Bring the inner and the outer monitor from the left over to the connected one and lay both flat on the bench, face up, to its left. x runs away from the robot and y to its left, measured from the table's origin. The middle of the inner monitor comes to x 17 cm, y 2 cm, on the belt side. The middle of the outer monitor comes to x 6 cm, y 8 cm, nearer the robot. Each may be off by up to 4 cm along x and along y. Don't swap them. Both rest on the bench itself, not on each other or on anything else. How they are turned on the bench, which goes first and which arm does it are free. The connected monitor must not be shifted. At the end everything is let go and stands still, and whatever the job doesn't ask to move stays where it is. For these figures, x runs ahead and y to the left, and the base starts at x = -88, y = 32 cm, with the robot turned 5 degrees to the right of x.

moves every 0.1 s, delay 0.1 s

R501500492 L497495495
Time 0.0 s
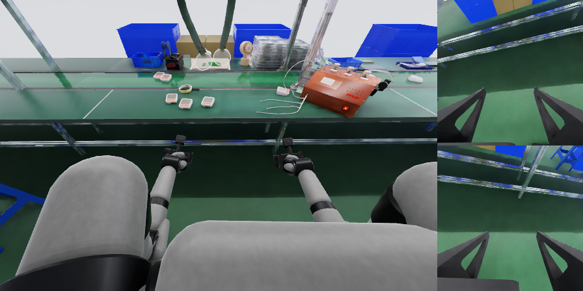C546 R584660376515567572598479498089e570606259 L444659379490567573598521494089e450605262

R503499485500500501500 L494488490499500499500
R504501473499500502500 L490482482498500498500
R506503466498501502500 L486479478497499498500
R507502463498501503500 L486479476496499498500
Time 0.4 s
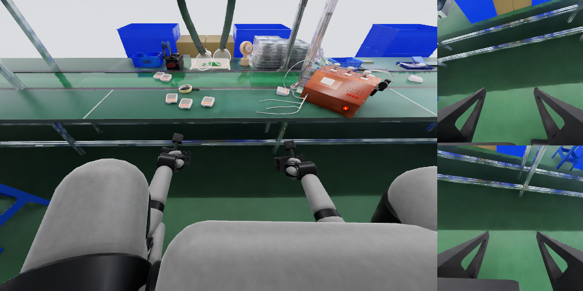C546 R585660367514568572598481499089e572608251 L441652374491568573598519494089e447606258

R505502462498501504500 L488479475496500497500
R506502462498500504500e499506465 L487478476496500496500
R505502463497500504500e498505466 L487478475496500496500
R505502463497500504500 L489478476496500496500
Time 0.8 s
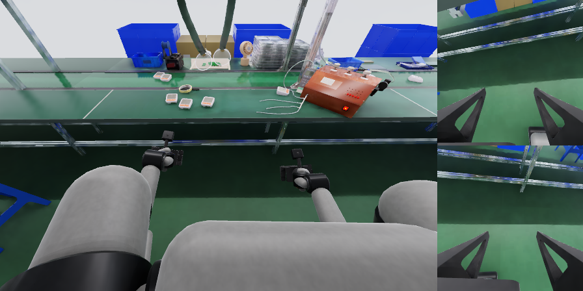C546 R586660353510571570599487499089e572610238 L436642366494572569599514494089e442606251

R505500464498500503500 L490478476496500496500
R504499463498500504500 L489478476496500496500
R503499462497500504500 L489477476496500496500
R505495463497501504500 L490477476496501496500
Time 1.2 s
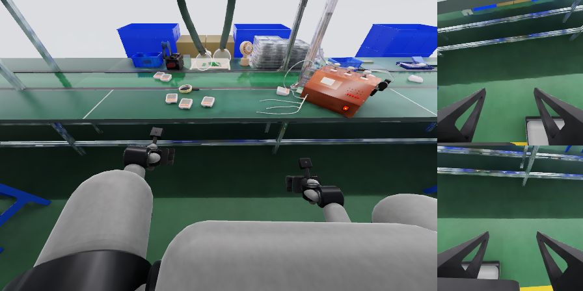C546 R588660339507573568600492499089e572610225 L431632357497575566599508494089e438605247

R504492465498500504500 L490477477496501496500
R503488466498500504500 L490478477496500496500
R502488469498500503500 L491479478496500497500
R500491480 L495487485497501498500
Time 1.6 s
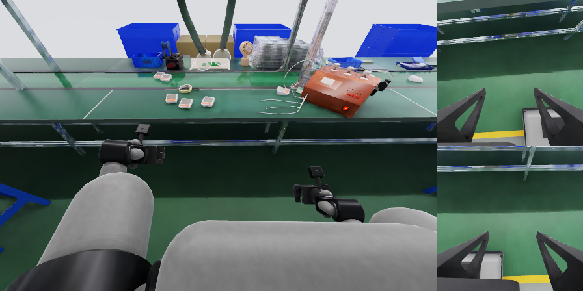C546 R590656326504575566600497498089e571608214 L426622348501578563600503494089e435603244

R500488481499500502500 L495486485498501498500
R502481477498500503500e504492481 L493482480497500497500
R503480480e524483481 L490480481e485490493
R501486484 L495486486e486490493
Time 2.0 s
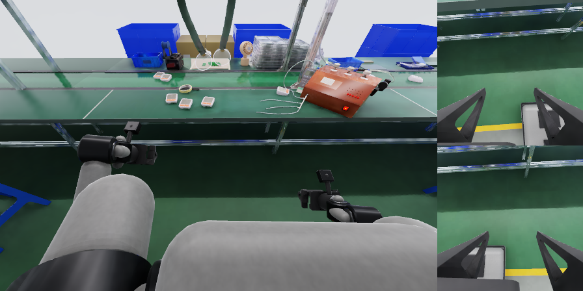C546 R590650318501577564600501498089e574604208 L423615342505579561600499494089e431601242

R502494491 L495495492
R502497497 L496500496
L500502498
L500502498
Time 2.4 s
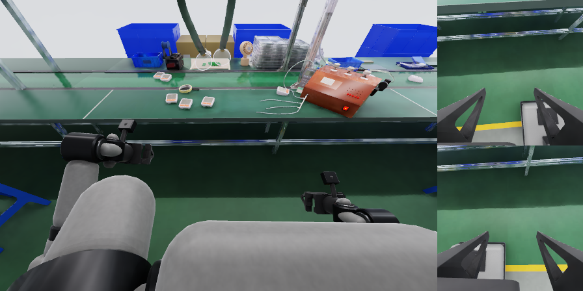C546 R590649315501577563600500498089e582599204 L422613341504579561600500494089e429599241

L500502498
L500501498
L500501498
hold
hold
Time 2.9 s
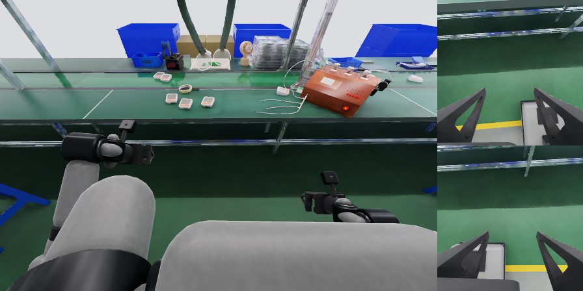C546 R590648315501577564600500498089e582599205 L422613340504580561600500494089e429599241

B505499499
B510497498
B514496497
B518495496
B519495496
B519495496
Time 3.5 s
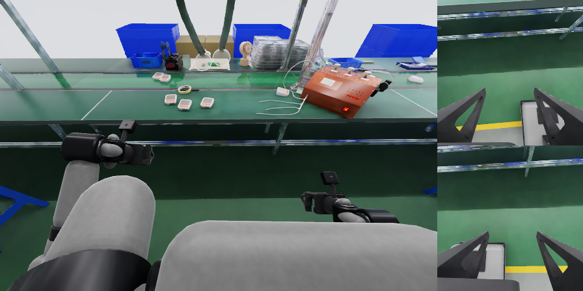C545 R595647317500577564600500499089e587598206 L426613341503580560600500495089e434598241

B519495496
B518495496
B518495495
B518495495
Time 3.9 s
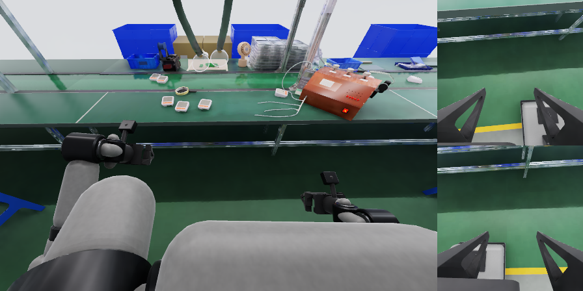C546 R596648321501577564600500498089e587599210 L428613347504580560600500494089e435599247

B519495495
B519495496
B519495496
B519494496
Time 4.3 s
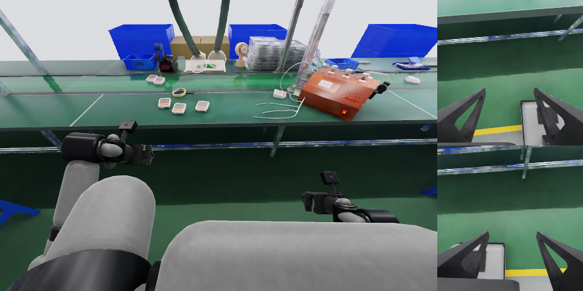C545 R595647322501577564600500499089e586598211 L427612347504580560600500494089e434598247

B518494496
B518494496
B518495495
B519495495
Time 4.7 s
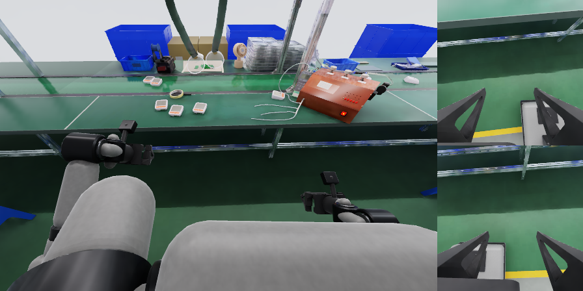C545 R594647320501577564600500498089e585598209 L426612346504580560600500494089e432598246

B519495496
B519495496
B519495496
B518495496
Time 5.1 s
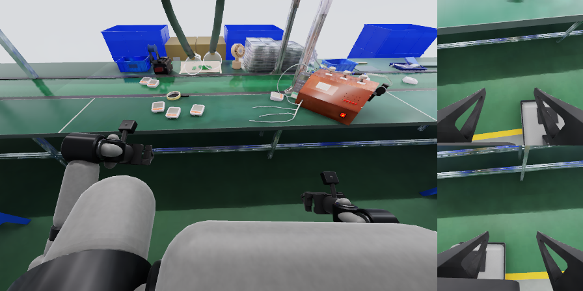C546 R593646321501577564600500499089e585597210 L425612346503580560600500494089e432597246

B518495495
B518495495
B518495495
B519495496
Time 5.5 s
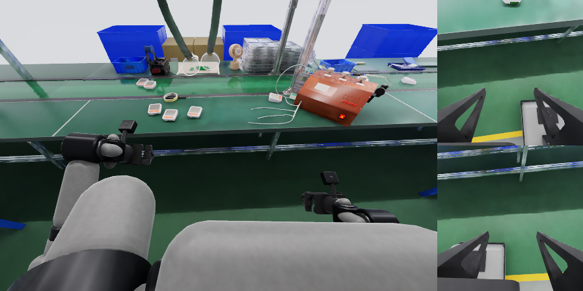C546 R590650321501577564600500498089e581601210 L422615346504580560600500494089e429600246

B519495496
B519494496
B519494496
B519494496
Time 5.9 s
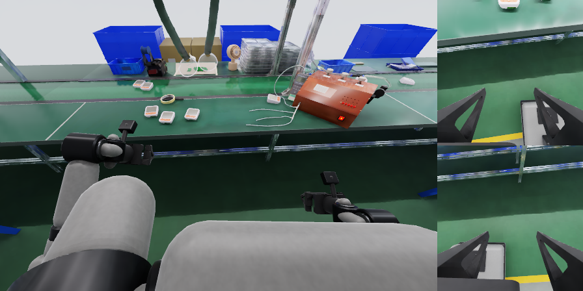C545 R595644322501577564600500498089e586596211 L428610348504580560600500494089e434595248

B518495495
B518495495
B518495496
B519495496
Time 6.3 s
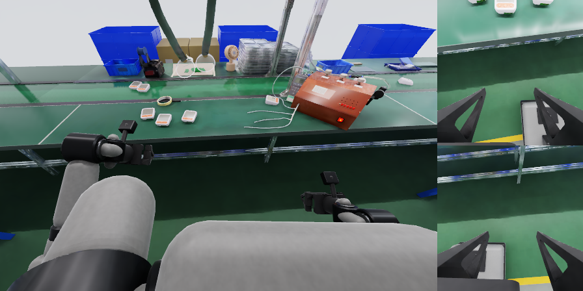C546 R595647320502577564600500497089e585598209 L427612347504580560600500493089e433598247

B519495496
B519495496
B519495495
B518495495
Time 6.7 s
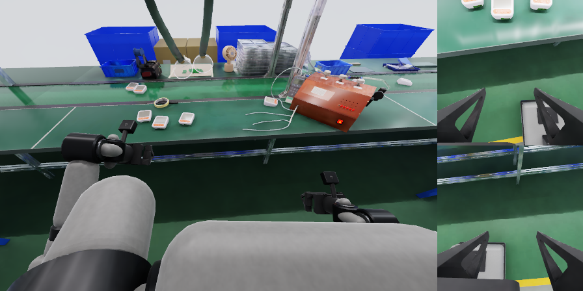C546 R593647324501577564600500499089e585598213 L425612348503580560600500494089e432598249

B518495496
B518495496
B519495496
B519494496
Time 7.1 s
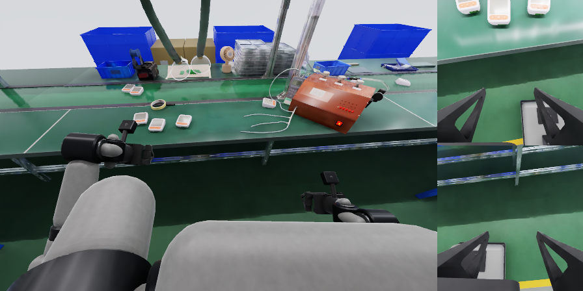C545 R596645328501577564600500498089e588596217 L428610353504580560600500494089e435595253

B519494495
B519494495
B519495495
B519495496
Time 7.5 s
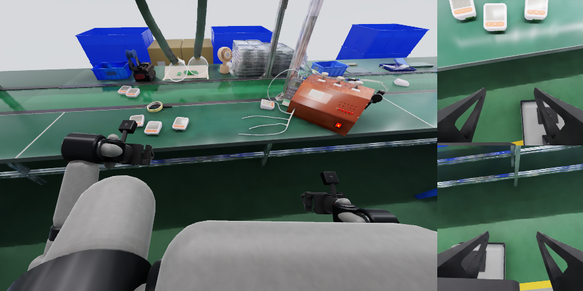C546 R595643324501577564600500499089e587594213 L427609349503580560600500494089e434594249

B518495496
B518495496
B518495496
B519495496
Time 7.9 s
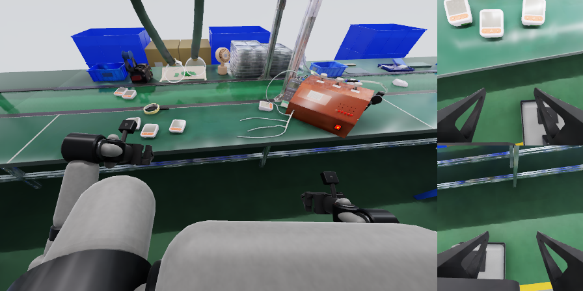C545 R597644322501577564600500498089e588595211 L429610348504580560600500494089e435595248

B519495495
B519495495
B519495495
B518495496
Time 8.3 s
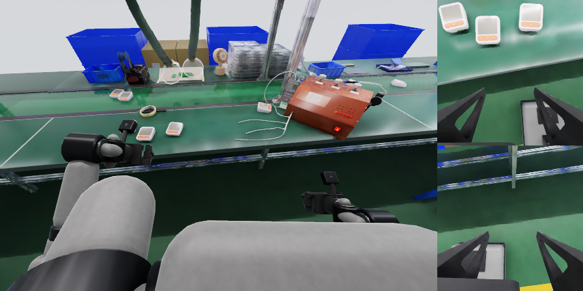C545 R594645319501577564600500499089e585596208 L426611344504580560600500494089e432596244

B518495496
B518495496
B519495496
B519495495
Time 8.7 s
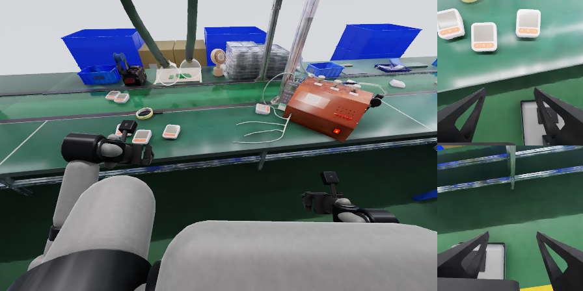C545 R594646320501577564600500498089e585597209 L426611347504580560600500493089e432597247

B519494495
B519494496
B519494496
B519495496
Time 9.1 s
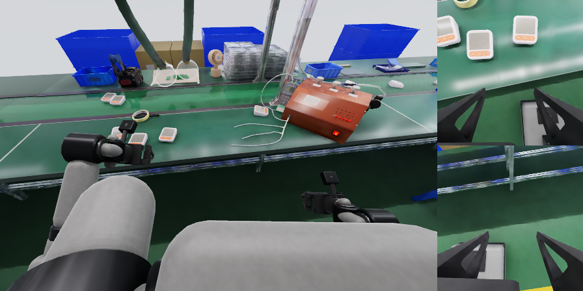C545 R596646324501577564600500498089e587597213 L428611349504580560600500494089e434597250

B519495495
B518495495
B518495496
B518495496
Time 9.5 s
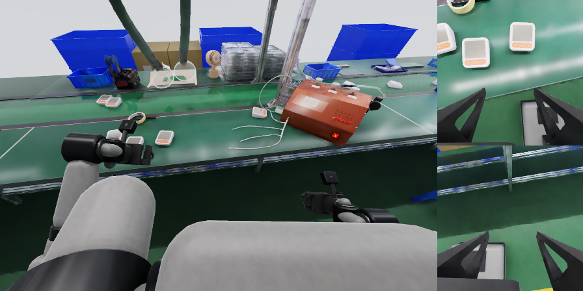C545 R593647323501577564600500498089e584598212 L425612349504580560600500493089e431597249

B519495496
B519495496
B519495495
B519495495
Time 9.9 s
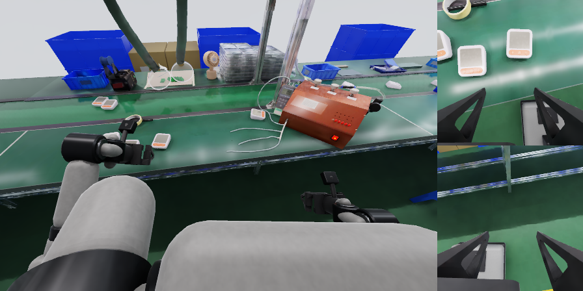C545 R595646324500577564600500500089e588598213 L427612347503580560600500495089e434597247

B519495496
B518495496
B518495496
B518495496
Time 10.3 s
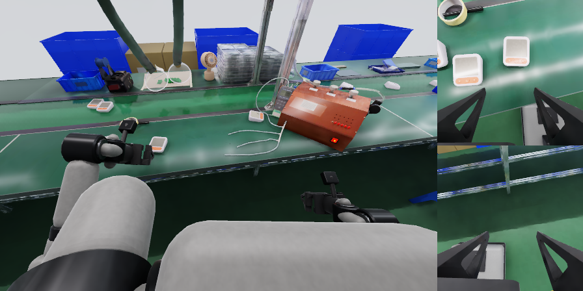C545 R596646321501577564600500498089e586597210 L428611347504580560600500493089e434597248

B519495495
B519495495
B519495496
B519494496
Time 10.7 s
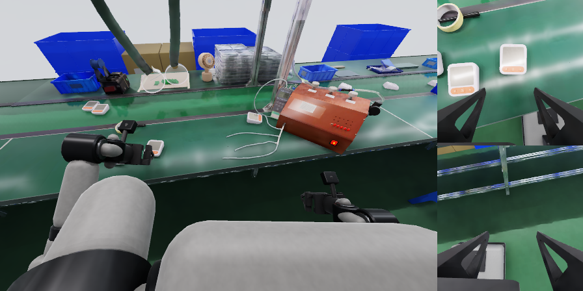C546 R595645324501577564600500498089e586596213 L427610349504580560600500494089e433595249

B519494496
B519494495
B519495495
B518495496
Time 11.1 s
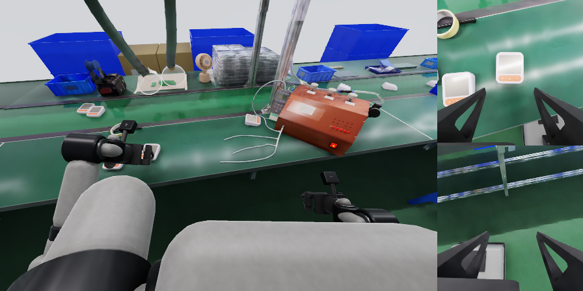C546 R596649320501577564600500498089e587600209 L428614346504580560600500494089e434600246

B518495496
B518495496
B519495495
B514496497
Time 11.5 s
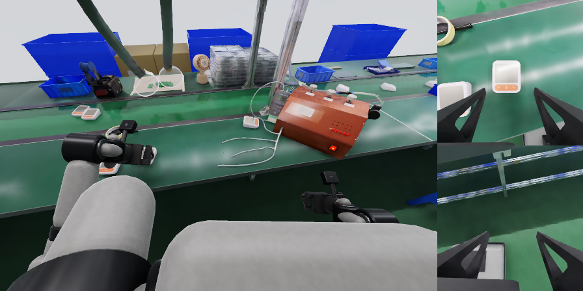C546 R593646318501577564600500499089e584597207 L424611343503580560600500494089e431597243

B509497498
hold
hold
hold
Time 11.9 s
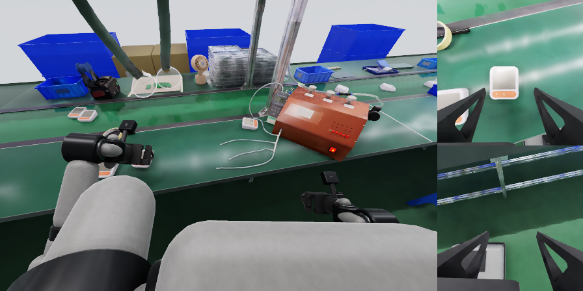C546 R593646320500577564600500499089e586597209 L425611344503580560600500495089e432597244

hold
L497502501500500499500
L495503502
L495503503
L496504503
L497505503e490492497
L498506503e489491497
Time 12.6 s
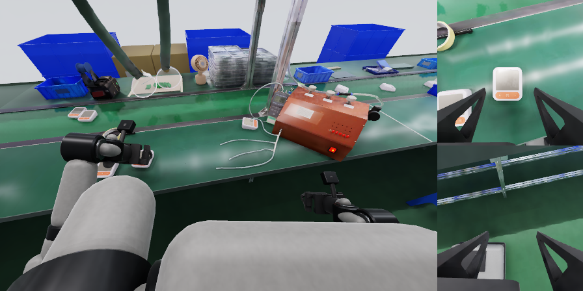C546 R593646320500577564600500499089e586597209 L424612345505579561600499494089e431596244

L493506502
L494507503
L497507503
L499508503499500499500
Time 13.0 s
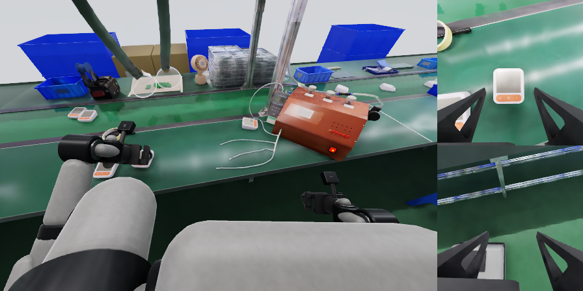C546 R593646320500577564600500499089e586597209 L423614346504580560600499494089e428593243

L498508503e492493498
L498506503e490492497
L498505503
L499509502
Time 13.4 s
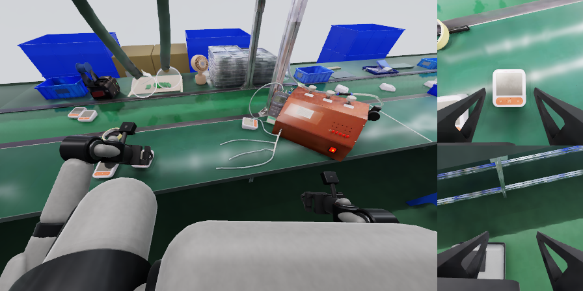C546 R593646320500577564600500499089e586597209 L422616347504580560600499494089e426592243

L499509502
L499508502
L498508503e495495498
L498508503e494494498
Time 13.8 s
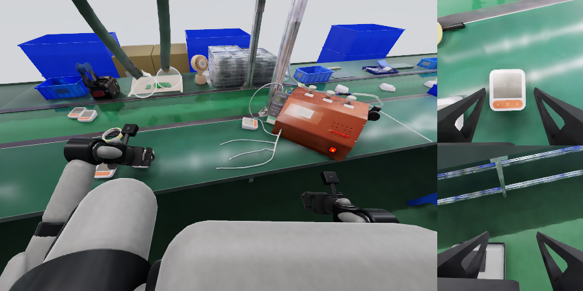C546 R593646320500577564600500499089e586597209 L423619348504580560600499494089e425591243

L498508502
L499508503
L499508502
L499507502
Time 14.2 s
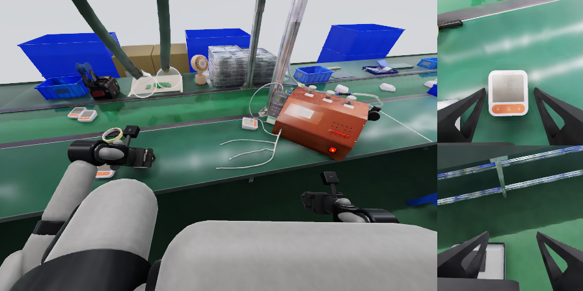C546 R593646320500577564600500499089e586597209 L423622349505580560600498494089e424590243

L498506503
L498505502500500500466
L497502501501500500466
L497500501501500500479
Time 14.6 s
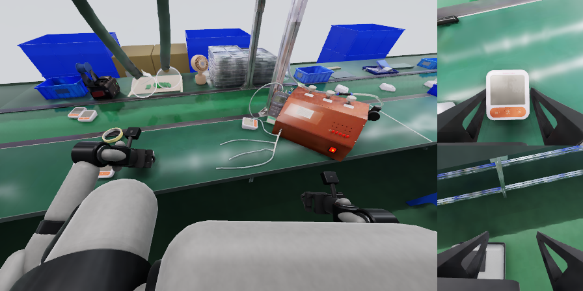C546 R593646320500577564600500499089e586597209 L423623349505580560600499494070e424590243

L498501501500499500487
L499501501500499500487
L499501500500500500487
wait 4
L500492501
L500484501
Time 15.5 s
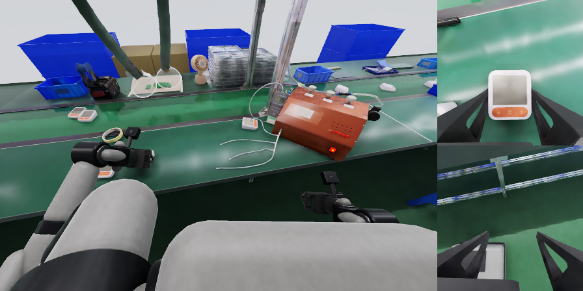C546 R593646320500577564600500499089e586597209 L422623349504580559600499494070e424590244

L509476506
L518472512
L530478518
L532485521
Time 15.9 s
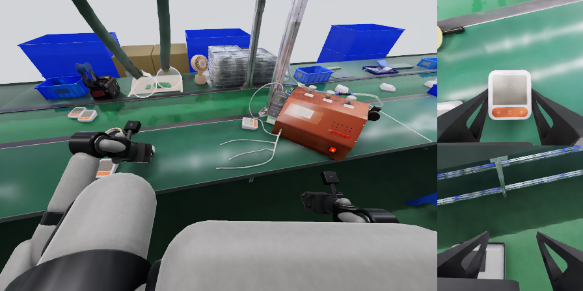C546 R593646320500577564600500499089e586597209 L426615353503581559600500495062e427591250

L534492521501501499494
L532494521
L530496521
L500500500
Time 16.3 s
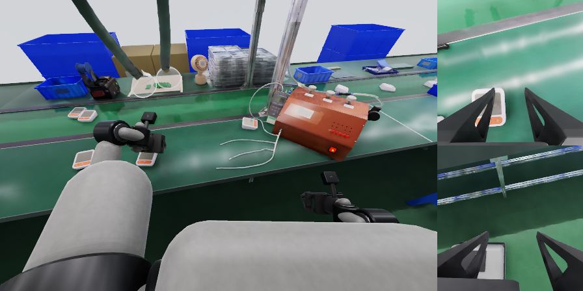C546 R593646320500577564600500499089e586597209 L440613360505580560600499493055e433594258

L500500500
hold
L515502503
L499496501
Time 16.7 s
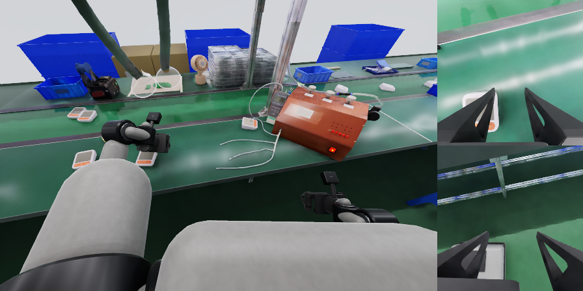C546 R593646320500577564600500499089e586597209 L441615360506580559600498493055e434595260

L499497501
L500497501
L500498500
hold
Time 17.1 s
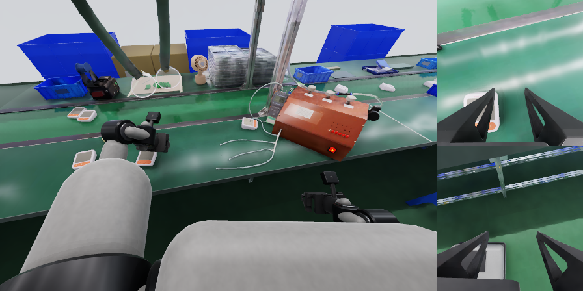C546 R593646320500577564600500499089e586597209 L440614360505580560600499494055e434595260

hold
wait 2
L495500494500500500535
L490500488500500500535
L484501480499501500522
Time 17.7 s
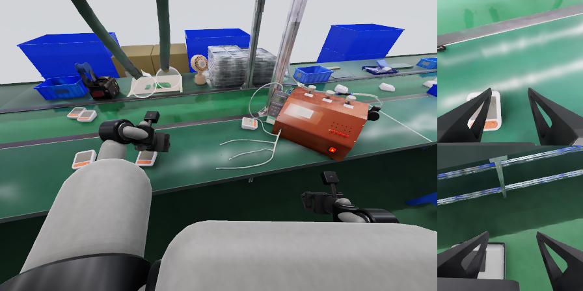C546 R593646320500577564600500499089e586597209 L437613359503580561600500496086e433595257

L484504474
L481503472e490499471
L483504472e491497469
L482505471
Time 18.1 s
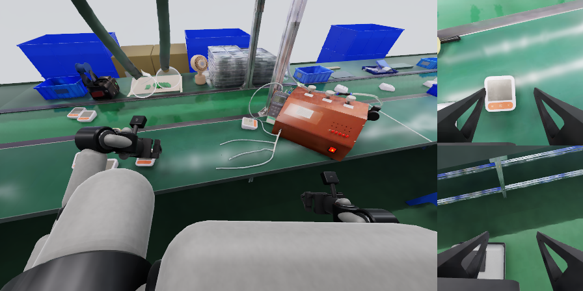C546 R593646320500577564600500499089e586597209 L428612349503580560600500495089e429593247

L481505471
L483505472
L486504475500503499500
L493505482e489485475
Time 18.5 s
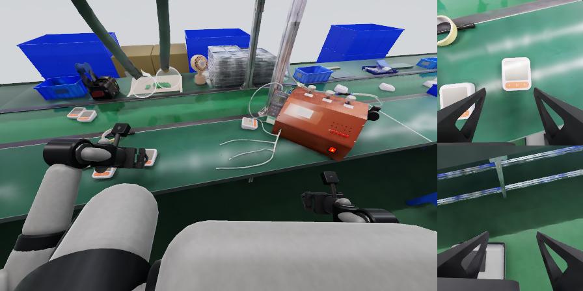C546 R593646320500577564600500499089e586597209 L418612339503579561600500495089e425590236

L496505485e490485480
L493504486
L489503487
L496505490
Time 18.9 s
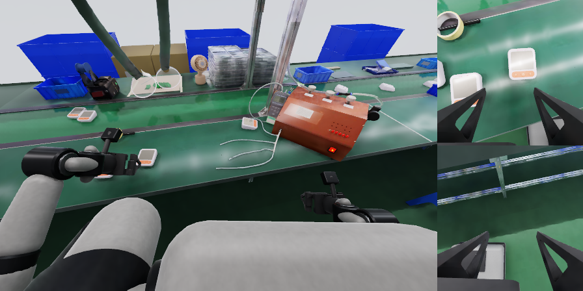C546 R593646320500577564600500499089e586597209 L416612333504580560600500493089e422585228

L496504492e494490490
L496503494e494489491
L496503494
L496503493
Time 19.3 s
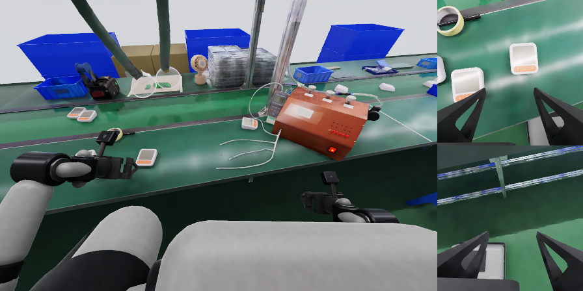C546 R593646320500577564600500499089e586597209 L414613331504580560600500493089e421583225

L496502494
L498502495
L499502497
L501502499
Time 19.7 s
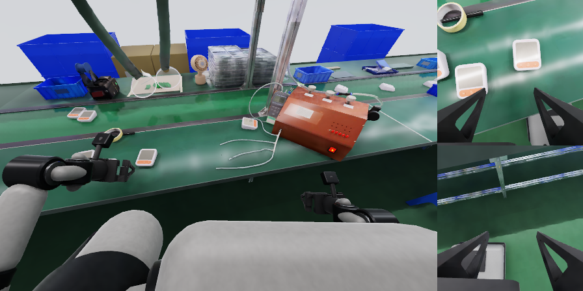C546 R593646320500577564600500499089e586597209 L412613329504580560600500493089e421582223

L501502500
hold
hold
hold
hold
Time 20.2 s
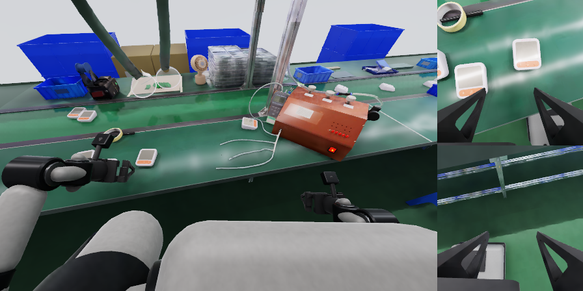C546 R593646320500577564600500499089e586597209 L412613329505580560600499493089e421582222

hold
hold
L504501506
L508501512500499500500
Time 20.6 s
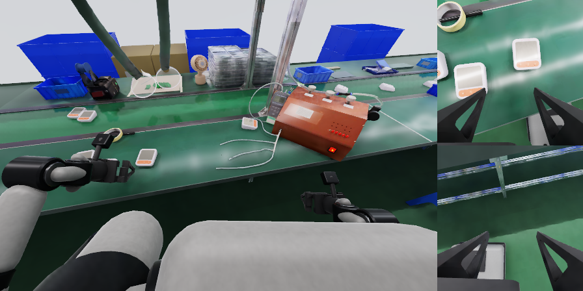C546 R593646320500577564600500499089e586597209 L413614329506580560600498492089e421582224

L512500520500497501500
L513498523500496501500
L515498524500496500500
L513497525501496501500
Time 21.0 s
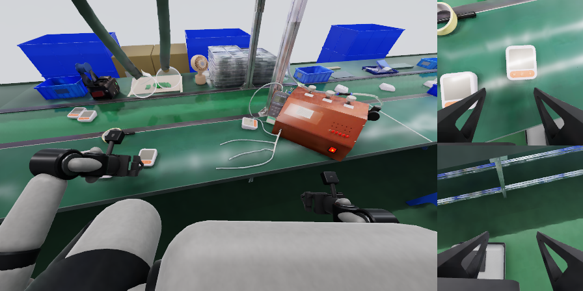C546 R593646320500577564600500499089e586597209 L419615337503580559600499496089e421585232

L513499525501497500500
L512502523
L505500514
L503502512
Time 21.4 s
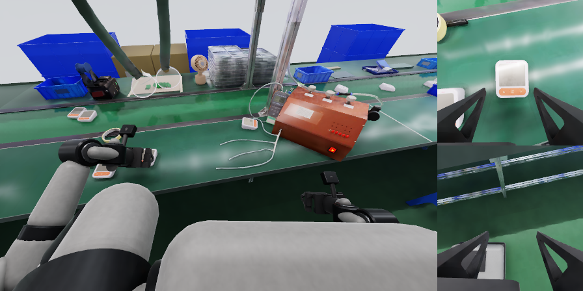C546 R593646320500577564600500499089e586597209 L425617345504581559600497497089e423588241

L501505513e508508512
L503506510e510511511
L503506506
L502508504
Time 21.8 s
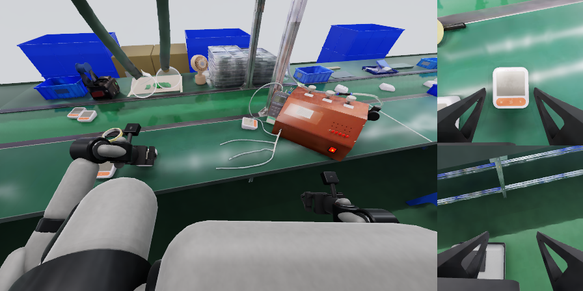C546 R593646320500577564600500499089e586597209 L424618349501580560600500499089e424590244

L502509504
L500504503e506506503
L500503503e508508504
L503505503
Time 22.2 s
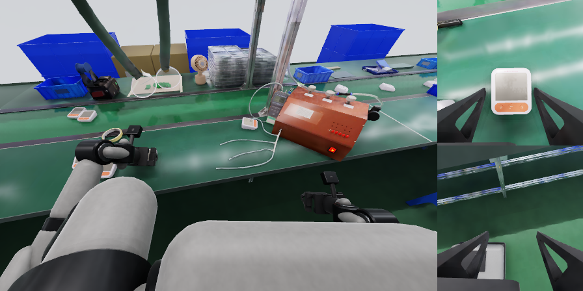C546 R593646320500577564600500499089e586597209 L424622350501580560600500499089e425591244

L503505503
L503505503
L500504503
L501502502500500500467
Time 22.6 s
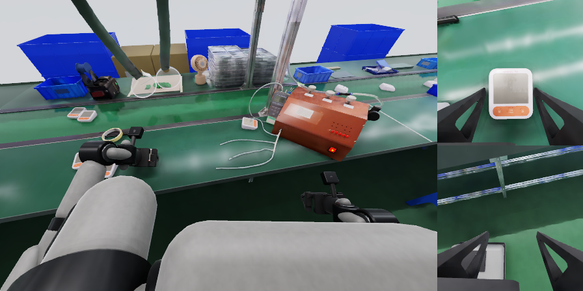C546 R593646320500577564600500499089e586597209 L425624351501580560600499499089e427592245

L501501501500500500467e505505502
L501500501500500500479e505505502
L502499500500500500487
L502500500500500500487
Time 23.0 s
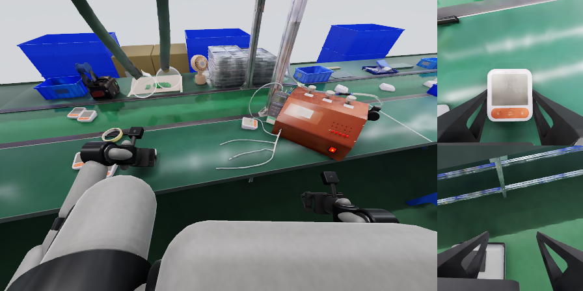C546 R593646320500577564600500499089e586597209 L424624351501580560600499499069e427593245

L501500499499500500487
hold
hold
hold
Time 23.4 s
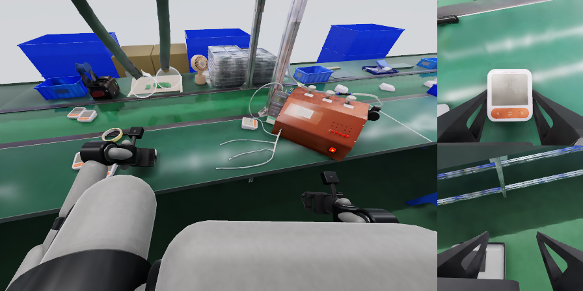C546 R593646320500577564600500499089e586597209 L424624351501580560600499499069e428593246

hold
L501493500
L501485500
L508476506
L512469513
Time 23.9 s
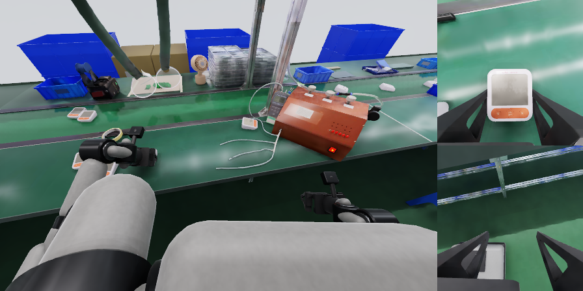C546 R593646320500577564600500499089e586597209 L425621350501582558600499499069e430594249

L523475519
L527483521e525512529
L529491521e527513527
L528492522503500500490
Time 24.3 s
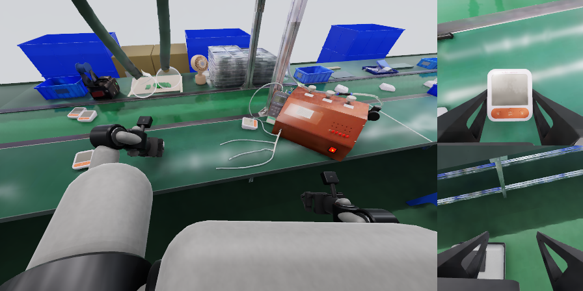C546 R593646320500577564600500499089e586597209 L436615357502581558600499498069e436597258

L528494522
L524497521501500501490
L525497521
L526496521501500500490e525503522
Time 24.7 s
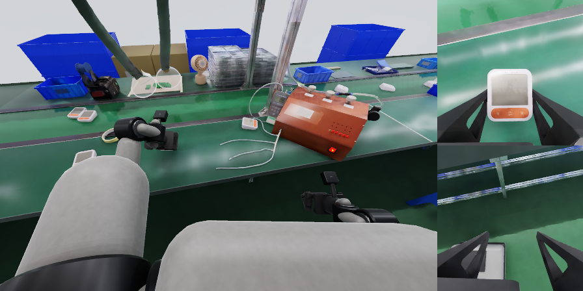C546 R593646320500577564600500499089e586597209 L449614365503581559600499496069e445599266

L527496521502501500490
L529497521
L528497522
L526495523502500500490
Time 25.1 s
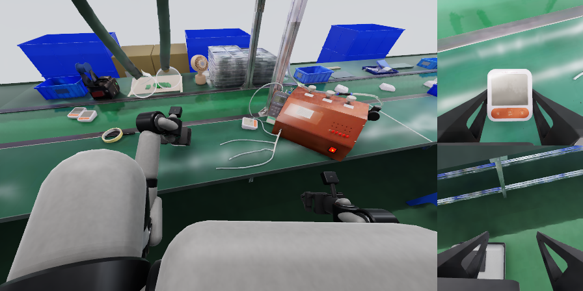C546 R593646320500577564600500499089e586597209 L461615372504581559600499494069e453599274

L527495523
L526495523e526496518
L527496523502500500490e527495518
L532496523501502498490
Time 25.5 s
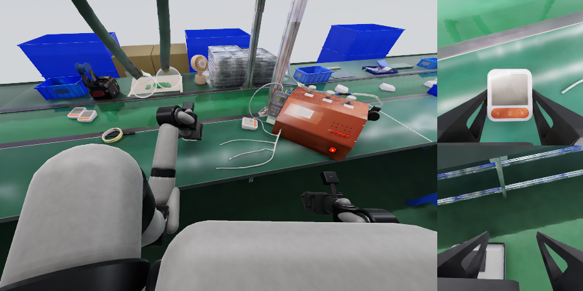C546 R593646320500577564600500499089e586597209 L471614379504581559600500493069e462597280

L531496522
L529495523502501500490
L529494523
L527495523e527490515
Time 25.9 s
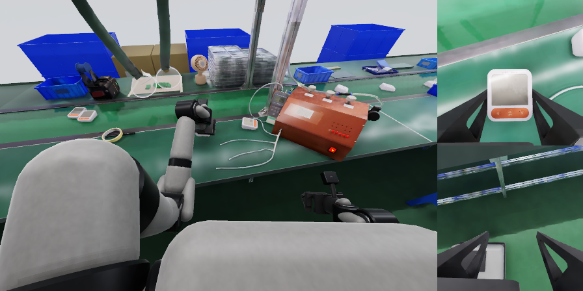C546 R593646320500577564600500499089e586597209 L485615387507581558599499490069e471594287

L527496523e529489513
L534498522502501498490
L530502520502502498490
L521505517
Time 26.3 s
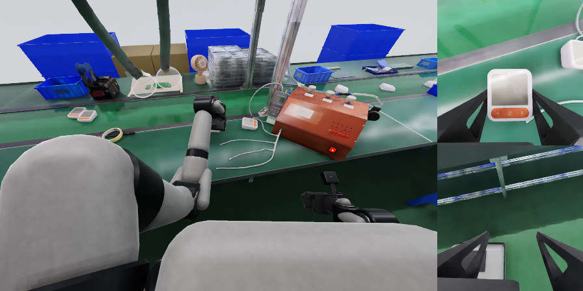C546 R593646320500577564600500499089e586597209 L496615394507581559599499490069e480590291

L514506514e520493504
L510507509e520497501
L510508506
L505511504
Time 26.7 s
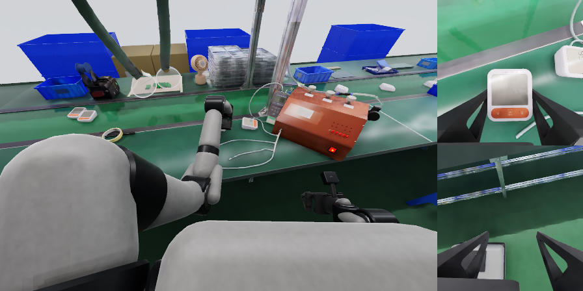C546 R593646320500577564600500499089e586597209 L501617398506580560599500489069e486587293

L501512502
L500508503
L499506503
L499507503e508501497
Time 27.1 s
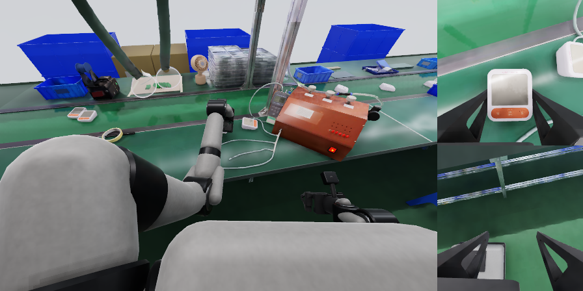C546 R593646320500577564600500499089e586597209 L501622398506580559599500489069e487588292

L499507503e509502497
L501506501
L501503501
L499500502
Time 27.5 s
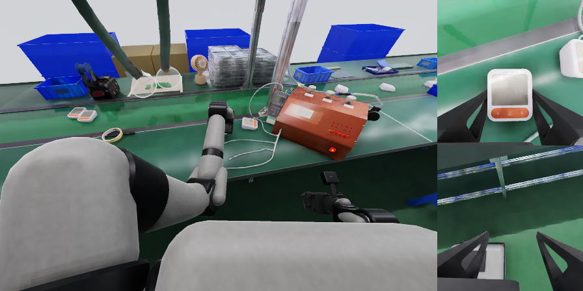C546 R593646320500577564600500499089e586597209 L501624398506580559599500490069e488588292

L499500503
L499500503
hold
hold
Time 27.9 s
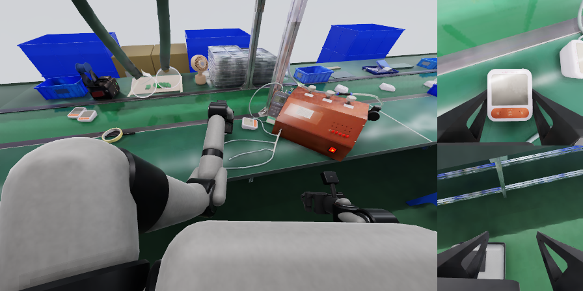C546 R593646320500577564600500499089e586597209 L501624398506580560599500490069e488588292

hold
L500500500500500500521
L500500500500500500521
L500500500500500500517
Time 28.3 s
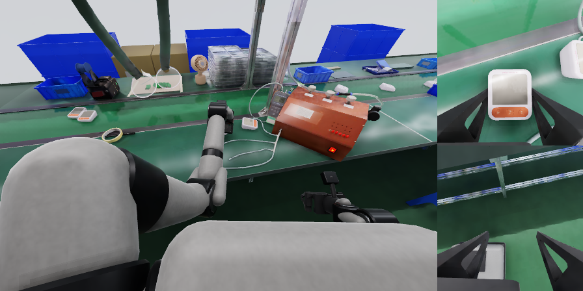C546 R593646320500577564600500499089e586597209 L501624399507580560599500490087e488588292

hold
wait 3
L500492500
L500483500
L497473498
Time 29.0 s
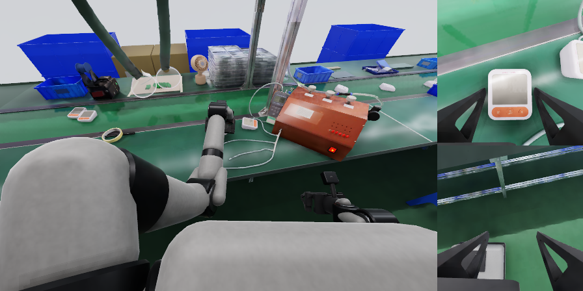C546 R593646320500577564600500499089e586597209 L501622398506580559599500490089e488588292

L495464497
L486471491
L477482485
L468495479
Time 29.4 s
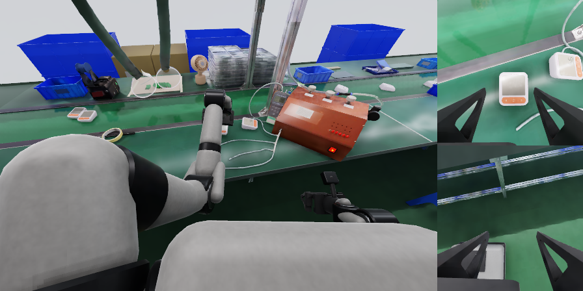C546 R593646320500577564600500499089e586597209 L496609396507579561599499490089e485588292

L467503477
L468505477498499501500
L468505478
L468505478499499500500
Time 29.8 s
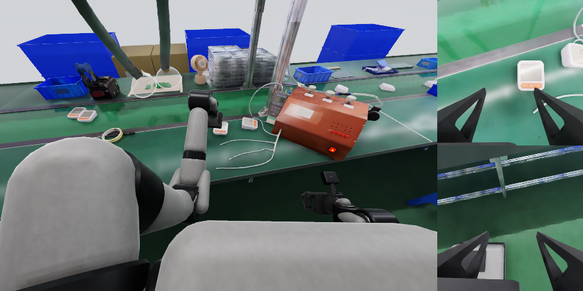C546 R593646320500577564600500499089e586597209 L485609389508579561599498489089e475593288

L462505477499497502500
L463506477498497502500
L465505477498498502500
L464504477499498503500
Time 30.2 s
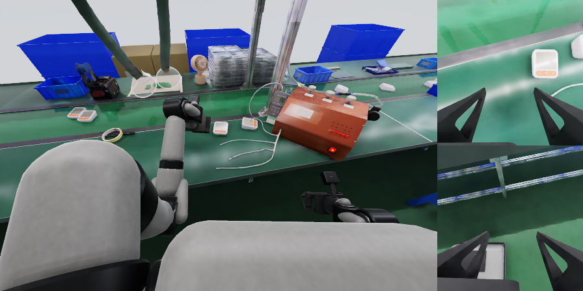C546 R593646320500577564600500499089e586597209 L471610381507579561600497493089e463596282

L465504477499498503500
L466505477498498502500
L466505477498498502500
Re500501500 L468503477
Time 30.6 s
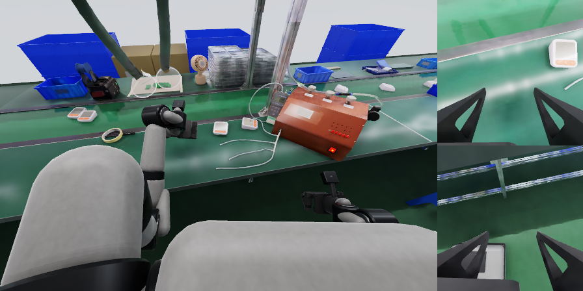C546 R593646321500577564600500499089e586597209 L457611373503579561600499497089e453598275

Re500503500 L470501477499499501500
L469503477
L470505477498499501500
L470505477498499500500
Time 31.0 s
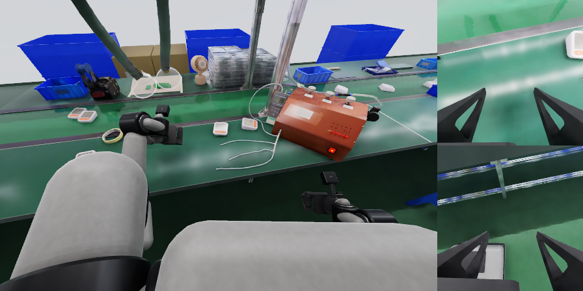C546 R596645324501577564600499500089e589596212 L447610368501579561600499500089e448597269

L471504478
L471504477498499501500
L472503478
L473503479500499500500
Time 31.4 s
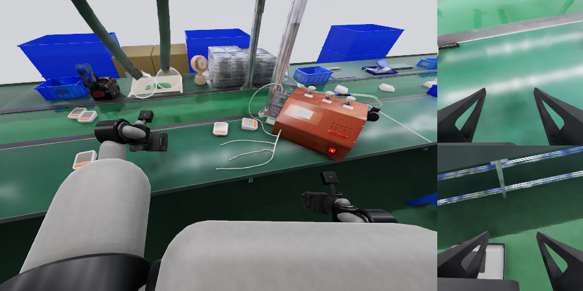C546 R596645324500577564600500500089e588596212 L434611360499580560600499502089e440596261

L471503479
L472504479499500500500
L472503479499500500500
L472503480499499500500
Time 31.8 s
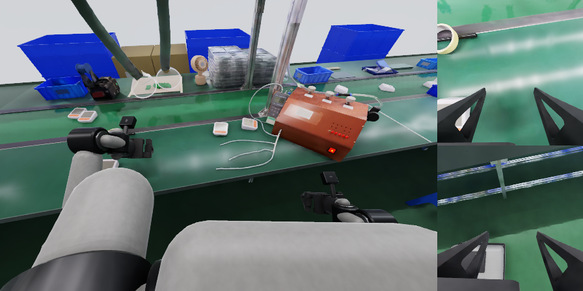C546 R596645324500577564600500500089e588596212 L421611352498579561600499504089e434594251

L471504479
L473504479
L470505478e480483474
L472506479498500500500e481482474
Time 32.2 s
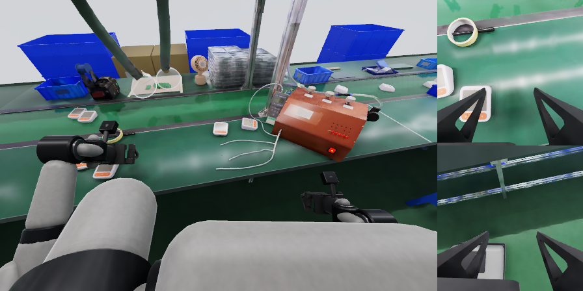C546 R596645324500577564600500500089e588596212 L409611345497579562600499505089e429589242

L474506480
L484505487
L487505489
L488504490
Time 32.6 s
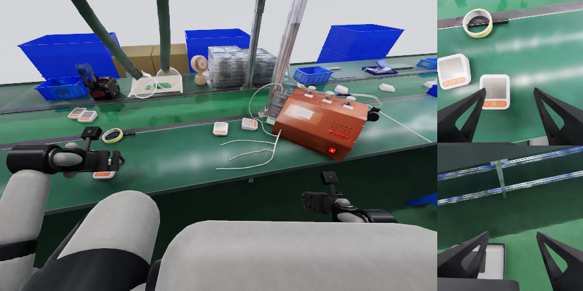C546 R596645324500577564600500500089e588596212 L401612339498579561600499505089e425584235

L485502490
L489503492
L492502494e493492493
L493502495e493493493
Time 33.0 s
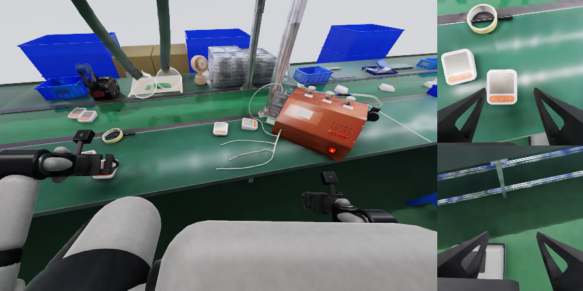C546 R596645324500577564600500500089e588596212 L396612336498579561600499505089e423582232

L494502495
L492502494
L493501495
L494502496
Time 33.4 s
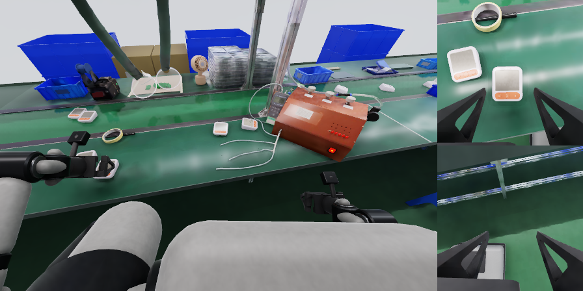C546 R596645324500577564600500500089e588596212 L394612334497579561600499505089e422580231

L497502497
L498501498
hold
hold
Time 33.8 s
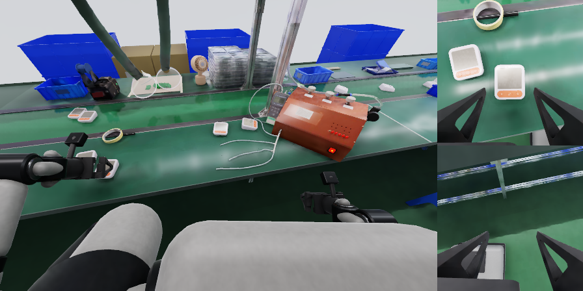C546 R596645324500577564600500500089e588596212 L393613334497580560600499505089e422580230

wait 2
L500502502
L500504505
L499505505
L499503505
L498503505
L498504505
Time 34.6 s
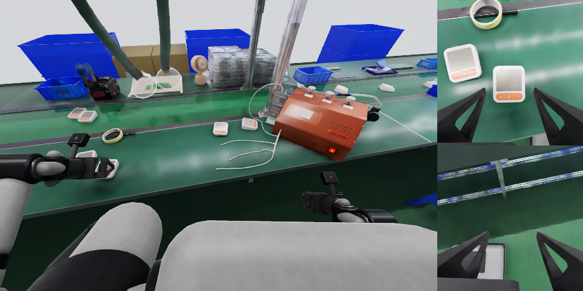C546 R596645324500577564600500500089e588596212 L394615335499580560600498504089e422580231

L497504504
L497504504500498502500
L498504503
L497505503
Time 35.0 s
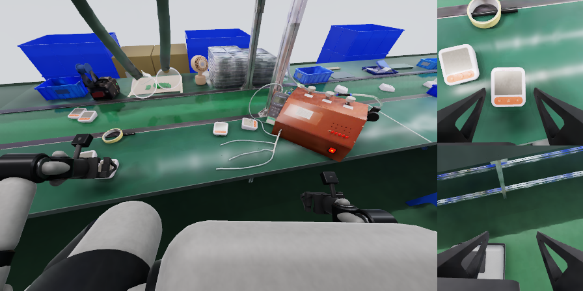C546 R596645324500577564600500500089e588596212 L394617337498580560600499504089e422580232

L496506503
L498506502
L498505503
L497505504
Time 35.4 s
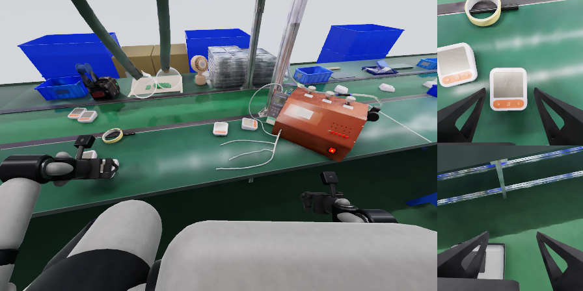C546 R596645324500577564600500500089e588596212 L393619338498580560600499505089e422580233

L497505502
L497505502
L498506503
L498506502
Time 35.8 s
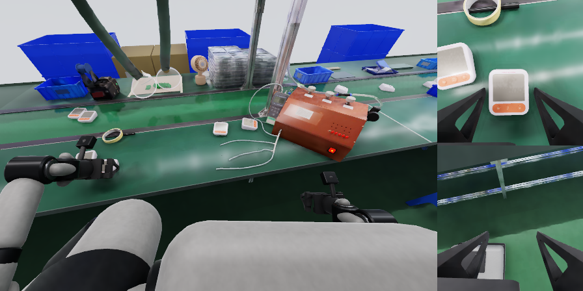C546 R596645324500577564600500500089e588596212 L393621339498580560600499505089e421580233

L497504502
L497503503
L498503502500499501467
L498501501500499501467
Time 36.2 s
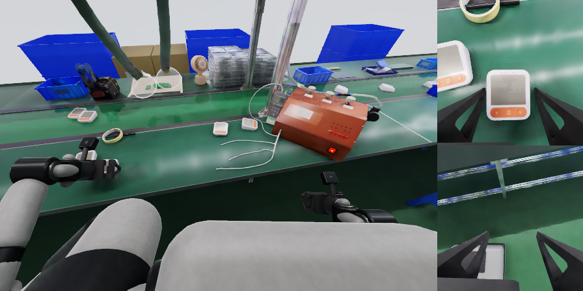C546 R596645324500577564600500500089e588596212 L393623339498580560600498505077e421580234

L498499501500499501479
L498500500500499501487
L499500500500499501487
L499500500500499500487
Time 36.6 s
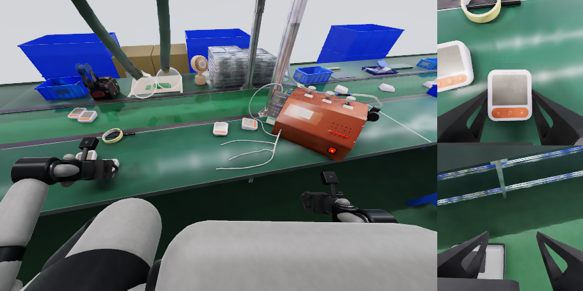C546 R596645324500577564600500500089e588596212 L392623339497580560600500506069e421580234

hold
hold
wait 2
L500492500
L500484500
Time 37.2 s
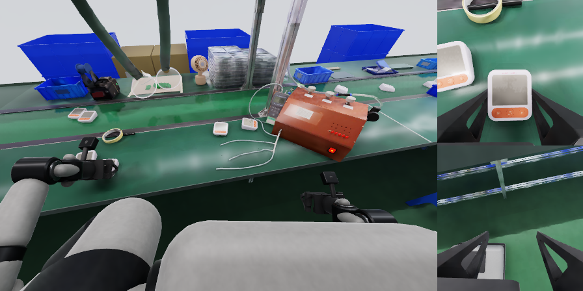C546 R596645324500577564600500500089e588596212 L392623339497580559600499506069e421581234

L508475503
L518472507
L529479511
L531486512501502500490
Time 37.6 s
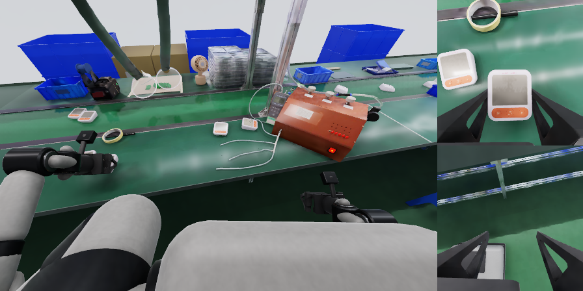C546 R596645324500577564600500500089e588596212 L396614341495580560600500508069e422582237

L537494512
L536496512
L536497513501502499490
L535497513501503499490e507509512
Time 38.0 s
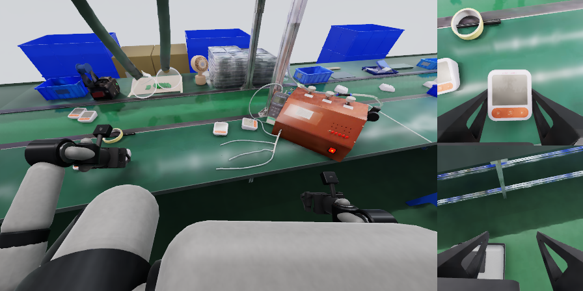C546 R596645324500577564600500500089e588596212 L410613345497580559600500505069e425586242

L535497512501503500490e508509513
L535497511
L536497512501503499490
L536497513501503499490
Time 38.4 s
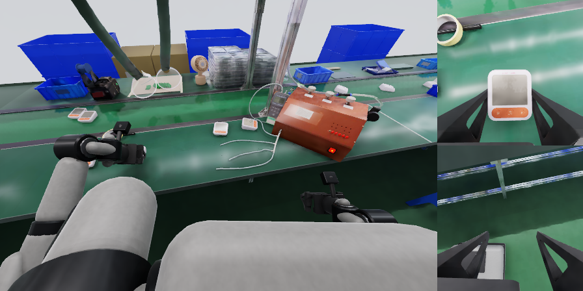C546 R596645324500577564600500500089e588596212 L424613350499580560600500502069e430591248

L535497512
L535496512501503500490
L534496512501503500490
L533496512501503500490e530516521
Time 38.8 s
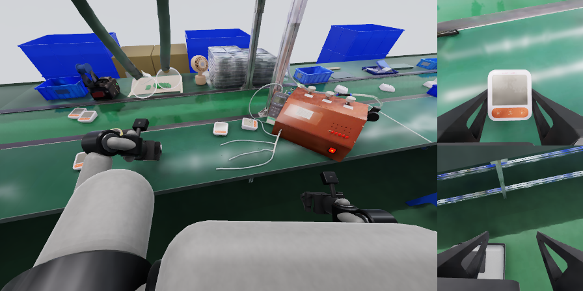C546 R596645324500577564600500500089e588596212 L437613354501581559600500498069e437596254

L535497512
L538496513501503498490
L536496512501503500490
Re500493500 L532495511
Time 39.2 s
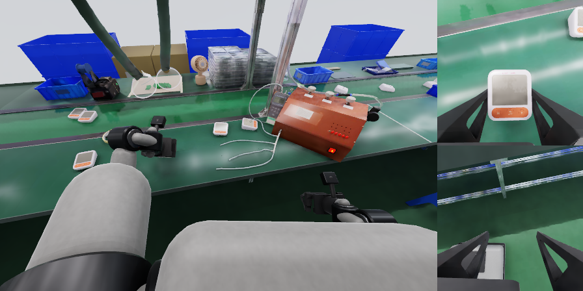C546 R596646323500577564600500499089e588595212 L452614359504580560600499495069e448600261

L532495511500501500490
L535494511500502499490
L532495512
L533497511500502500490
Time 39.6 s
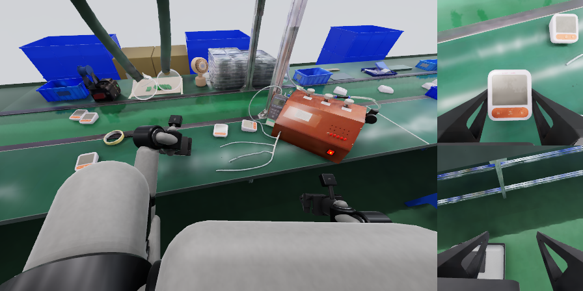C544 R591645324502577564600500497089e581592213 L461612367506580560600500490069e450599269

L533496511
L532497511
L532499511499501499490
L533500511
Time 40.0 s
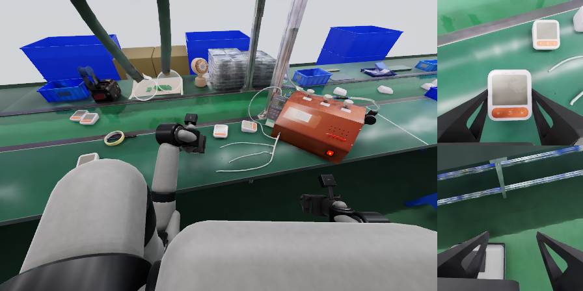C544 R591646324502577564600500497089e581593213 L475613371508579560599499488069e459600273

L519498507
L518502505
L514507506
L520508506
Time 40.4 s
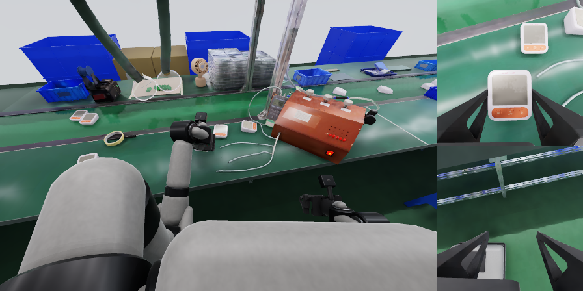C544 R591646324502577564600500497089e581593213 L482615373508580559599499488069e465600275

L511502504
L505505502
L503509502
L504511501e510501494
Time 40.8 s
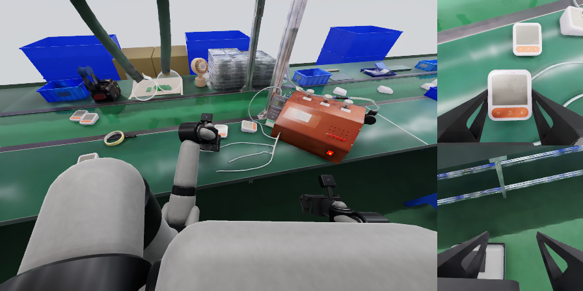C544 R591646324502577564600500497089e581593213 L486617375508580560599499488069e469600275

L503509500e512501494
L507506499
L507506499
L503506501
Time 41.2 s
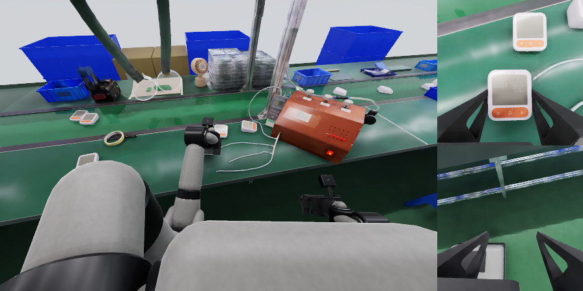C544 R591646324502577564600500497089e581593213 L486621374506580560599501489069e471601274

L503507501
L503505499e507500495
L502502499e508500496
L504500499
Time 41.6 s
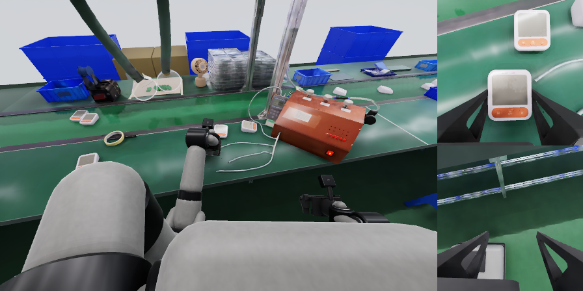C544 R591646324502577564600500497089e581593213 L485623375506580560599501489069e472601273

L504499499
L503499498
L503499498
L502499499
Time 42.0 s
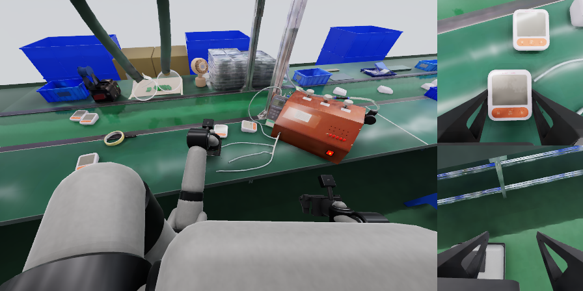C544 R591646324502577564600500497089e581593213 L486623375507580560599500488069e472601273

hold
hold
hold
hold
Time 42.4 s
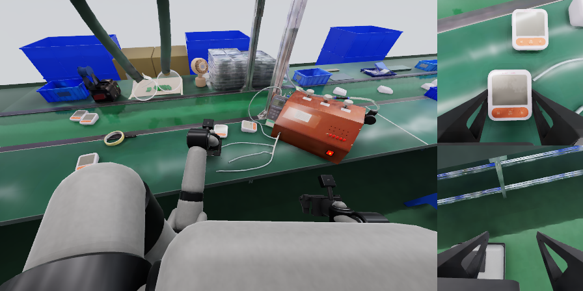C544 R591646324502577564600500497089e581593213 L486623375507580560599500488069e473601273

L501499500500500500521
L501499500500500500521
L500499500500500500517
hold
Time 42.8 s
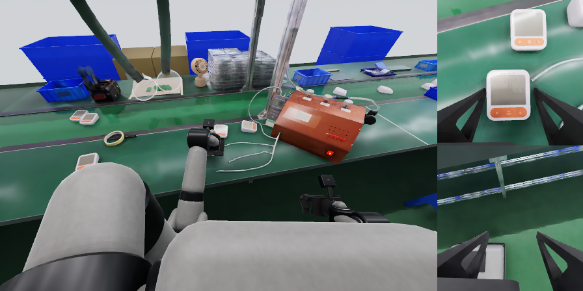C544 R591646324502577564600500497089e581593213 L487623375508580560599499488089e473601273

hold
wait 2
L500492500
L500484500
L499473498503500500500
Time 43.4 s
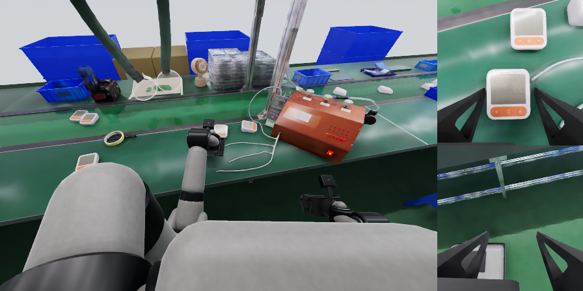C544 R591646324502577564600500497089e581593213 L487622374508581559599499488089e473601273

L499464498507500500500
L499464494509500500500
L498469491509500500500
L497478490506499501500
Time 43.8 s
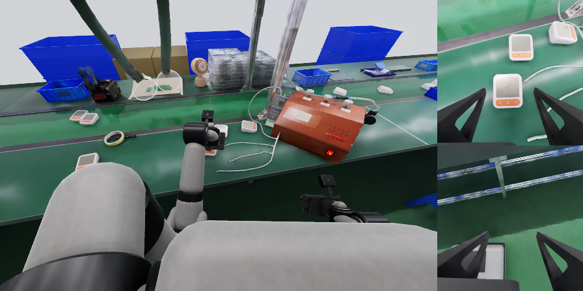C544 R591646324502577564600500497089e581593213 L487608373510573568599498487089e473601272

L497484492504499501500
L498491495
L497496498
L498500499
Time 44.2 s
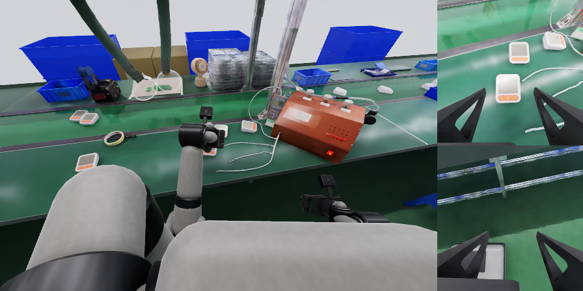C544 R591646324502577564600500497089e581593213 L487604371510570571599498487089e472602270

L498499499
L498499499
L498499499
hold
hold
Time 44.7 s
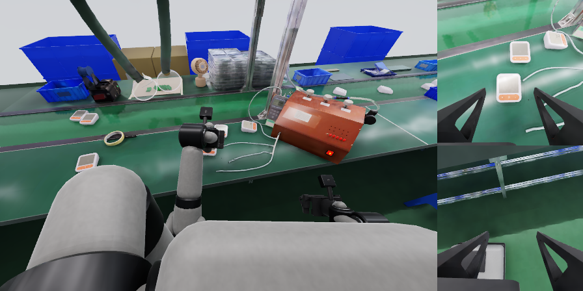C544 R591646324502577564600500497089e581593213 L486604371509570571599499488089e472602270

hold
hold
hold
hold
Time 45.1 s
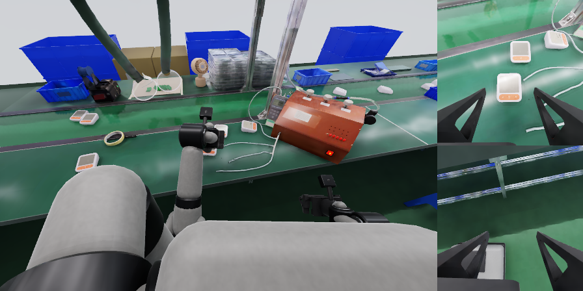C544 R591646324502577564600500497089e581593213 L486604371509570571599500488089e472602270

hold
hold
hold
hold
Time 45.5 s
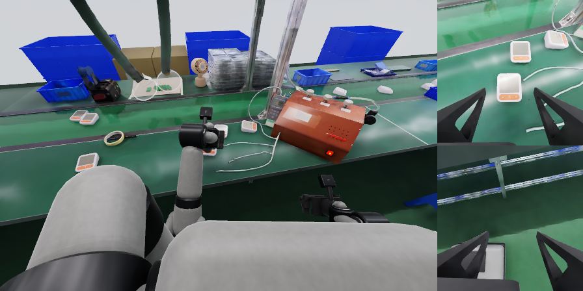C544 R591646324502577564600500497089e581593213 L486604371509570571599500488089e472602270

hold
hold
hold
hold
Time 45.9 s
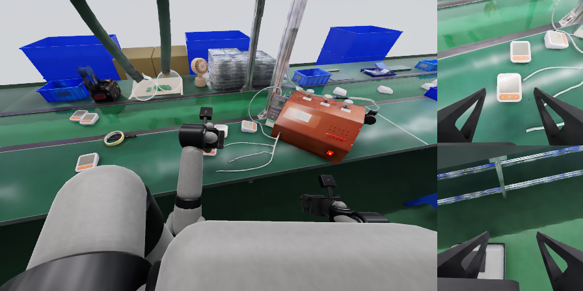C544 R591646324502577564600500497089e581593213 L486604371509570571599500488089e472602270

done
